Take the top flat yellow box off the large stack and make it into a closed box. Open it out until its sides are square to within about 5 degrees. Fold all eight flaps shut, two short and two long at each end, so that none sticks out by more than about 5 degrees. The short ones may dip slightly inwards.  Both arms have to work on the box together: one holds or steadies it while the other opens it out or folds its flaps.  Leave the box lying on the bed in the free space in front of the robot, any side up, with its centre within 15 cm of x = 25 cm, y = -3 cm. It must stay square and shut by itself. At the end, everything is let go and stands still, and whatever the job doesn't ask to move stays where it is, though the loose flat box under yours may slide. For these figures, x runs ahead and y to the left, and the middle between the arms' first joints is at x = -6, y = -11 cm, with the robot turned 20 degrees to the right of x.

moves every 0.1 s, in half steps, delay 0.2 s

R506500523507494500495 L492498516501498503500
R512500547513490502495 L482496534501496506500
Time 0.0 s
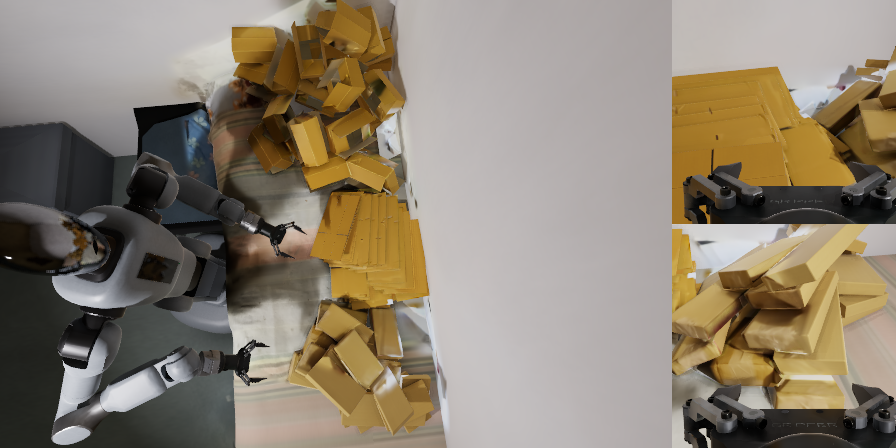C576 R445824201580559493492499400101e304785165 L470824305588527461459502409102e320795375

R516502562518486502488e537494474 L476494546503494507500
R520502570519484501491e545488465 L473492547503494507500
R521502562516484501494 L474490545503494507500e473456525
R521504565518486502490 L474490545503494507500e475454526
R523504566518486502492e547506484 L475490551503494507500
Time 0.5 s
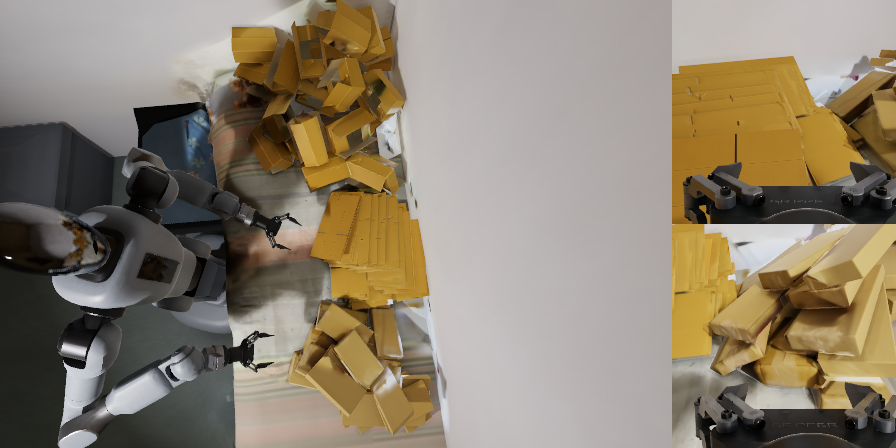C576 R449824215579560511504514401090e310785162 L464823315588533466464501407102e314788377

R522506568518486502494e552496477 L474492550503492507500
R525506563516484501490 L473492547503494507500
R527506567521484502491 L473492547502494508500
R525508563519486503494e549508492 L474492545502494508500
R526510561518486502491e557502488 L474492545503494507500e475448512
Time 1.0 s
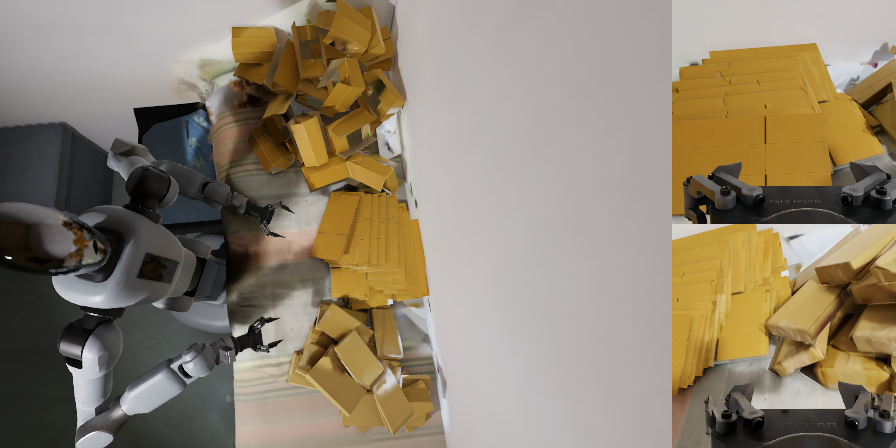C576 R454825233575558532516531406075e321788160 L458822328588540473470501405102e307777380

R529510561516484501492 L473492547503494507500e475444515
R529510561518486502494 L475492548503494507500
R531512562519486503490e555512504 L480492540501494506500
R532516563521484502491e560506500 L484494528
R532518556516484501494 L487496520502498504500e493468510
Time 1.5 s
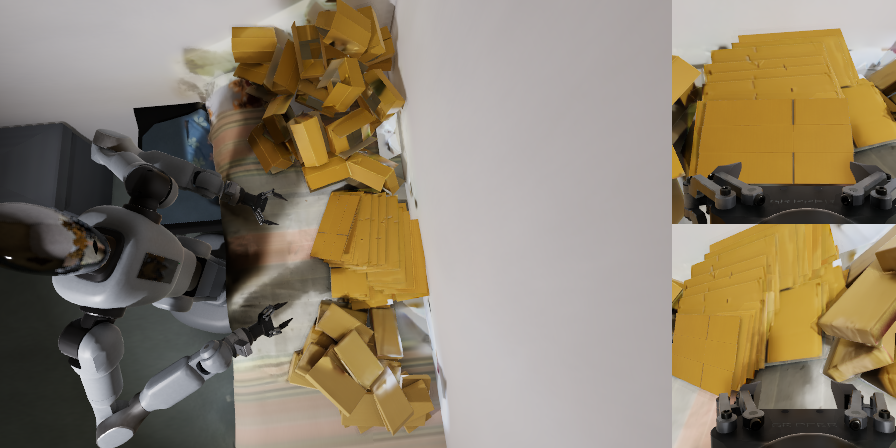C576 R461828252567551553529549417061e334793162 L451821340586546478476500403102e301765381

R532524556518486502491 L492498512e502476516
R534524560519486503492 L499496504
R533528554517486504494e564508512
R536528554518486502490e570500511
R537532552518486502491
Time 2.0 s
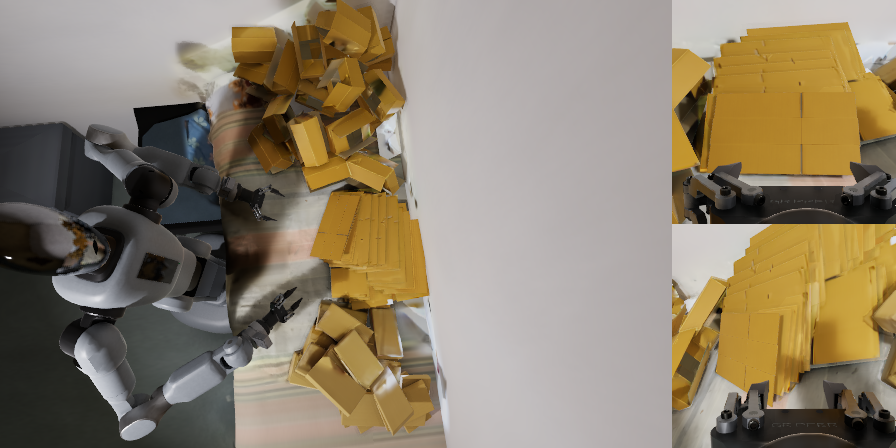C576 R468832266559543569537561430050e347797166 L449821342586547479476500403102e300761382

R534534552517486504494
R535532548515486503491 Le505490513
R533530540515488503492e561504527 Le505490513
R528528534512492503494e555498523
R522524525509494501500
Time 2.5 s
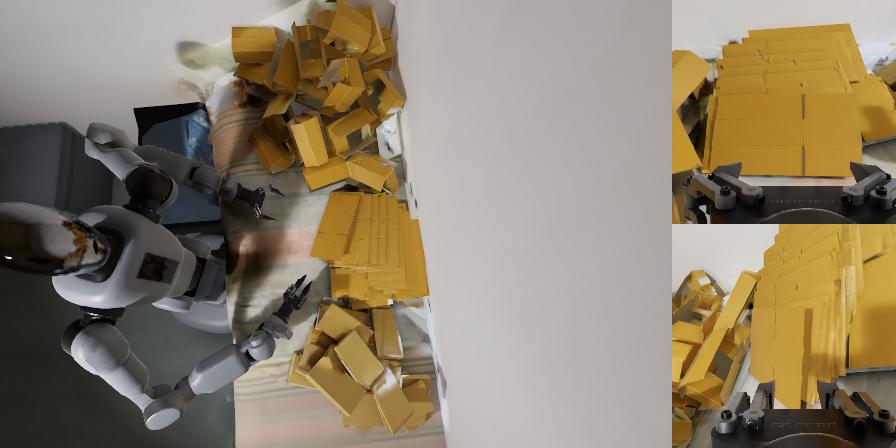C576 R476838279548531582544572447036e361799172 L450820342586547479476501403102e300760383

R517516521507494500500
R516516516504494501500
R513512513504496501500
R511510512504496501500
R509510511e525492505
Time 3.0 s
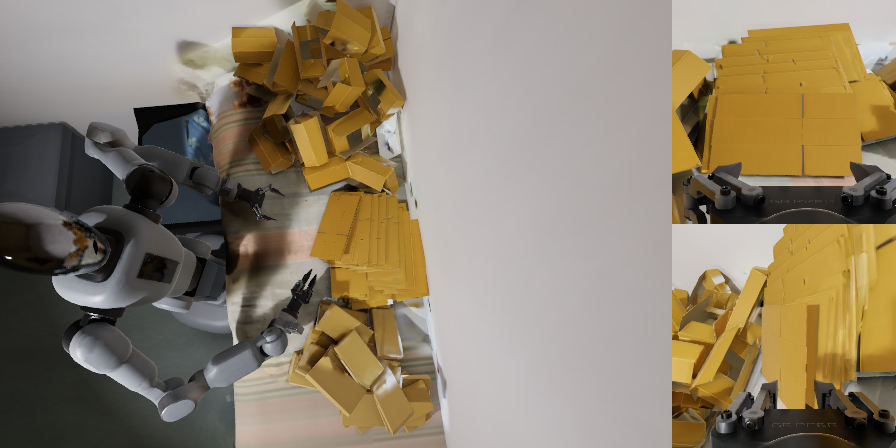C576 R480842284544526586546576454034e370800177 L450820342586547479476501403102e300760384

R510508510503498499500e527490504
R507508512504496501500
R506508509
R505504506
hold
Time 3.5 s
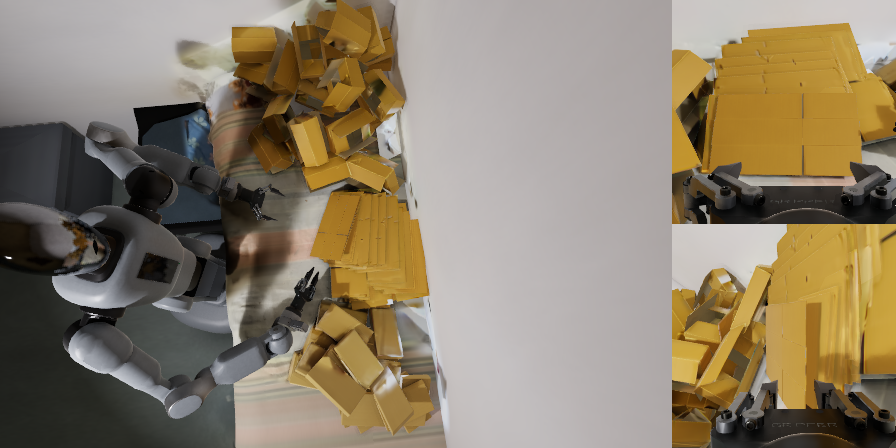C576 R482844287541523588547577458034e375799179 L450820342586547479476500403102e300760384

hold
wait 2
R510508517504496498495
R519518532509494497495
R526528537509494497495
R525532531508494498500
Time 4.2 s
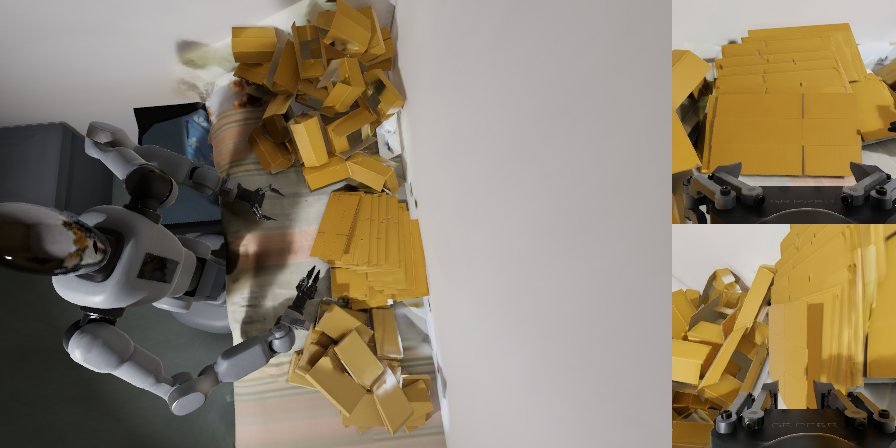C576 R484844291539519590550578462030e378800183 L450820342586547479476500403102e300760384

R518522517
R513514516499500502495
R510506521
R509504526
R508504520
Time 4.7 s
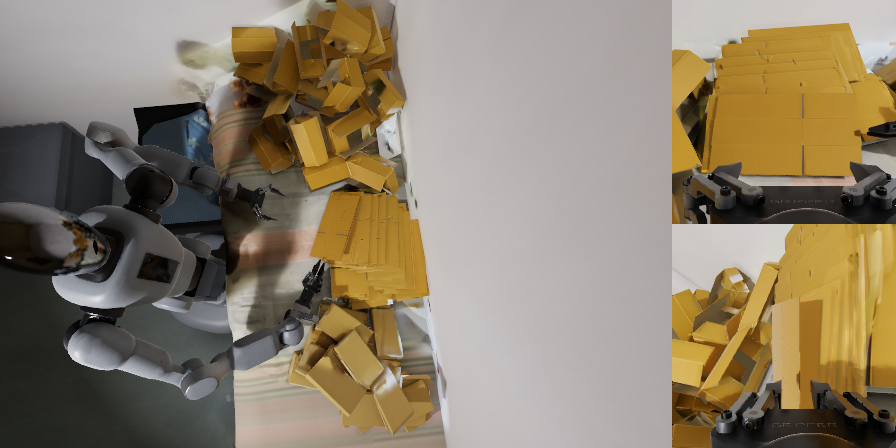C576 R488848298537515592551579466024e386801193 L450820342586547479476500403102e300760384

R507504512
R505504511507496497492
R507506512512492496492
R510514510512490496494
R509512504508492498500
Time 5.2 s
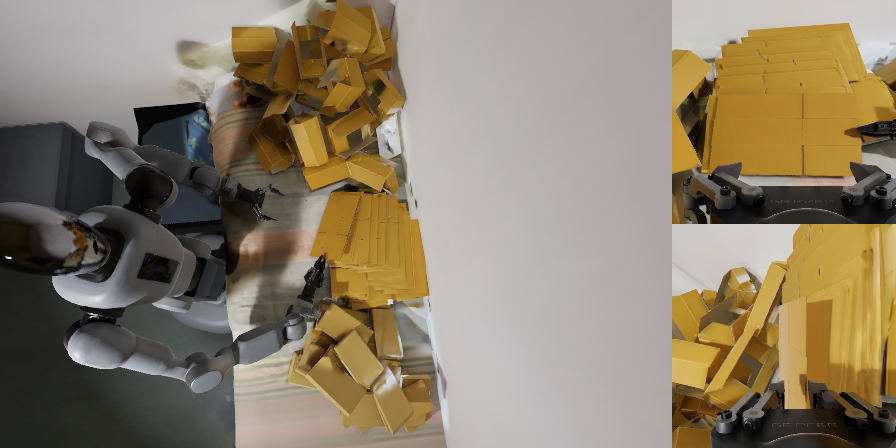C576 R489848302534510594554580473017e389801198 L450820342586547479476500403102e300760384

R508512498502498501483
R506508499498502499484
R502504501498500499492
R499502502e507494497
hold
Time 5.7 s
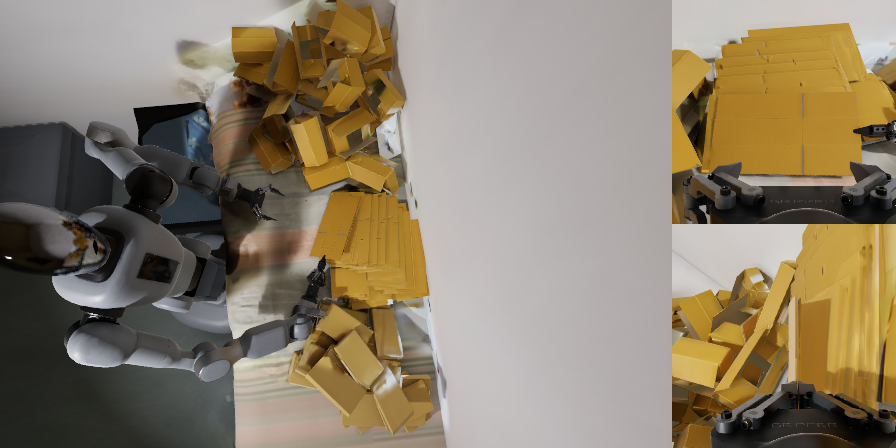C576 R490849303531506595556580477002e394799205 L450820342586547479476500403102e300760384

hold
hold
hold
hold
hold
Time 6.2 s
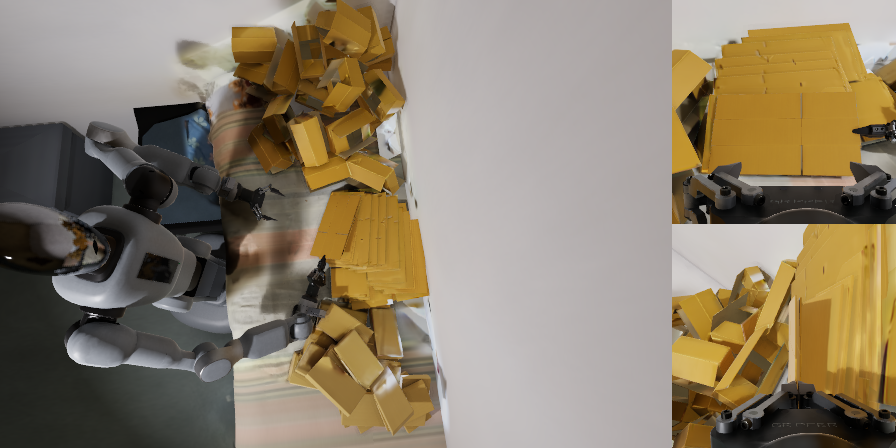C576 R490849303531506595556580477002e394799204 L450820342586547479476500403102e300760384

hold
R491484503
R483466508
R475442512499500494499
R473424518496500488499
R473418518496498485499
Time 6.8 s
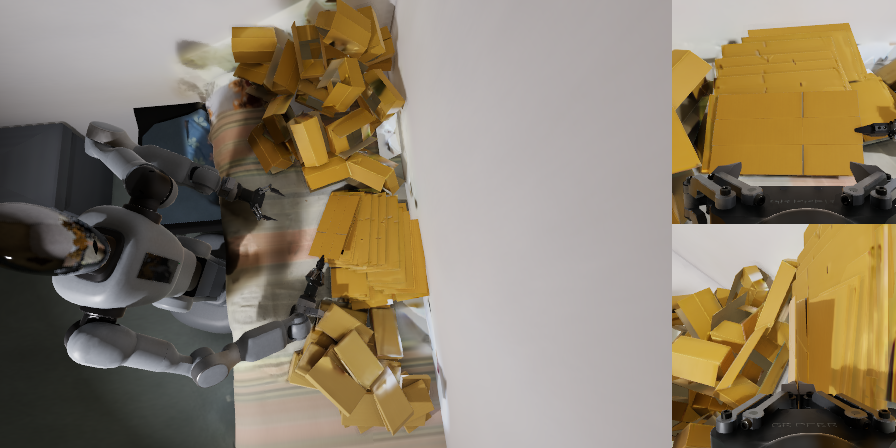C576 R488845303532508594556579474002e391799198 L450820342586547479476500403102e300760384

R472418517492498483499
R469422513490500479499
R467418514491500477499
R478444511496498485499
R471450497494498484499 L498500496503504495500
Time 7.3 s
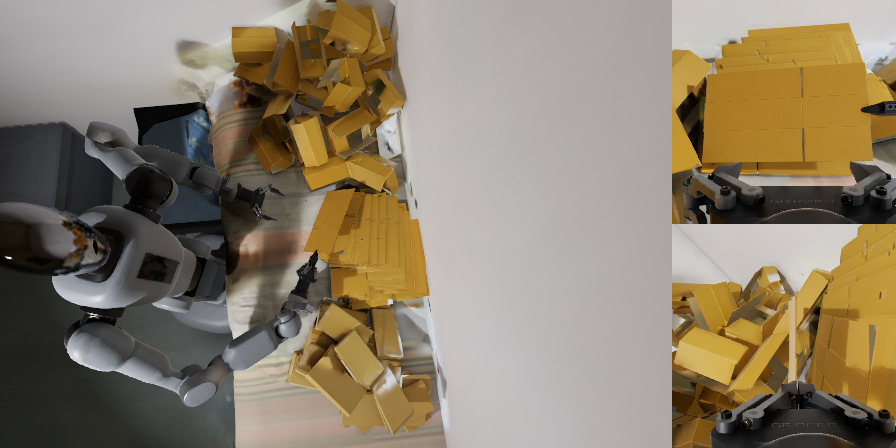C576 R481828306534512593567567467002e384797185 L450820342586547479476500403102e300760384

R464450478487502477499 L496500495506506492500
R461448479489500478499 L492506494506506495500
R459452475491498482499 L491506492510508492493
R458456462489500480499 L491506489512510489493
R458456452490502479499 L491510489512510489494
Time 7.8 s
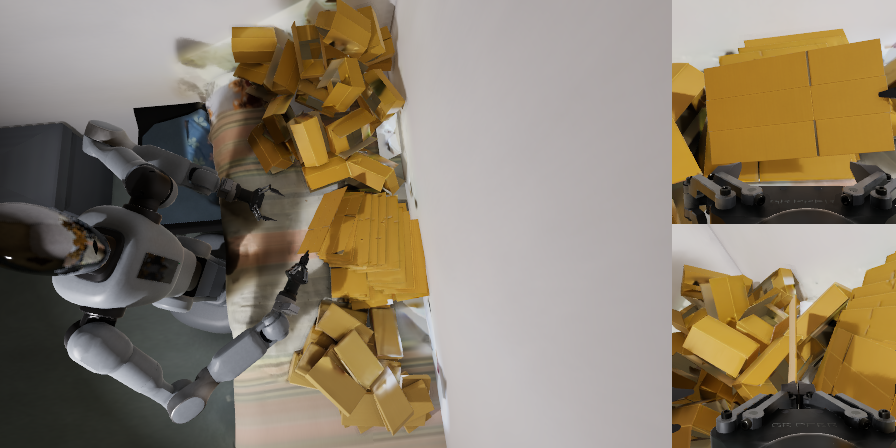C576 R472818300537517592577550460002e377793173 L449819341588541478472510404099e300758384

R470466470495500487499 L493508493507506493500
R468470469493500486499 L492508494507506493494
R464468456487500479499 L492506494512508489494e503490507
R460466449487500477499 L490508493515510488500e503490507
R462466457485502473499 L490508490517512485494
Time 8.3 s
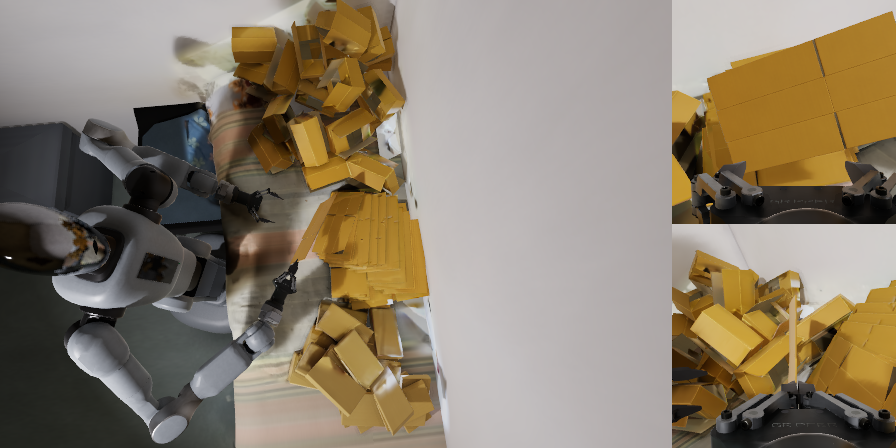C576 R463811289540520589583532455002e367786162 L448819338591534475466522408091e299756385

R463466465483502469499 L488508489520512482495
R466472486483500469499 L485512490520514482491
R473480501483500469499 L487510491521514480493
R474482509483500469499 L488510492521514480490
R476484510480500469499 L488510489520512482493
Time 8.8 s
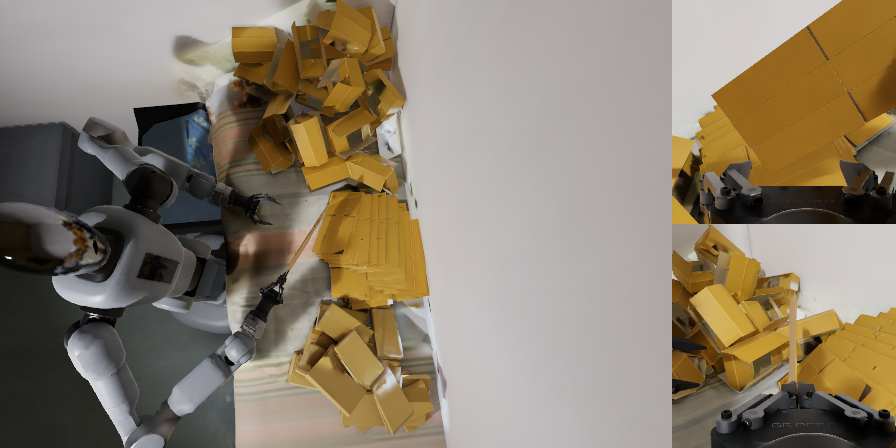C576 R457806283548523585587500450002e359779154 L445819334592522468461545419081e300756385

R475486512480500469499 L487510491521512480491
R476488510483500469499e482502498 L488508489521514480494
R477492509483500469499e484504499 L488510492521514480491
R479494510481502470499 L490508490521512480494
R478494511481502470499 L490510490521512480491
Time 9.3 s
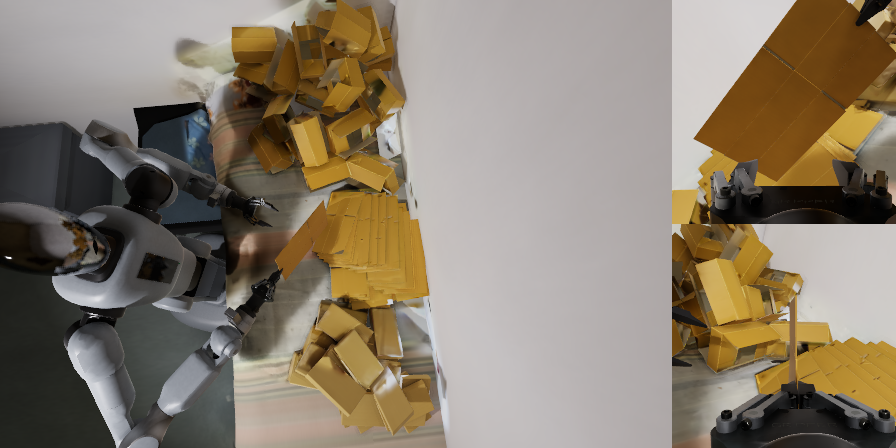C576 R452804284557523579581465453002e355778152 L442819330590511459462566435069e300759384

R475496512481500470499 L488508489519514479493e513512509
R476500510481500470499 L488508492521514480491e516510516
R479502510481500470499 L488510489521514480493
R480506511481500470499 L491508489521514480491
R482506509480502469499 L490508490521514480493e520508521
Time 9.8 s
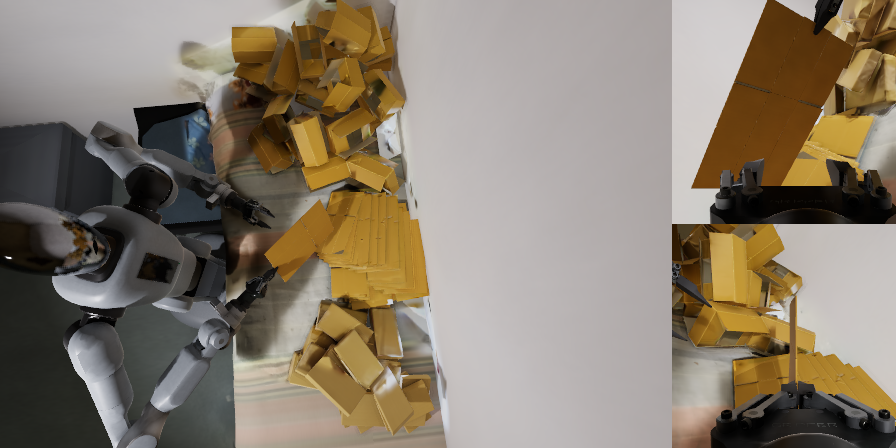C576 R448804285563520575567438460002e354778152 L439820327586503449469582452058e302762386

R480508511481502470499 L491506492521512480491e526502530
R481506514481500470499 L489510488521514480494
R484510513480500472499 L489508488521514480491
R485510512481500470499 L491508489521514480493
R486512510481502470499 L492504490522514479491e530498530
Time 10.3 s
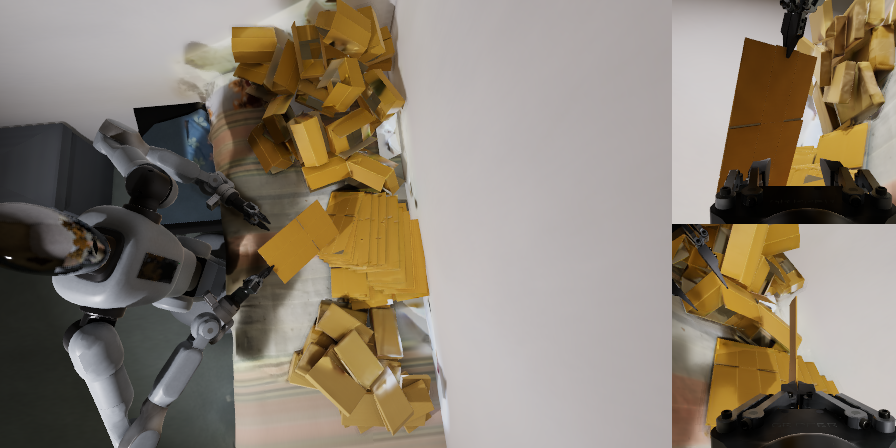C576 R444806287570514570542413475002e353780153 L436820322578498437482595474045e308764390

R490518508480502472499 L491504492522514479494e534496535
R489518509481500470499 L487508487521514480491
R493518507482502473499e495520514 L491508489520512482493
R495516504488502485499e490518510 L496504495512508489495
R497512505490502486499 L498504499508504491500
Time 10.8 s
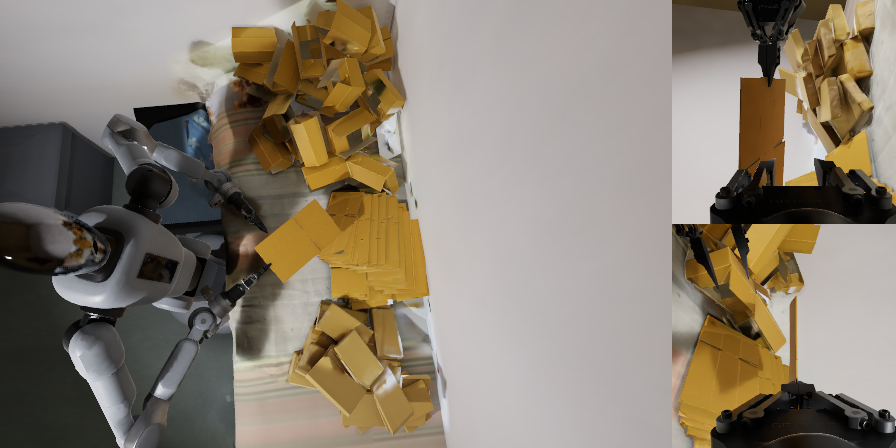C576 R442809288574507567518402490002e354783155 L433821319569496428497600492034e312764394

R501512503486502478499 L497504498508504491500
R497514505488500482499 L498504499507504493500e512498511
R498514503490500483499 Le510498510
R501510503490502483499e485520512
R501510503494502491499e483518510
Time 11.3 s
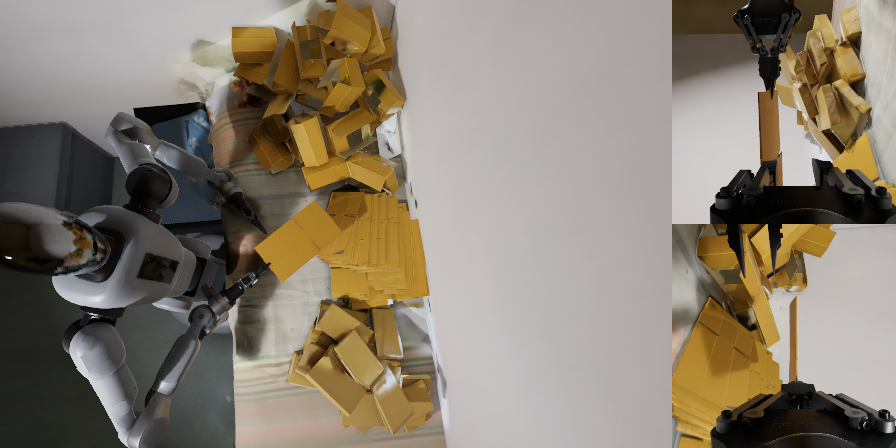C576 R441811289575501566502400500002e354786157 L433821318566496425503600497033e314765396

R503506499
hold
R502496501
hold
hold
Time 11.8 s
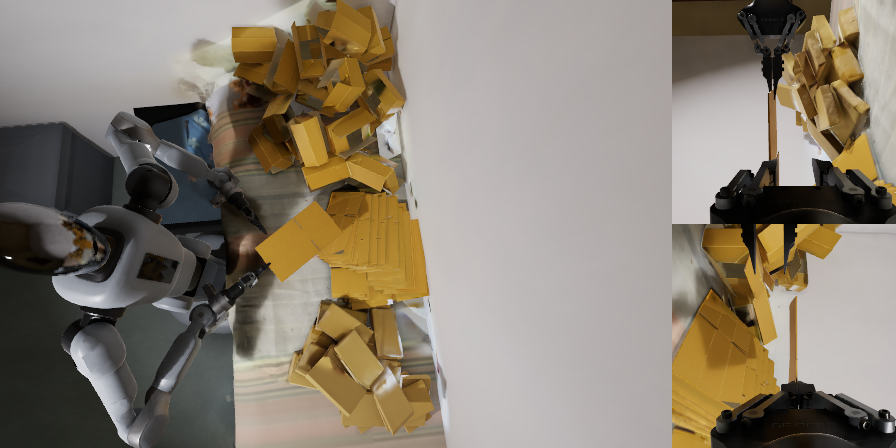C576 R441812289576500565498400503002e352788158 L433821318566497425503600498033e315766396

L521502483500502500500
L544504464
L545500458
L535496459
L521476476
L511460491
L523466513500502500495
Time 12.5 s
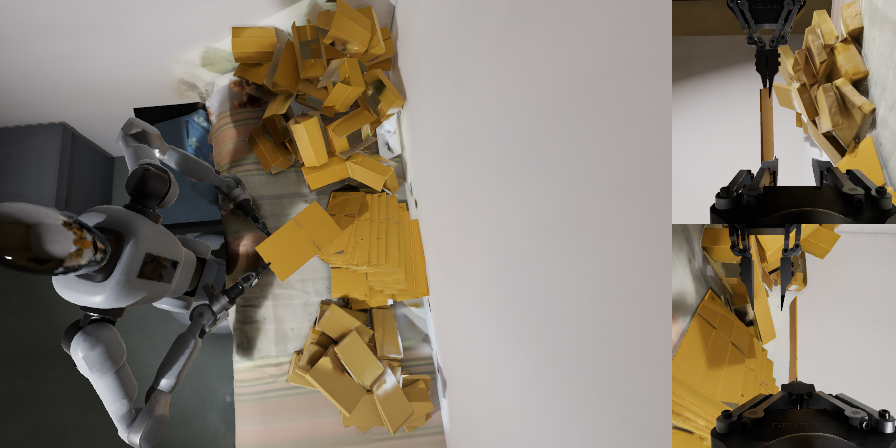C576 R441812289576500565498400503002e352788158 L442819310566496425503600497033e320772396

L540474527500502500495
L554490542503500499490
L553500543502500501493
L550506541502500501495e546496529
L529506525e535490526
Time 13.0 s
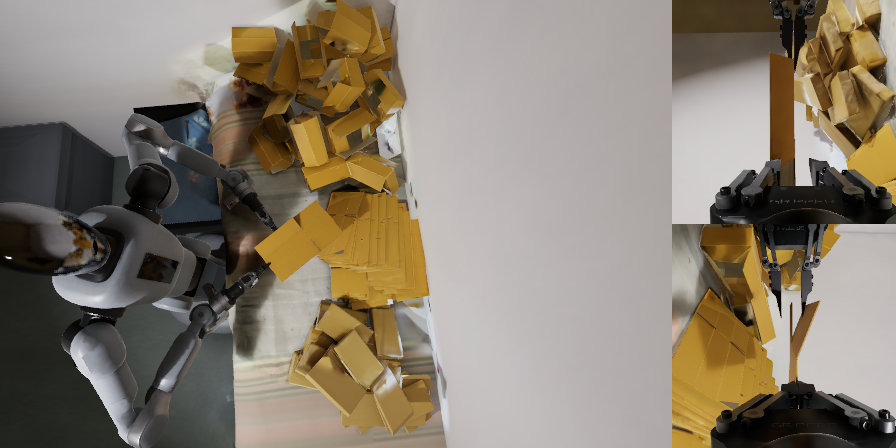C576 R441812289576500565498400503002e352788158 L451813317565495424503600496024e324772399

L525504512502500501493
L528504509500500500493
L530506509502500501495
L524508507e529498515
L517506500502502501493e526494515
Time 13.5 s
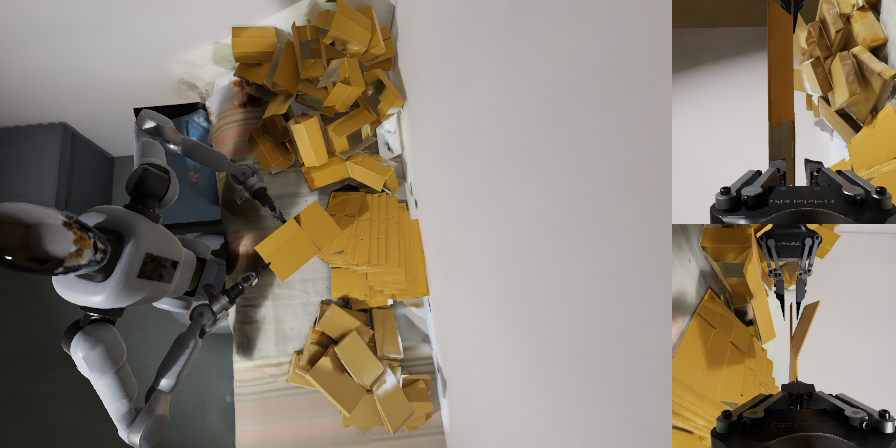C576 R441812289576500565498400503002e352788158 L459814321565495424503600496017e332772403

L513504495502502501493
L513502492500500500495
L510502492
L507504493
L507502493
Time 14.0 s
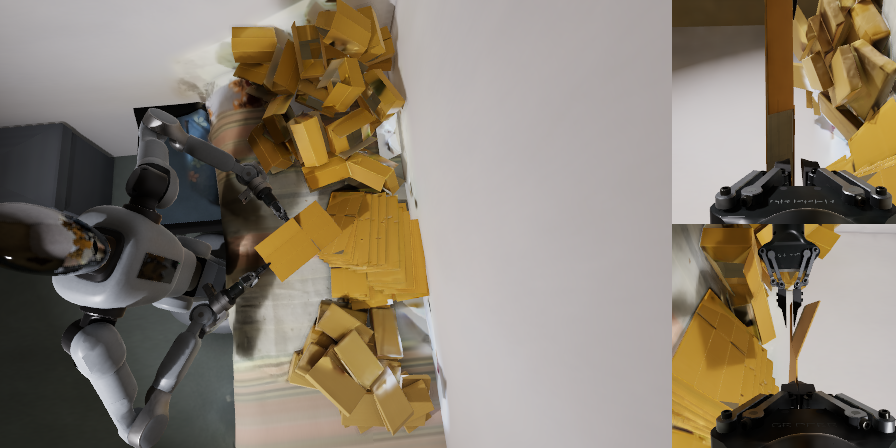C576 R441812289576500565498400503002e352788158 L463814320565495424504600496011e337773405

L506502495501500503489e512494508
L504502493501500503489e512492508
L499502494502500501495
L498502496
L498502496
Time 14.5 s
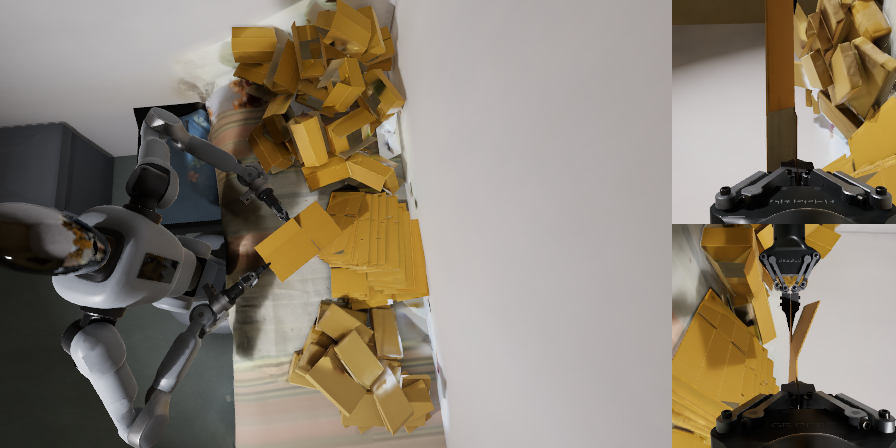C576 R441812289576500565498400503002e352788158 L464814320565495425503600497002e338773406

L498502496
L498502496
hold
hold
R498500503500500500517
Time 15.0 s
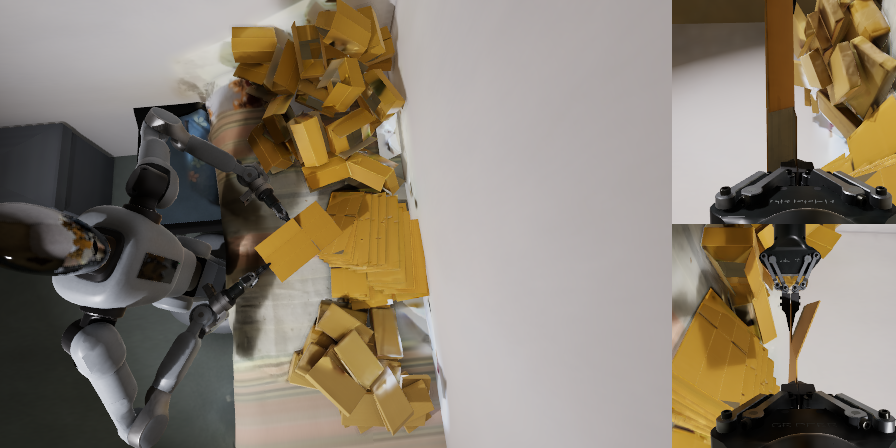C576 R441813289576500565498400503002e352788158 L464814320566496425503600497002e338773406

R497500505500500500517
R499494509500500500525
R503492507500500500516e486512507 L504502505
R504472505500500500517e481508504 L504502505
R504454501499502502510 L502500504
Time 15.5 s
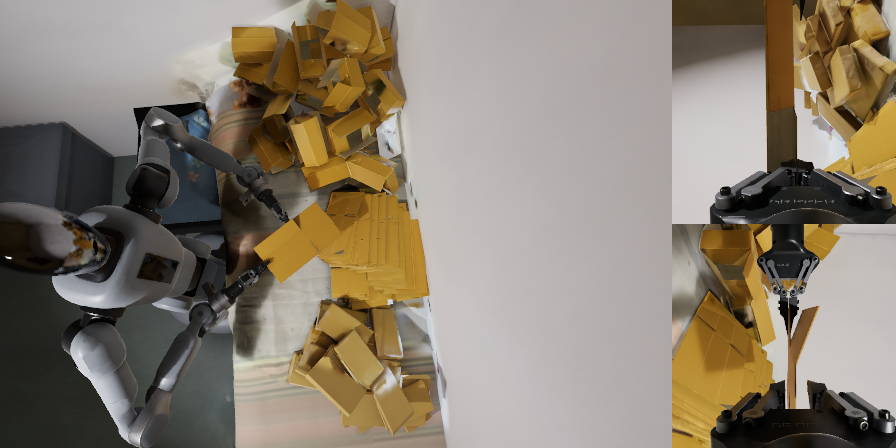C576 R440811291575500566497400502027e352788159 L463814319565496424503600497002e338773406

R507434504500500500512
R513424509501500498508
R525424517499502497509e512516515
R531424526499502497505e515528527
R536432532503500499507
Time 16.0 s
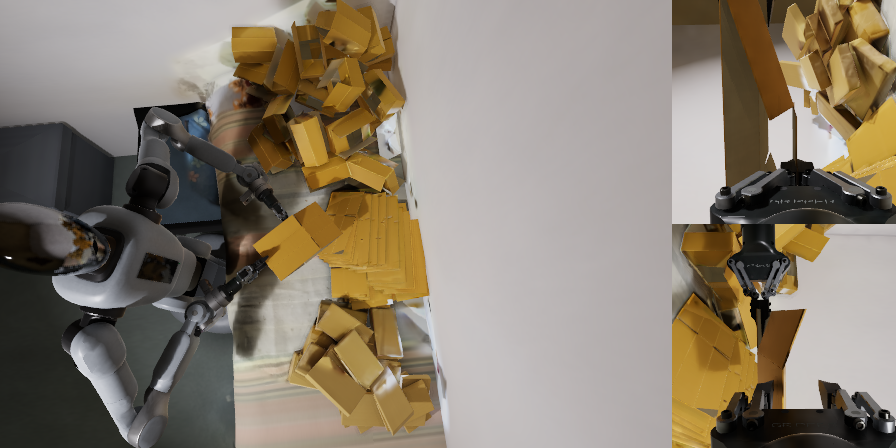C576 R443797294576501566498400504044e354790160 L464814319565496424503600497002e338773406

R541440535501500498505
R539458529501500498505
R530474520e514528533
R525490512e498530532
R520494509
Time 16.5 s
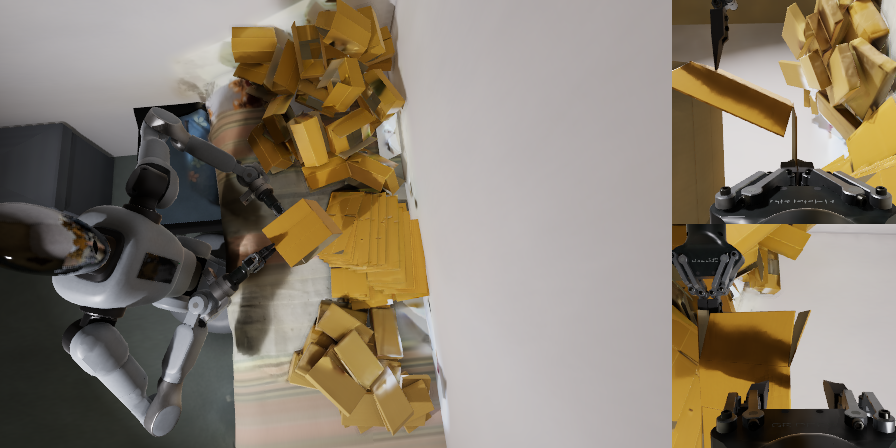C576 R451785302575500566498400503053e361796168 L464814319565496424503600497002e338773406

R515498503
R512500503
R515500506e497518519
R517500507e493522524
R515500506
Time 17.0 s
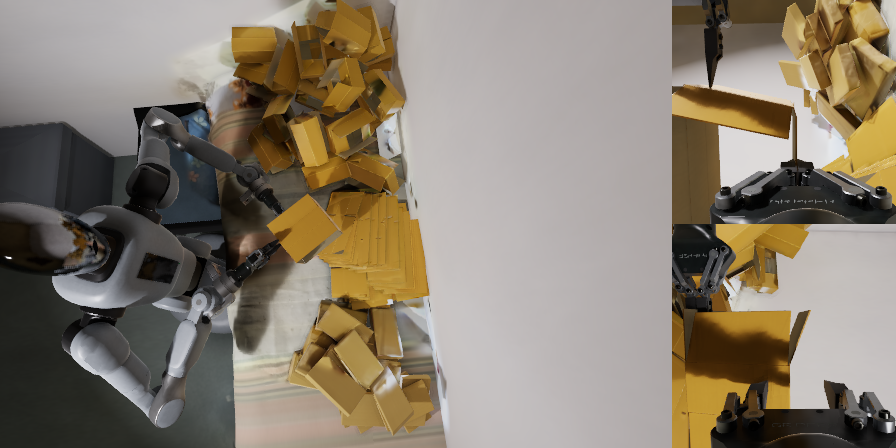C576 R454783304575500566498400503053e362799172 L464814319565496424503600497002e338773406

R514502505
R509502501
R507504497
R505504496
R505504496
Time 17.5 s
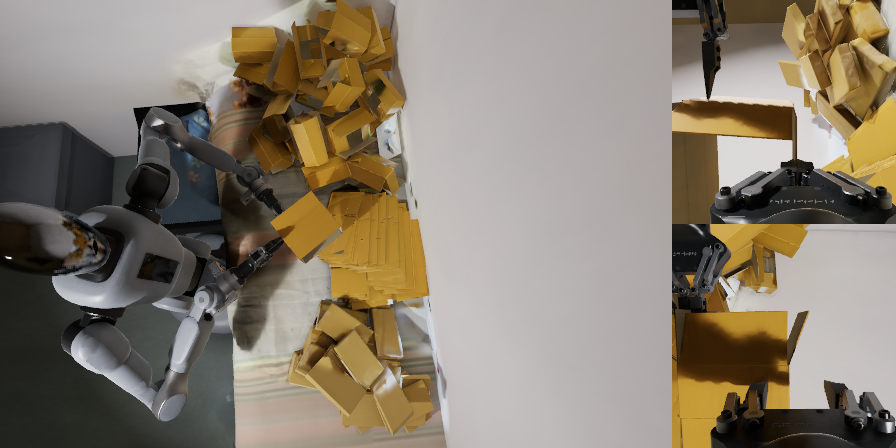C576 R455783306575500566498400502053e362802175 L464814319565496424503600497002e338773406

R505502496
R505502496
R504502498
R504502498
hold
Re494506505
Re494506505
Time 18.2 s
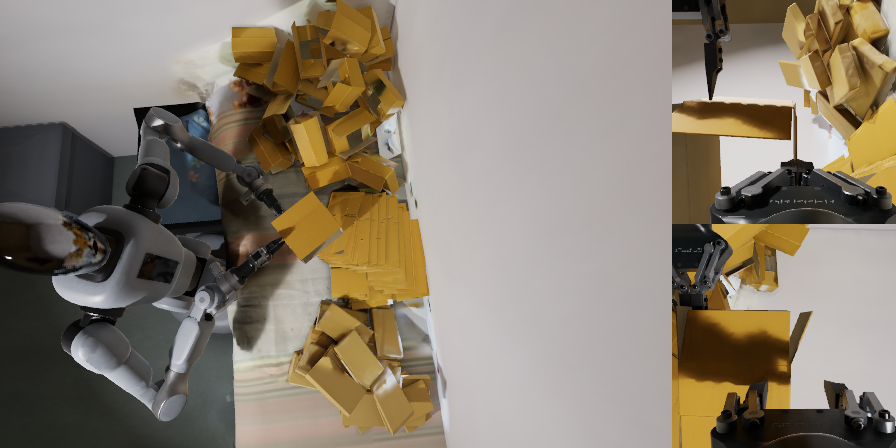C576 R456783305576500566498400503053e362802175 L464814319565496424503600497002e338773406

hold
hold
hold
R502500504
R507500507
R517508482500490500507
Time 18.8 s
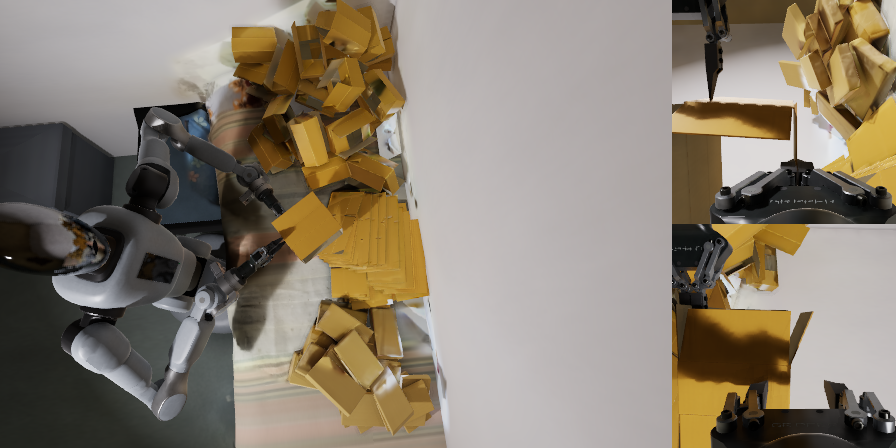C576 R456783306576500565498400502053e361801174 L464814319565496424503600497002e338773406

R525514456500482500507
R547520431497484501507
R549518434497484501500
R550516437498486499500
R558514472500482500500
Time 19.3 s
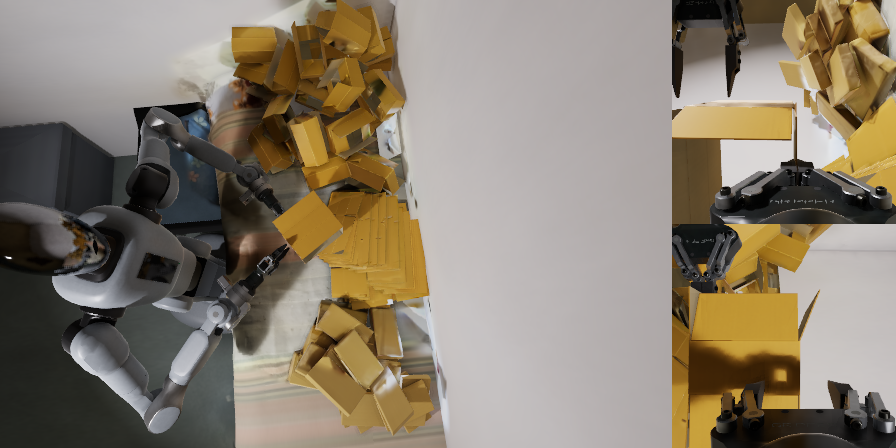C576 R463787296564501577499400501061e363795168 L464814319565496424503600497002e338773406

R565510503499478502500
R548502508500488500500
R526500518498496499500
R506502538500494500500
R502498543500492500500
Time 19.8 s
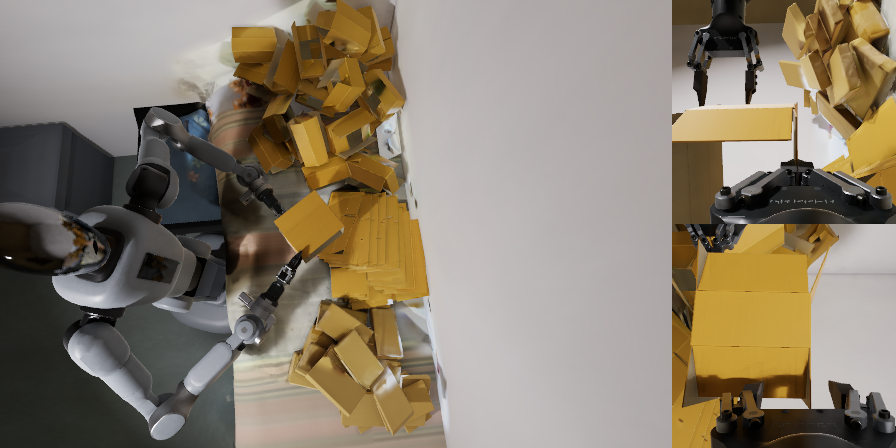C576 R473789298554501584500400502061e370792168 L464814319565496424503600497002e338773406

R502502533
R503500524500496500500
R502502516
R509488501500500500472
R513474495500500500472
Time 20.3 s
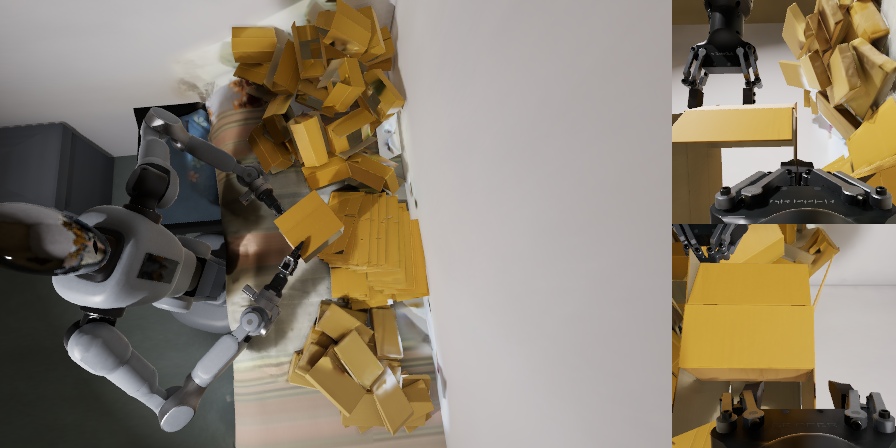C576 R473788304551501586500400501058e375793171 L464814319565496424503600497002e338773406

R511476495500500500460
R503484499498500499461
R496494502500498500471
R499494502501500498490
hold
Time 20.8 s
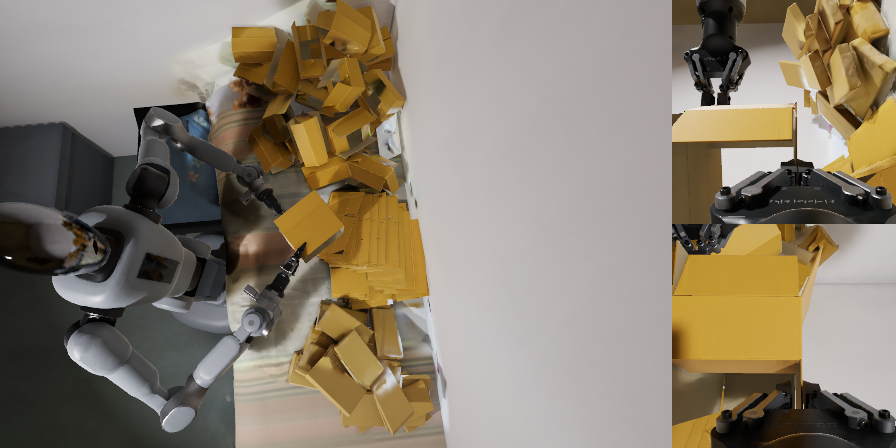C576 R475785303551502586500400502001e376792172 L463814319565496424503600497002e338773406

hold
hold
L503500499500500500516
L503500499500500500516
L528502502504500505513
L553504504508500510500
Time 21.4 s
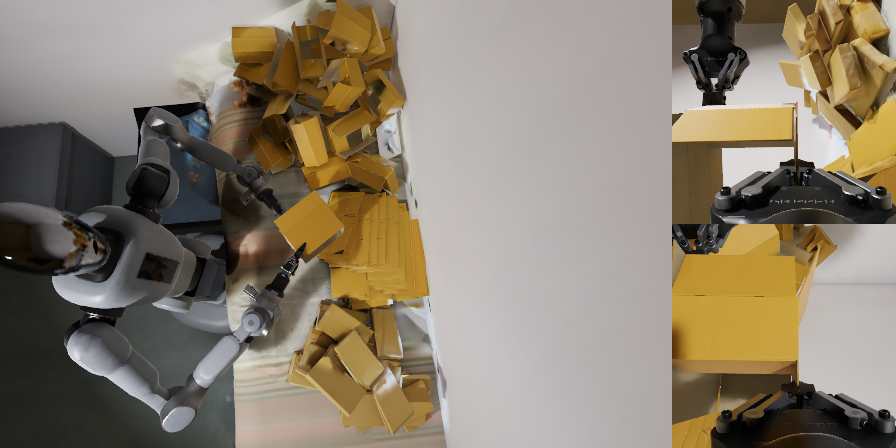C576 R475785303551501586500400502001e376792172 L464814319565496424503600497012e339773406

L560498507507500504500
L554500510
L530508506502500501484
L511508502502500501484
L501508498501500503490
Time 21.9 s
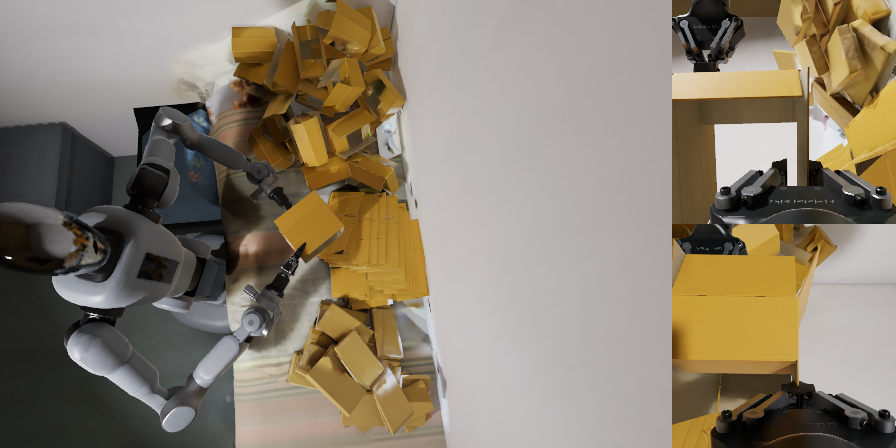C576 R475785304551501586500400501002e376792172 L476813320566500425500600500006e346774407

L502504497
R502502497500500500517 L502502497e510494507
R502502497500500500517 Le510492507
R523502477500500500513
R545502455
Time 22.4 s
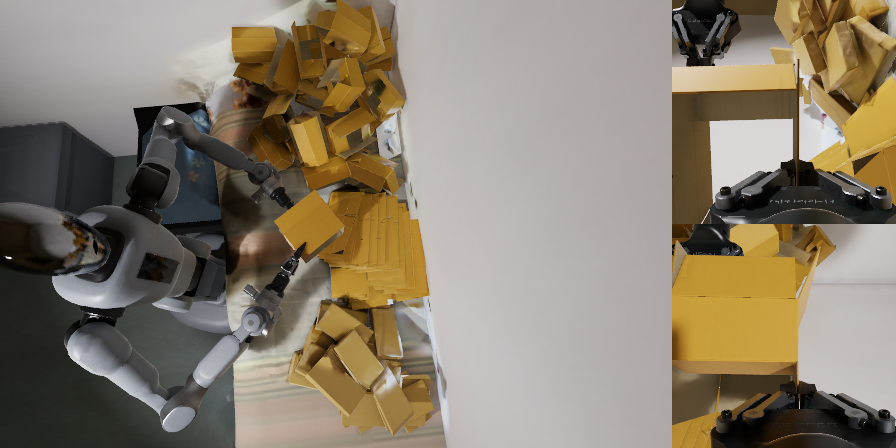C576 R475785303550501586500400501015e377791171 L476814320566501425499600501002e348774408

R550502452
R556506468
R565510479
R566508482
R538516487507498514500 L499500502502502501499
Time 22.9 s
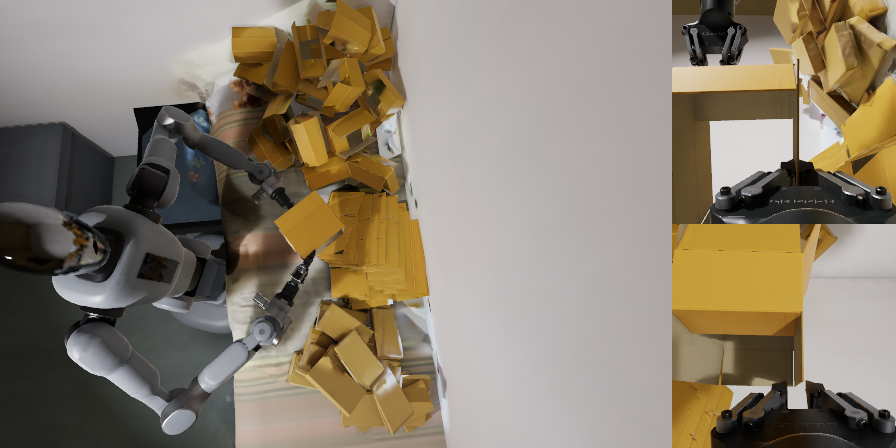C576 R488787295550501586500400501017e379790172 L476814320566501425499600500002e348773409

R513526495515496527500 L495498504503504502499
R506536499516494530500 L494496505506508502499
R503538502516494530500 L493498507509510504499
R506538502517496531495 L494500508510510507499e522456525
R503538502517494531495 L493500507510510507499e525452524
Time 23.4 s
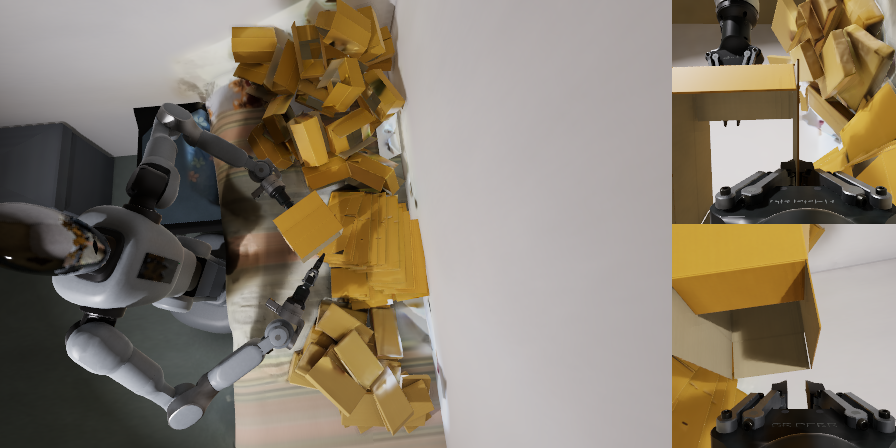C576 R491792295546501589521403490017e383791175 L475813321562505421497600504002e350770411

R505538503516494533494 L491500506511510505499
R507536504515494532500 L491500506509510504499
R508532513516494530500 L493500507508510506499
R513530516517496531500 L493500510510510507499e528450519
R518522520517494531500 L493502510511510505499e531444519
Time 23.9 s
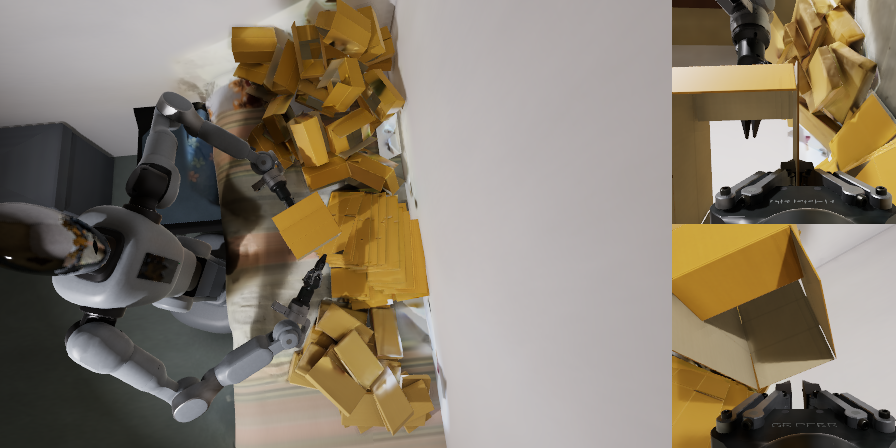C576 R492800296541499591548415477010e385793180 L472812322554512417493599511002e354760415

R521516522516494530500e533496530 L492498509509510504499
R529508522516494530500 L493498510508508506499
R529506522515494532500 L495500511511508505499e520462509
R530504520516494530500 L493500510509510504499e525458510
R526504518515496527500 L493496507507510504499
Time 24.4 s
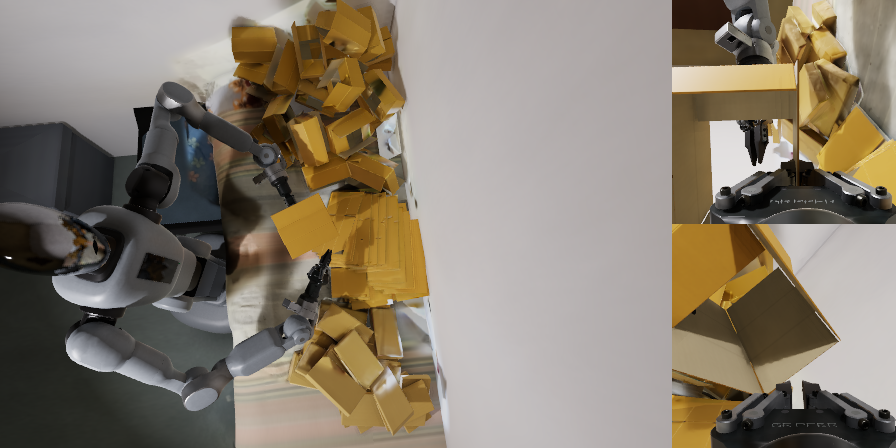C576 R497803303536495593573440468010e392793188 L470811324545523414490597521002e359751418

R519504511509498518500 L497498508505506503499
R516502508507498514495 L500504507506502502499
R519498508507498514495 L499506504e518472505
R518498510507498514500 L499502504503502502499e521468505
R516500508508498513500
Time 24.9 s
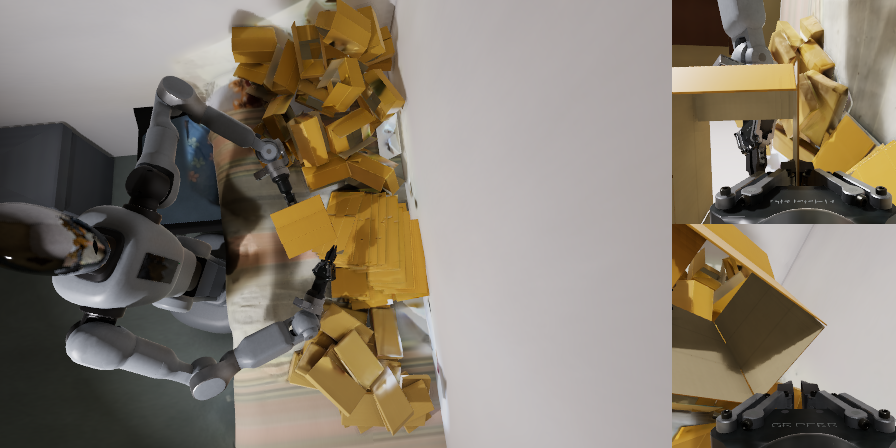C576 R502804306535492593583456466002e396793195 L469811325541527413489596524002e362746419

R511500505504498508500 L501498503
R511500505503498509496
R513496506507498512500 Le515480503
R510498507506500509500 Le518478502
R506500502
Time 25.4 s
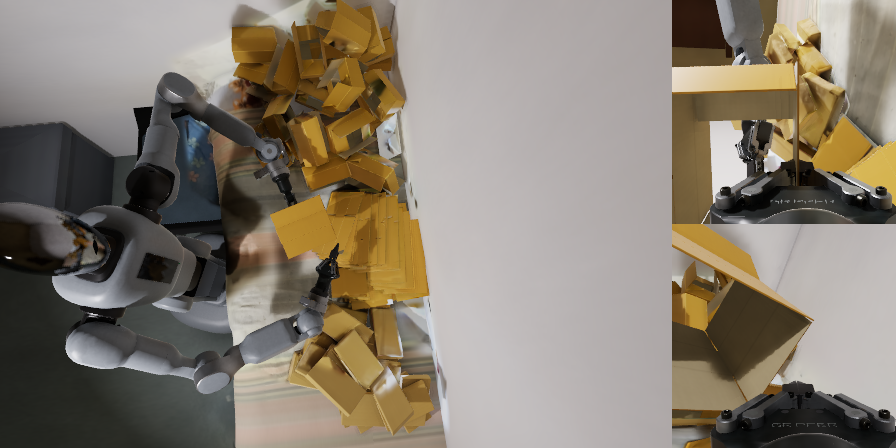C576 R504804308534491594587466465000e399793199 L469811325540527413489596525002e364742420

Re506492495
Re506492495
hold
hold
hold
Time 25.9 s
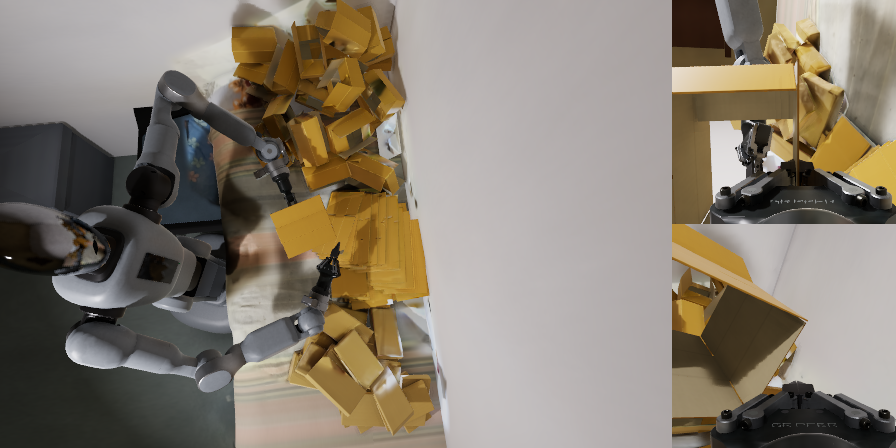C576 R504804308534491594588468465000e400792200 L469811325540528413488596525002e365741420

hold
hold
hold
R495492525
R490486551
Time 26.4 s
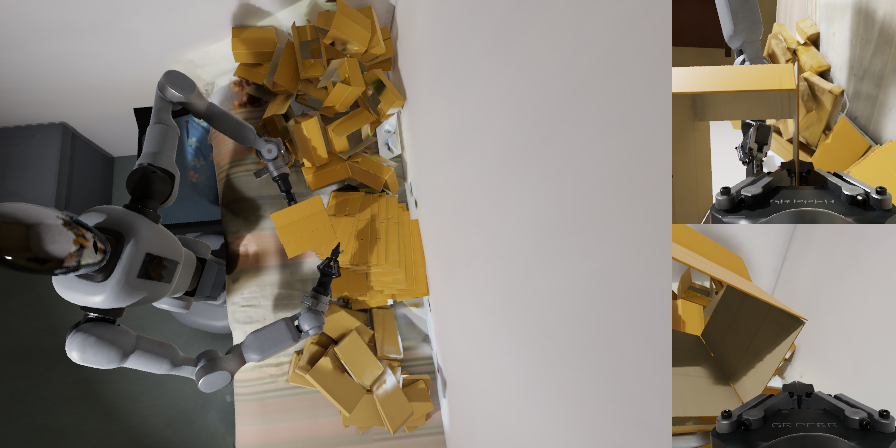C576 R505804308535491593588468464000e399793199 L469811325540527413489596525002e365740420

R456484543
R429490515
R447500496
R446492512
R437486522e475504466
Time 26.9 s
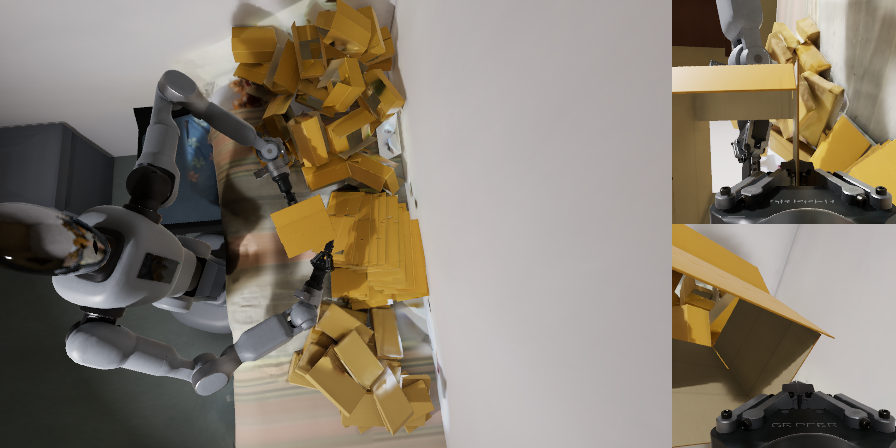C576 R496802313535491593588468464000e395794195 L469811325540527413489596525002e365740420

R443490519e481500470
R459490525
R467488531
R477494494
R490498450
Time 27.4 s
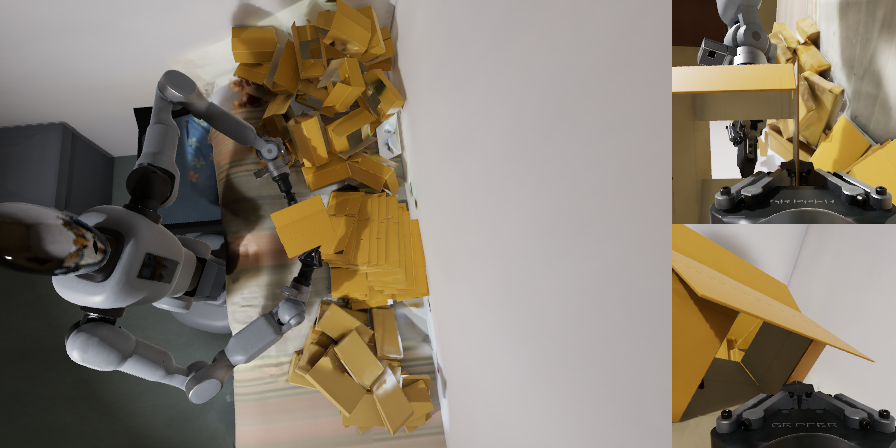C576 R486799318535490593587467464000e391795189 L469811325540527413489596525002e365740420

R505502443
R506490448
R505478443
R513476434
R505456443
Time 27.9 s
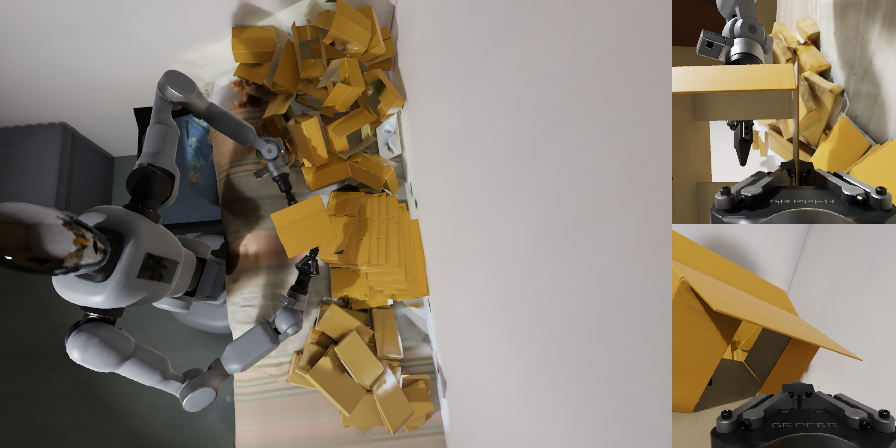C576 R486797303534491593588468465000e387793182 L469811325540527413489596525002e365740420

R493434449
R485432490
R478442533
R471490550
R474536545
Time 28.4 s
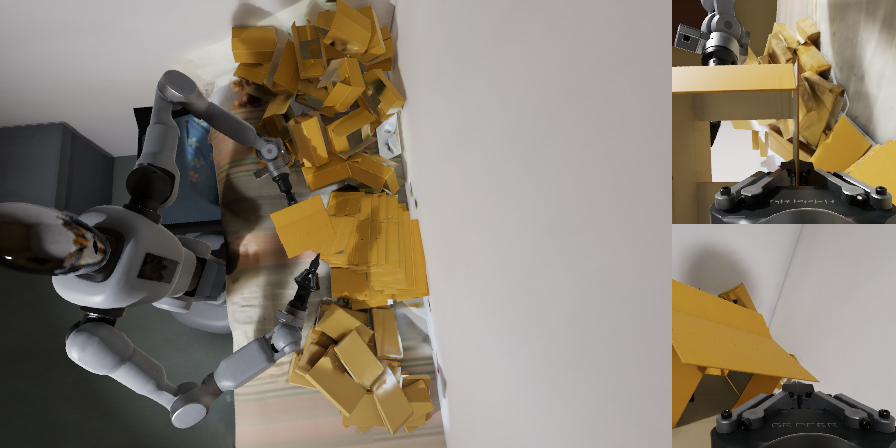C576 R485785299535490593587467464000e385790176 L469811325540527413489596525002e365740420

R481550531
R481542538
R478538550
R476530546
R479514539
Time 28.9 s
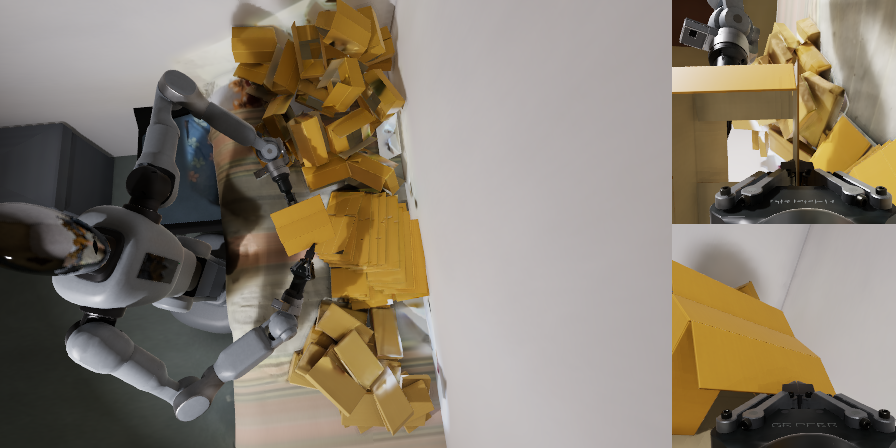C576 R480794309535490593587467464000e385793180 L469811325540527413489596525002e365740420

R482504536
R480506533
R488508518
R503518485
R513528463
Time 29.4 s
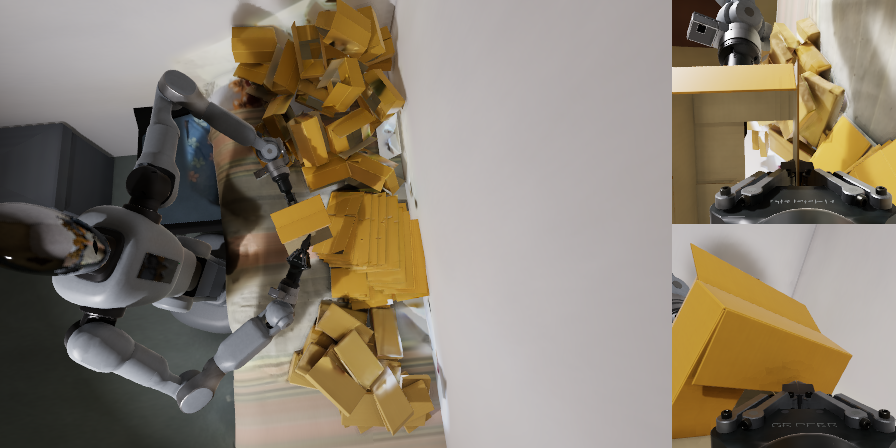C576 R478796314535490593588467464000e385796183 L469811325540527413489596525002e365740420

R522548450
R521558451
R519562455
R512542472
R505548489
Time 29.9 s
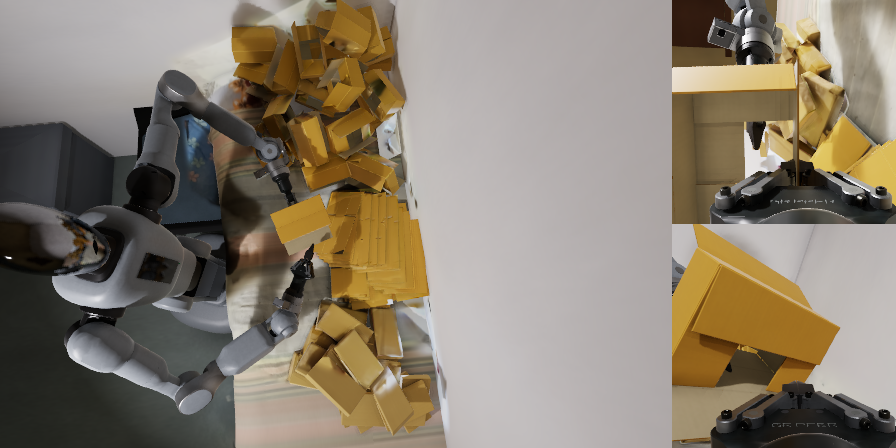C576 R481806304534490594588467465000e384796183 L469811325540527413489596525002e365740420

R494562501
R493578503
R484554528e488530535
R475528555e485530536
R480470544
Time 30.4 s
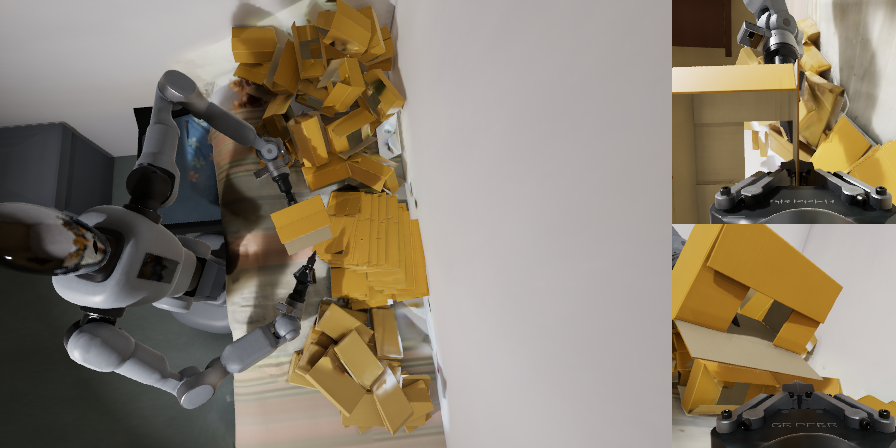C576 R480821305534491593587467465000e383799186 L469811325540527413489596525002e365740420

R490426518
R494410513
R488412528
R479436539
R480454537
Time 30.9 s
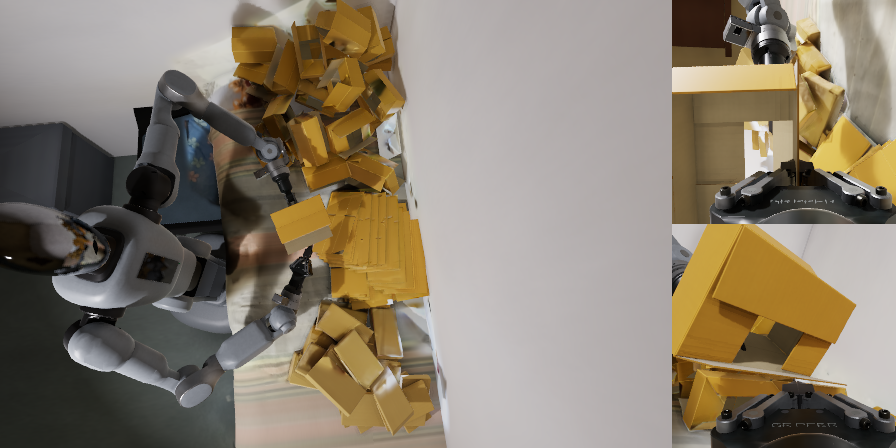C576 R478807311535491593588468464000e382800186 L469811325540527413489596525002e365740420

R487478523
R491490513
R497498505
R497498505
R497498505
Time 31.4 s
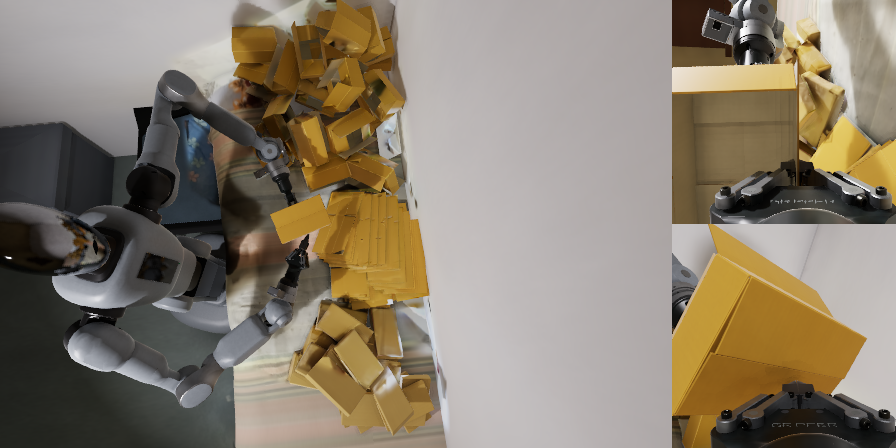C576 R476802315534490593588468464000e382800186 L469811325540527413489596525002e365740420

R497498505
R498498503
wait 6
R507492483
R515486464
R511472476
R502462501
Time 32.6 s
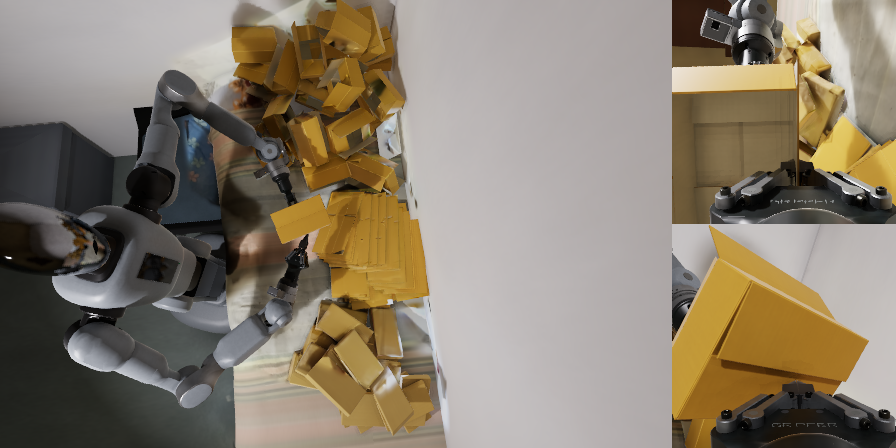C576 R476800313533490594588468465000e382799186 L469811325540527413489596525002e366740420

R492472516 Le513484502
R492488512 Le514482500
R497500505
R496500502
R501512477
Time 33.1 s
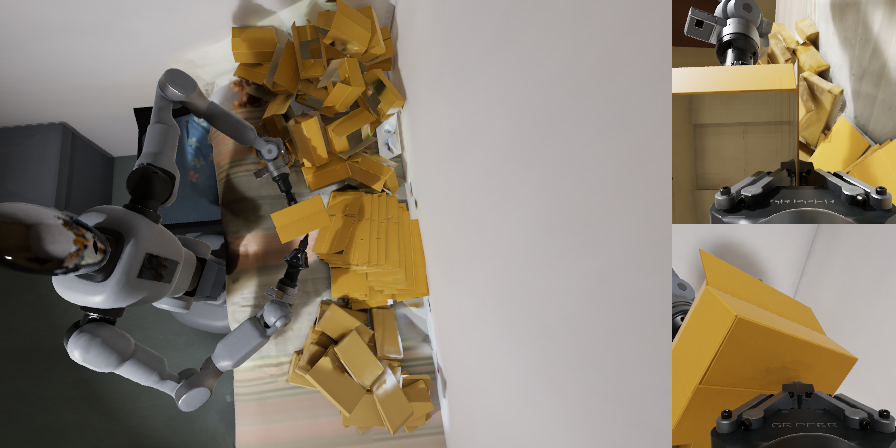C576 R476795314535490593588468464000e382798183 L469811325540527413489596525002e367738420

R507524451
R510540432 L493504500506502502499
R508546428 L487508501509502504499
R503548432 L483514503513502506499
R504534455 L486512503509500504499
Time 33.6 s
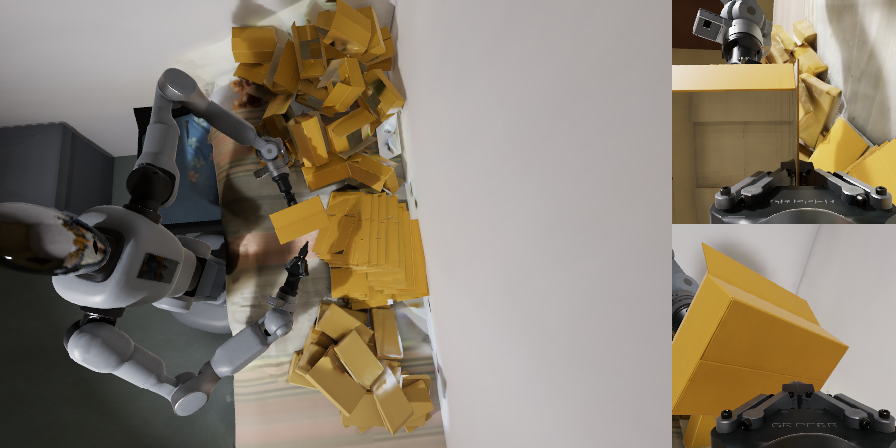C576 R475801304533490594588467465000e379797179 L468811325539531413488595528002e365738420

R479518464487502508500 L476518503517500507499
R449504465478500514500 L462534506529502510499
R460492473484498509500 L471518500520502506499
R455490481484498509500 L470518499519502508499
R442500478477500516500 L461534507528502512499
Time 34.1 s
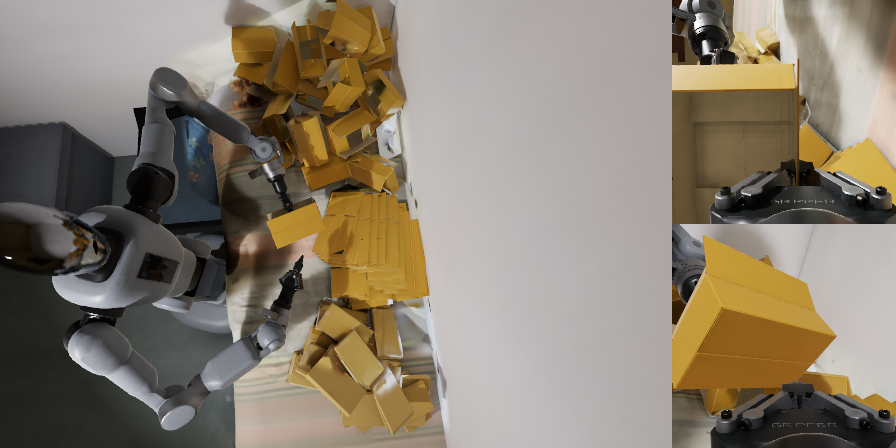C576 R469805295534502594590470468000e372793170 L462816326536546419483589543002e360737420

R457496481484500509500 L470522501520502506499
R453492490486498507500 L471522500520502506499
R439502487478498514500 L464538507528502512499
R453494490484498509500 L473522501519502508499e494510498
R453494497484498509500 L474524499522502507499e498514499
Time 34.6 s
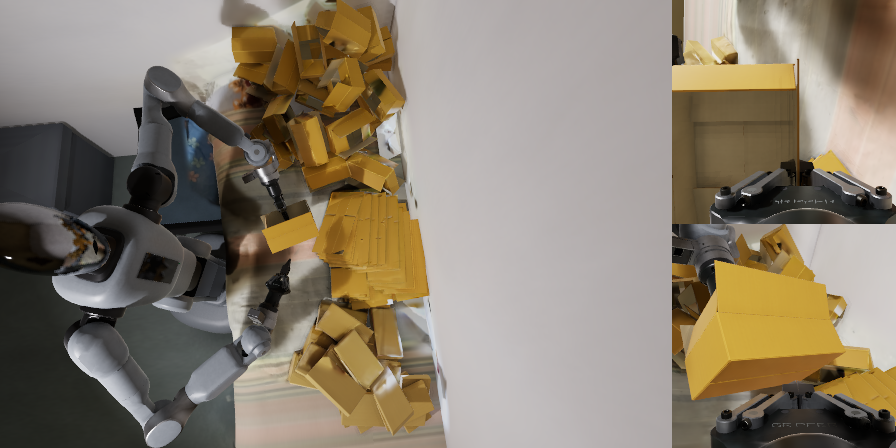C576 R455806292531524592594476475000e367786161 L453824327530566431476575562002e357736420

R440506496477500516500 L467538506529502510499
R453498497484500509500 L472524498519504508499
R453498502484498509500 L474526499519502508499
R441510498475500515500 L470542509531502511499
R456498501484498509500e500490493 L471526500520504509499
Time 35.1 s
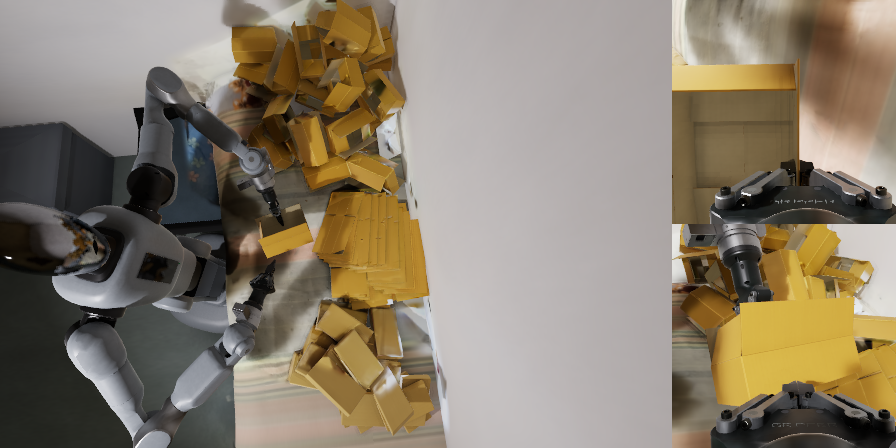C576 R444808291527540587596483478000e365781156 L448831328525579444472561574002e360737420

R453500505486498507500 L474526499519504508499e532510500
R443512505478500514500 L472542510528502512499e554508498
R454502510486498510500 L477528499519502508499
R460508516484498509500e540476501 L476530500522502507499
R452526518477500513500e596392488 L469546510531502511499
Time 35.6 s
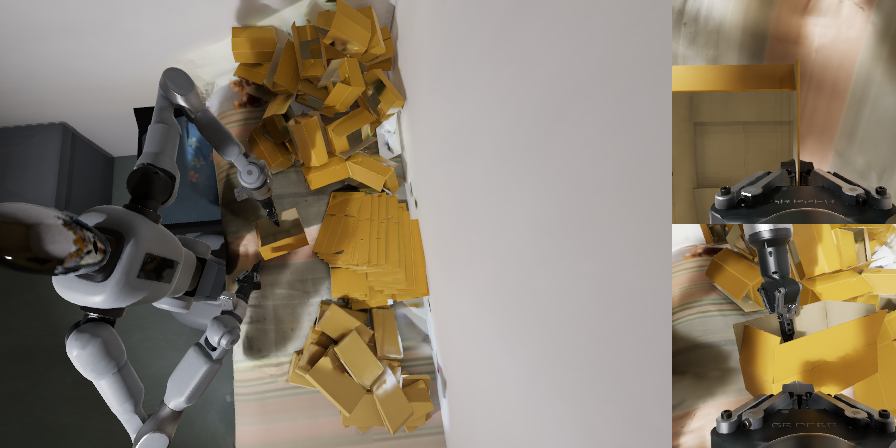C576 R429810293520558579598491481000e372774156 L441840329516591463469540586002e374736419

R462514517484496506500 L473530501520504509499
R478532511479496505500 L475532505520502509499
R477546530475500515500e622390544 L472544510530502513499
R485534522480498508500e597406539 L477532506522504510499
R496538517481498506500 L482534509520502509499
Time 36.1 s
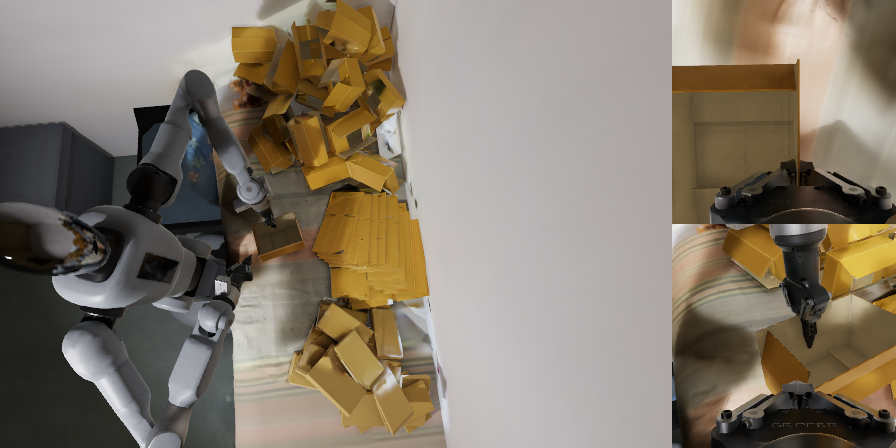C576 R420816299512571569598500483000e388759158 L436848329508598482469520593002e391734416

R495548525480500511500 L479544513527500511499
R496538524484498506500e571446563 L482536509522502510499e598484448
R502532518492500502500e543462544 L492524509511500505499e552484470
R505532518 L503518507
R500530517 L501516503
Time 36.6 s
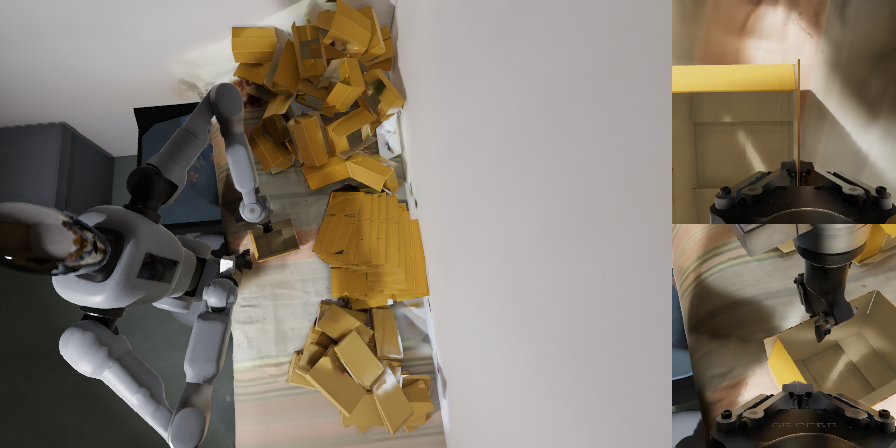C576 R417825305507580560599503484000e407744171 L432855330501600498469503595002e412732407

R502524516e523480527 L501514503
R501518513e524464528 L501512503
R507516504 L502510501
R505514506 L501508503
R506514509e518468527 L501506503
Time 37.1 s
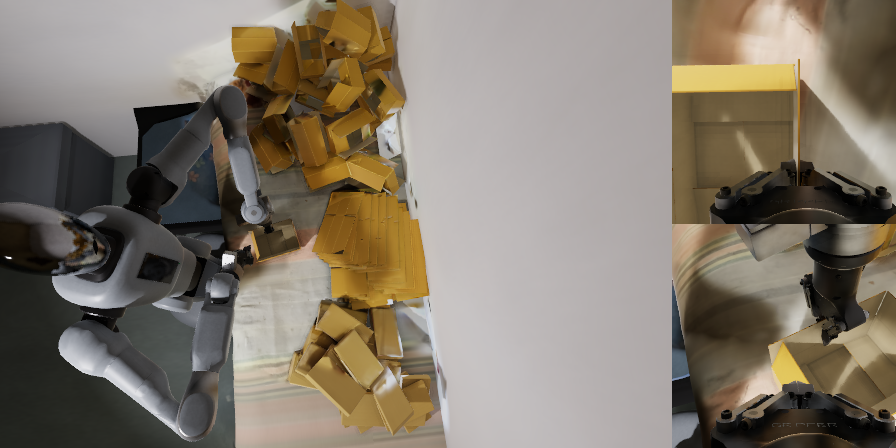C576 R416831309506580559599504485000e413740178 L432858330501600498469503595002e415731405

R505514511e520460531 L499506502e510490492
R509514504 L500508500e511488491
R509508501 L502506501
R507504500 L501504503
R507502500e504486508
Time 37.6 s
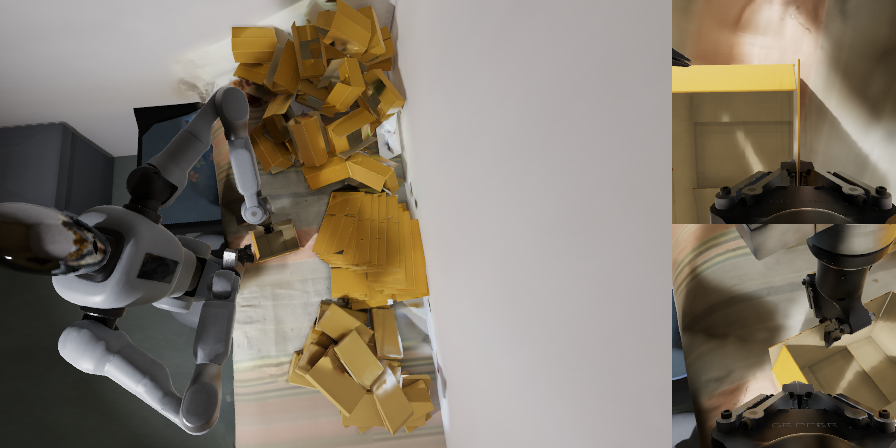C576 R416833311506580559599504484000e416736183 L432859330501600498469503595002e417730404

R507500500e504486508
R508500498
R508500498
R506500499
hold
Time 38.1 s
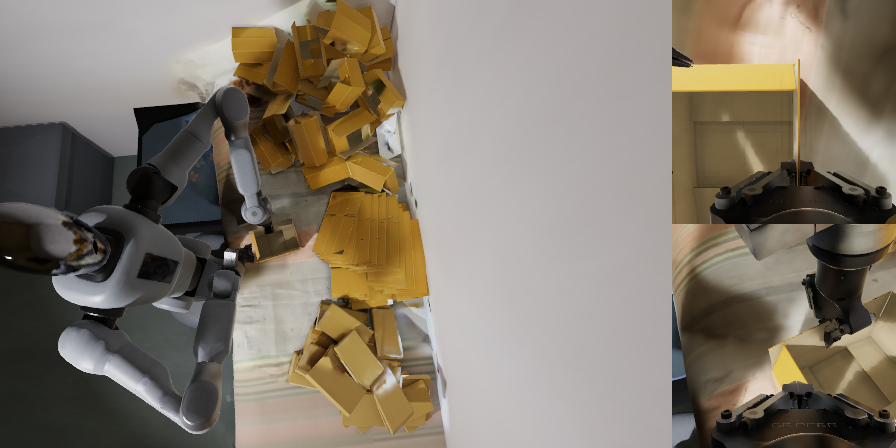C576 R416834311507580559599504484000e417735184 L432859330501600498469503595002e417730404

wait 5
R493530500
R488560499
R483558496
R511538505
R539526514
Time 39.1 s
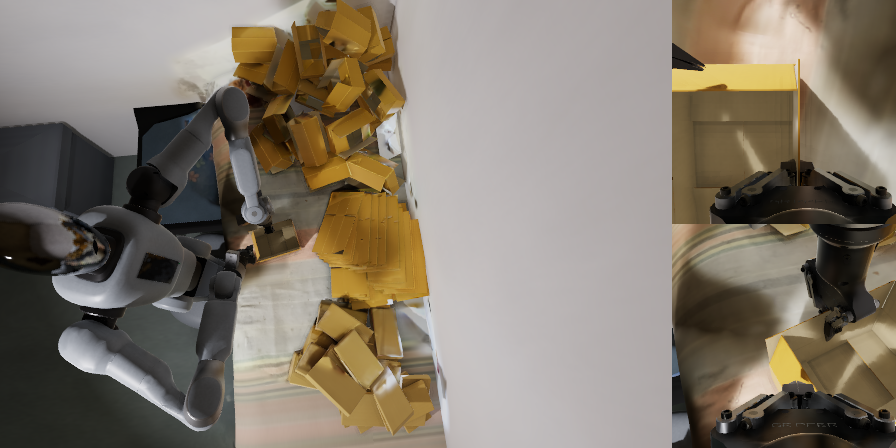C576 R415842310507580559599503484000e417739185 L432859331501600498469503595002e417730404

R546532514
R538540511
R524546507
R517546504e497544505
R530514509e496528502
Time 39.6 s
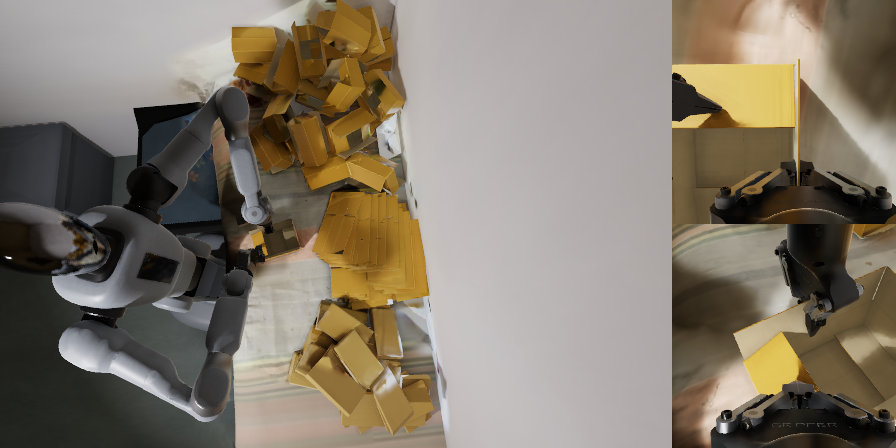C576 R424850313507580559599503484000e419743189 L432859331501600498469503595002e417730404

R550482515
R563464518
R565472518
R569480520
R570482518e508500520
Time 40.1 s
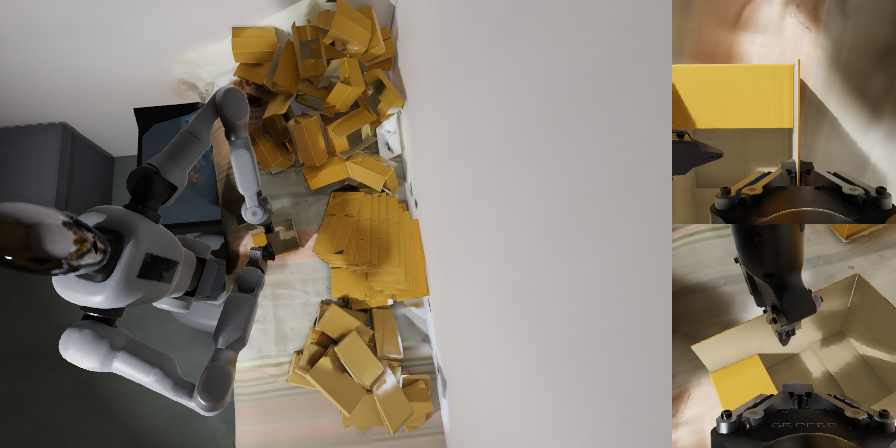C576 R435848316506580559599504484000e420745192 L432859331501600498469503595002e417730404

R560468519e506494516
R551454520
R546448521
R555460523
R562472525
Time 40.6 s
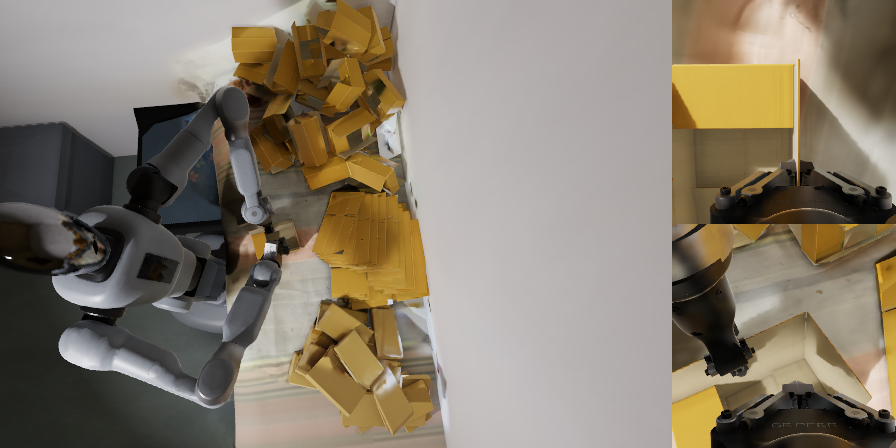C576 R449840321507580559599504484000e422741198 L432859331501600498469503595002e417730404

R562476525
R552512516
R539548510
R490552493
R447532486 Le505492496
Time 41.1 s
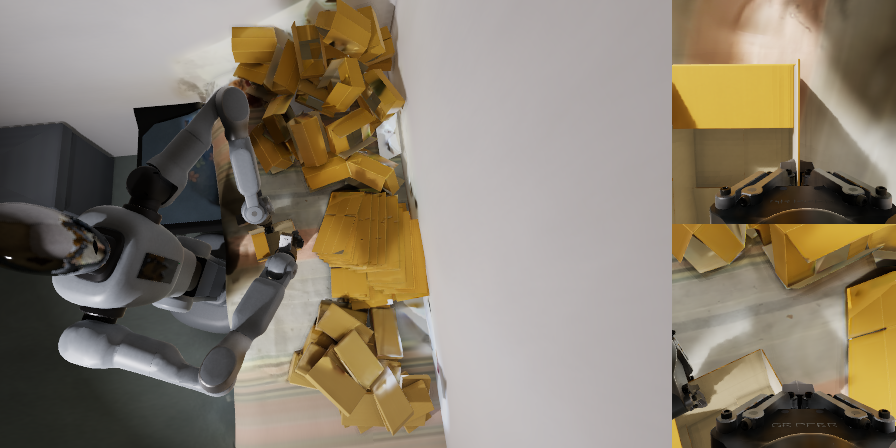C576 R463841325508580559599502484000e424741203 L432859331501600498469503595002e417730404

R446514487 Le505492496
R446528487 L502498497
R446542483 L502498497
R453538487 L502498497
R468534493 L502498497
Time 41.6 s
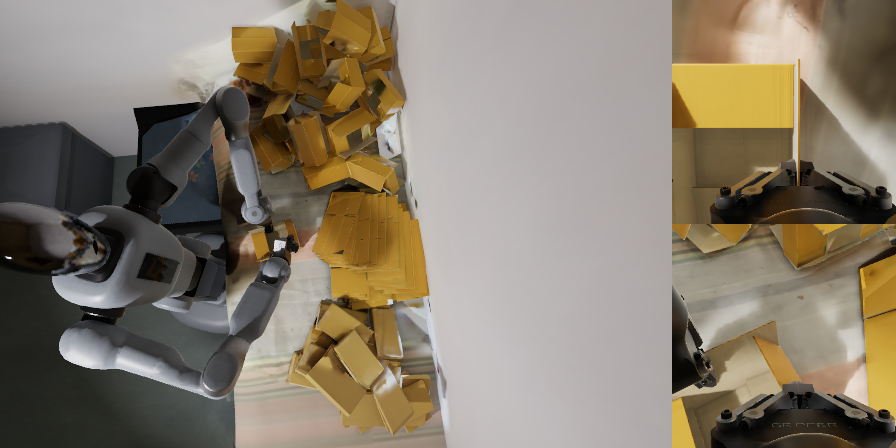C576 R451848322508580559599503483000e422748199 L432859331501600498469502595002e417730404

R481536497
R479502481
R480458472
R484434470
R479440464
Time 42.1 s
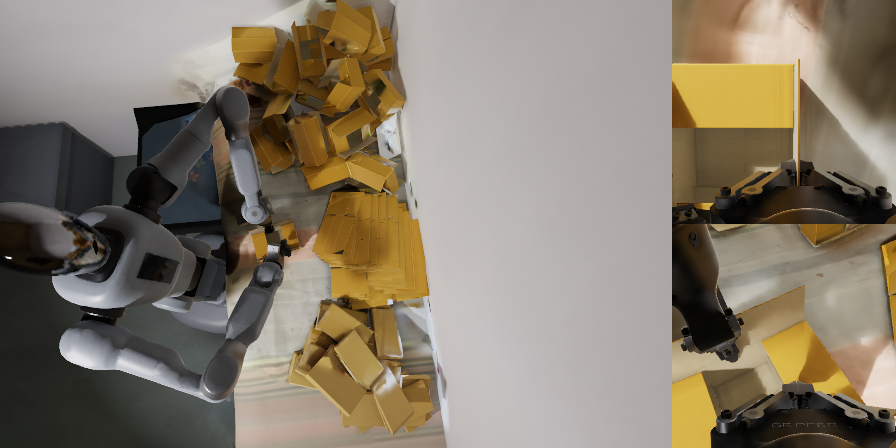C576 R447847317507580559599504483000e420748194 L432859331501600498469502595002e417730404

R478446454
R480452448
R480466440
R480480433e472454449
R482490430e470454451
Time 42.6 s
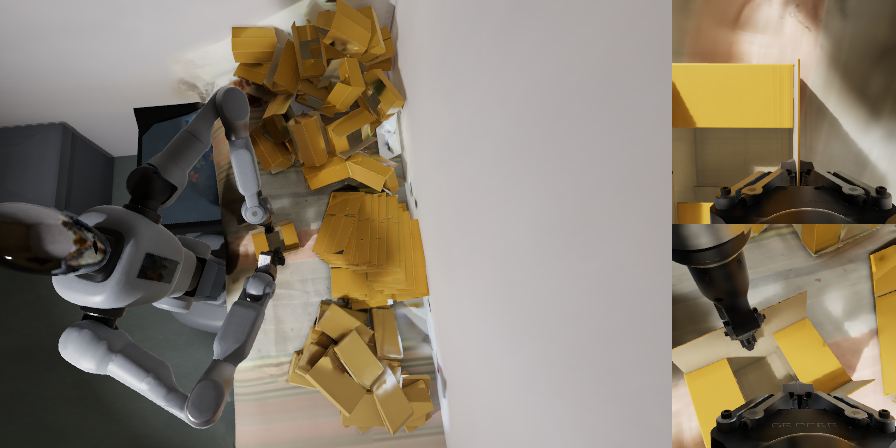C576 R443837306507580559599503483000e416740183 L432859331501600498469502595002e417729403

R485522444
R489552459
R488548475
R487522515
R481504553
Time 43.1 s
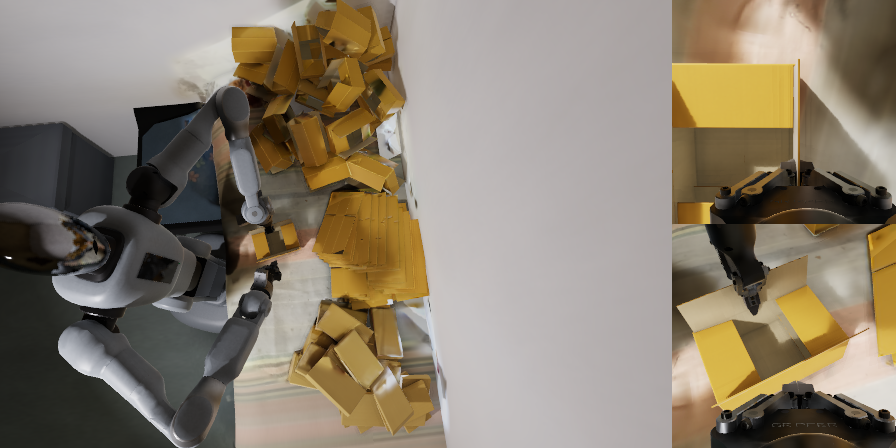C576 R441842294507580559599503484000e412736176 L432859331501600498469502595002e417729403

R473502569
R472504563e526514544
R474524560e525524546
R477544555
R481538535
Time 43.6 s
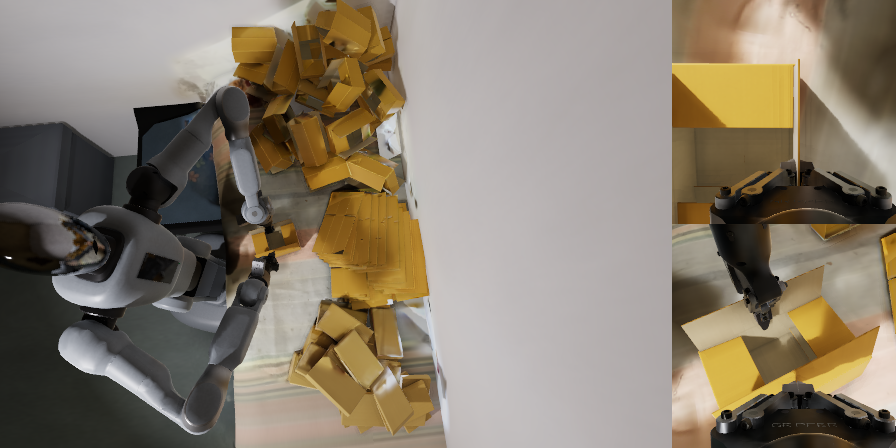C576 R436846309508580559599503483000e416742184 L432859331501600498469502595002e417729403

R488534518
R495538514
R494530508 L500500500500500500514
R495512504 L500498500500500500509
L498468499500500500506
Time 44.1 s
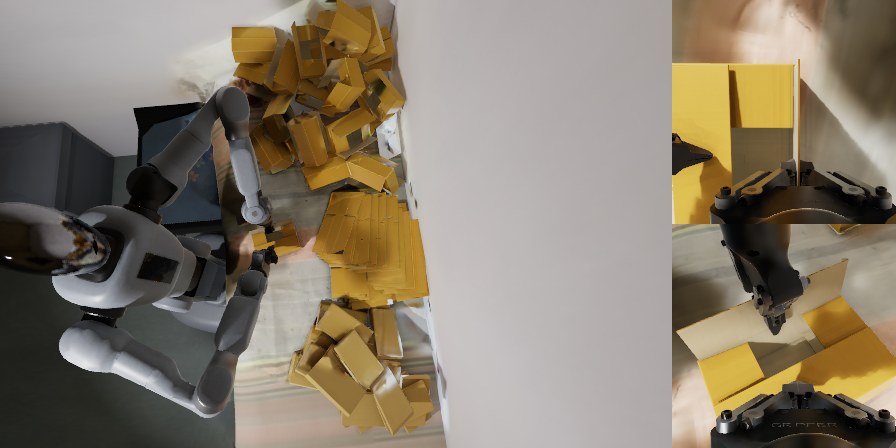C576 R434853313507580559599503484000e418747190 L432859331501600498469502595003e416729404

L497440501
L497454501
L499456502
Re496510495 L497448508
Re496510495 L502448504
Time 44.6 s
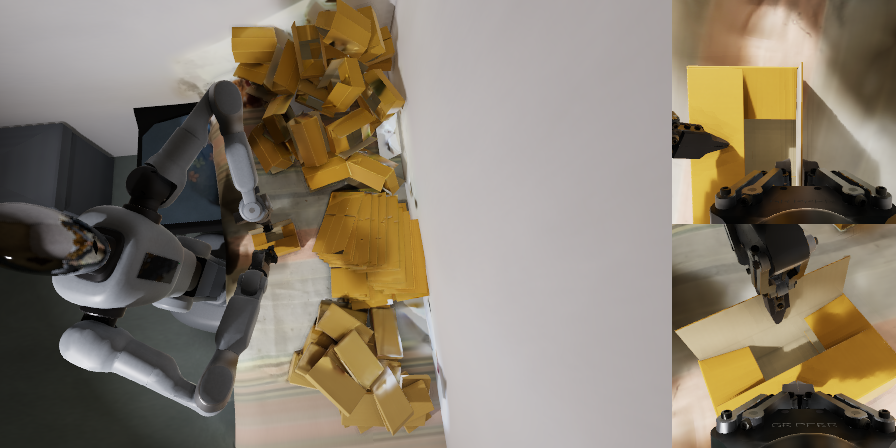C576 R434854313507580559599503484000e418748190 L432849331501600498469502595010e411728407

L501458503
L501470503
L502480508486500495500
L500484514472500491500
L497488512470498491500
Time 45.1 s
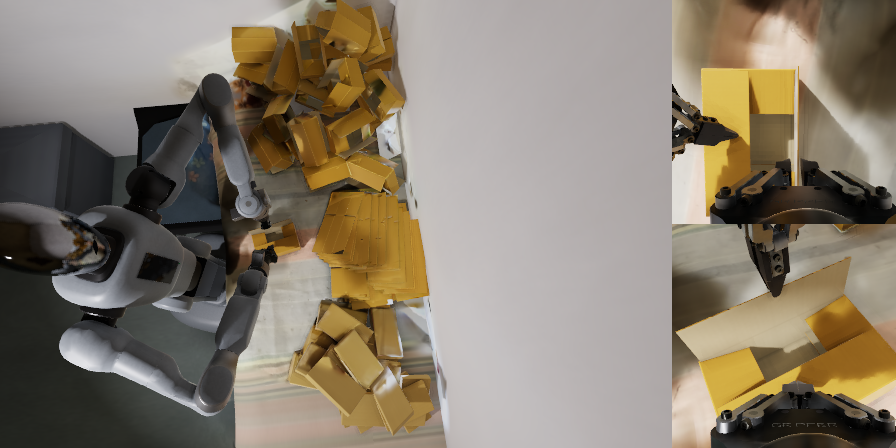C576 R434854314507580559599503484000e418749190 L433840332503600494470507595010e398732412

L497488508473500494500
L504488508478500493500
L507490512478498493490e392548495
L504492512478498493490e392544487
L505492513480496494495
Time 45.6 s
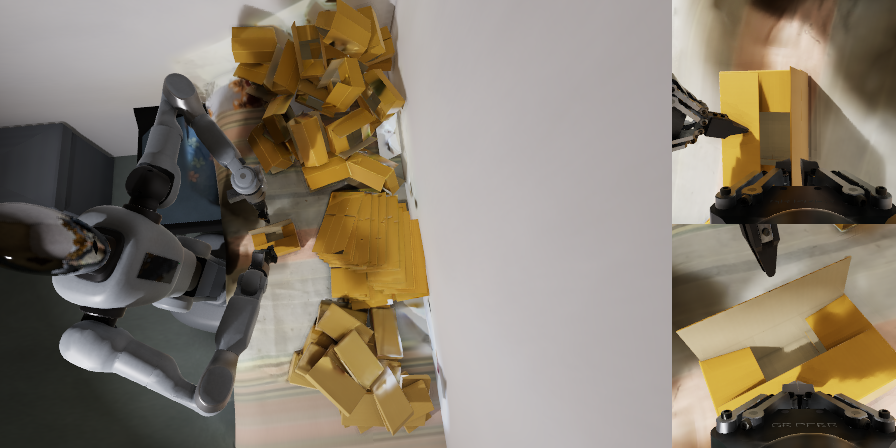C576 R434854314507580559599504484000e418750190 L432837333508595470472531591005e365746419

L504494508489498495500
L504500508
hold
hold
hold
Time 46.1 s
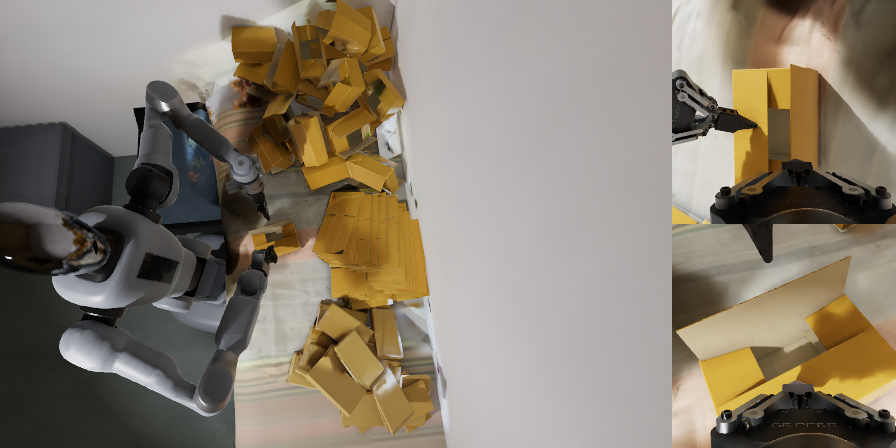C576 R434854314507580559599503484000e418750190 L432836335512591461472540587000e351751417

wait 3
L499526509
L497550515
L502546482
L515528450e595470516
L513512453e585468514
L505522467
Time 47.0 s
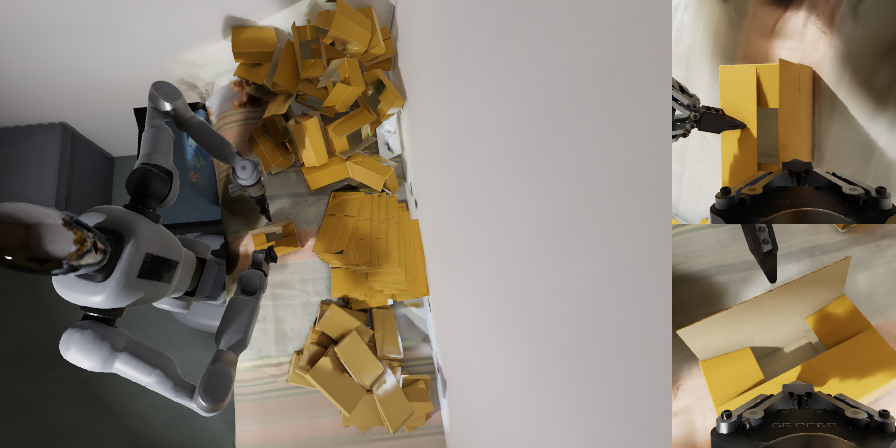C576 R434854313507580559599503484000e418750190 L435843331513591462472541587000e357750418

L507528468
L507528471
L505524479
L502514489
L502514494
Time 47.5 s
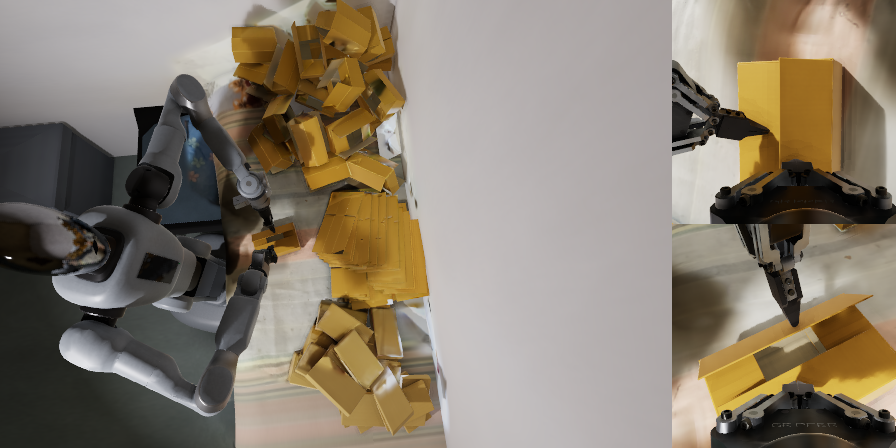C576 R434854313507580559599503484000e418750190 L437849323513591461472541587000e376742419

L502516494
L499518497
L501516498
L501516498
L500516500
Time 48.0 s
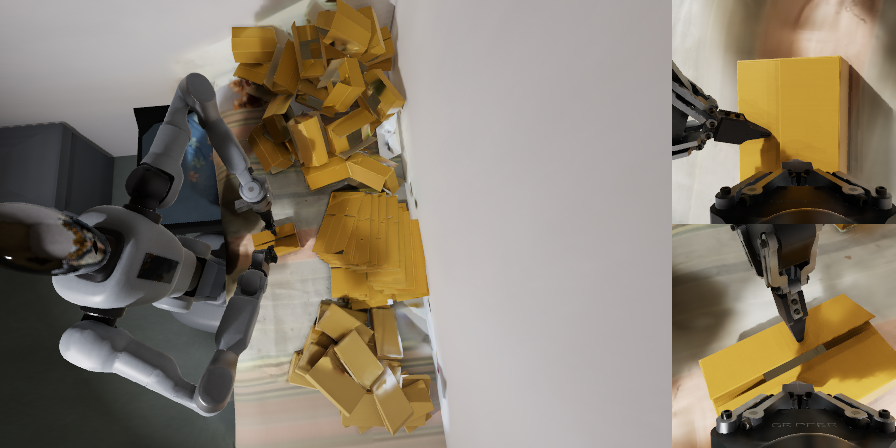C576 R434854313507580559599503484000e418750190 L437852322513591461472541587000e385738418

L497514501
L497508501
L497504501
L497502501
L498502503
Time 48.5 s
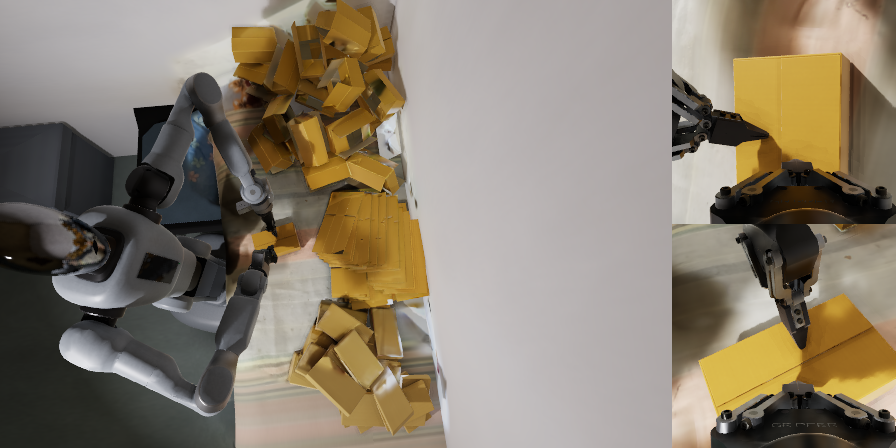C576 R434854313507580559599503484000e418750190 L438854321513591461472541587000e390735417

L498502503
hold
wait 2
R499480497500500500514 L499480502502500501514
R499460494500500500509 L499458504502500501509
R501428488501500498518 L499428502498500499518
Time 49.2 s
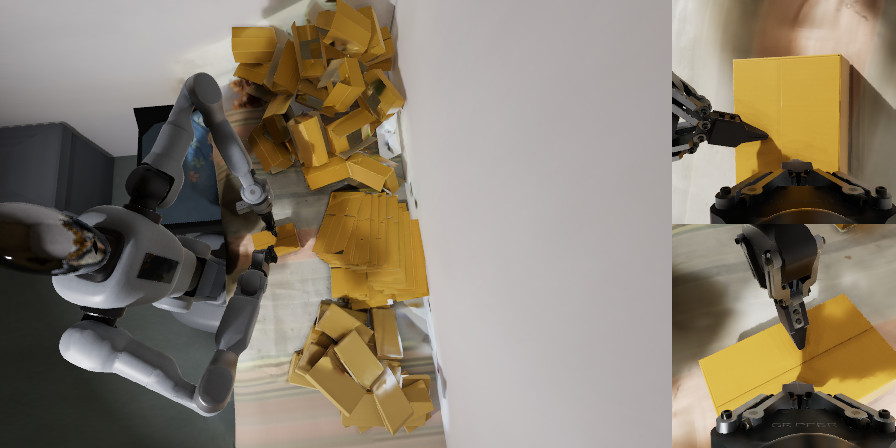C576 R434853313507581559599504484001e418747188 L437854322512592463472539588001e385738417

R499412480501498498512 L497410508498500499512
R498408467501498498522 L497402515497500498522
R495412461501500498515 L497404522498500496516
R494432462501500498516e479426467 L494428523499500497517
R493450471502498501509e486428481 L498446518499500497510
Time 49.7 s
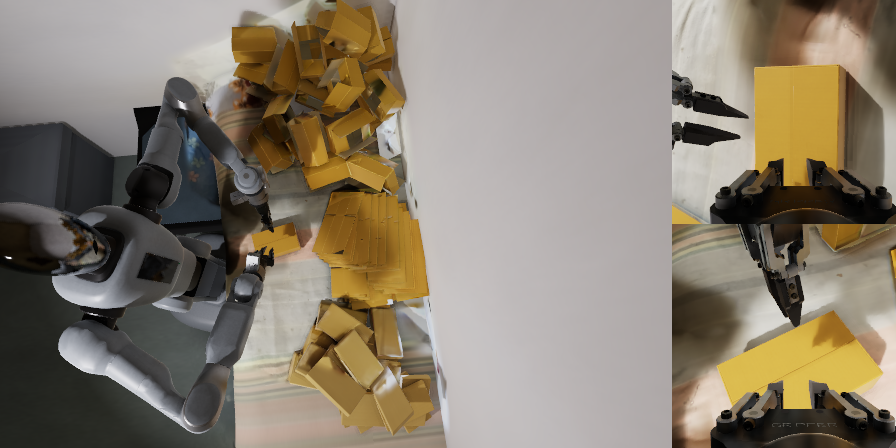C576 R433832305507580559599503483032e415736181 L436831327511592461471540587031e364750418

R495476482500498500505 L498472511501500498506
R502492494 L499490504
hold
hold
hold
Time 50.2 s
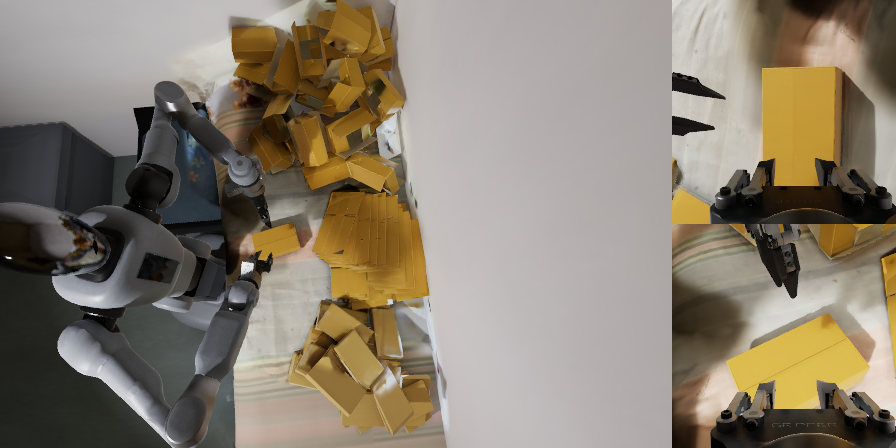C576 R433828302507580559599503484039e412727177 L435826329512591461472541587039e358753418

hold
hold
hold
hold
hold
hold
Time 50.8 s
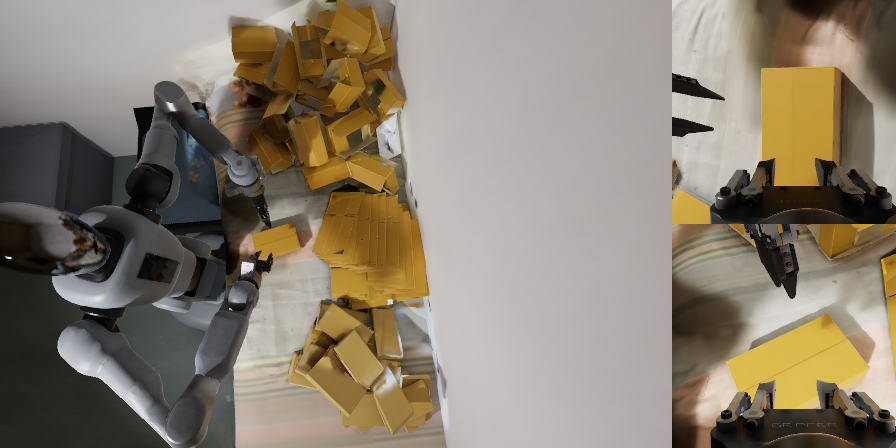C576 R433828302507580559599503484039e412727177 L435826329512592462472540587039e358753418

hold
hold
hold
hold
hold
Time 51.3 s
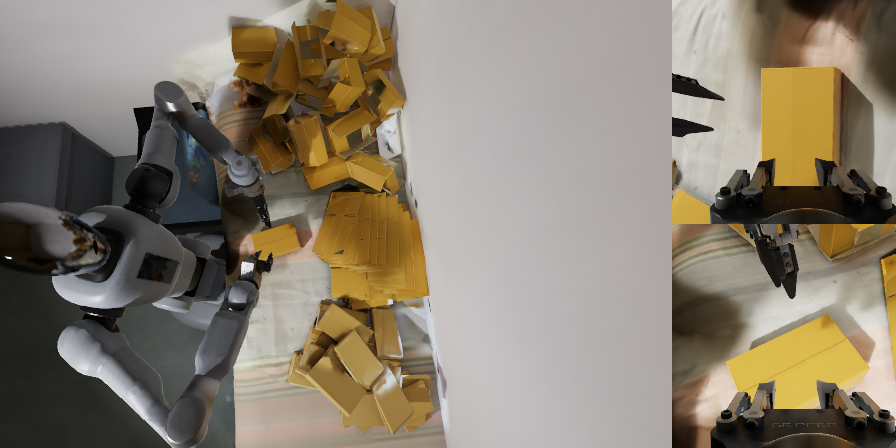C576 R433828302507580559599503484039e412727177 L435826329512592462472540587039e358753418

done
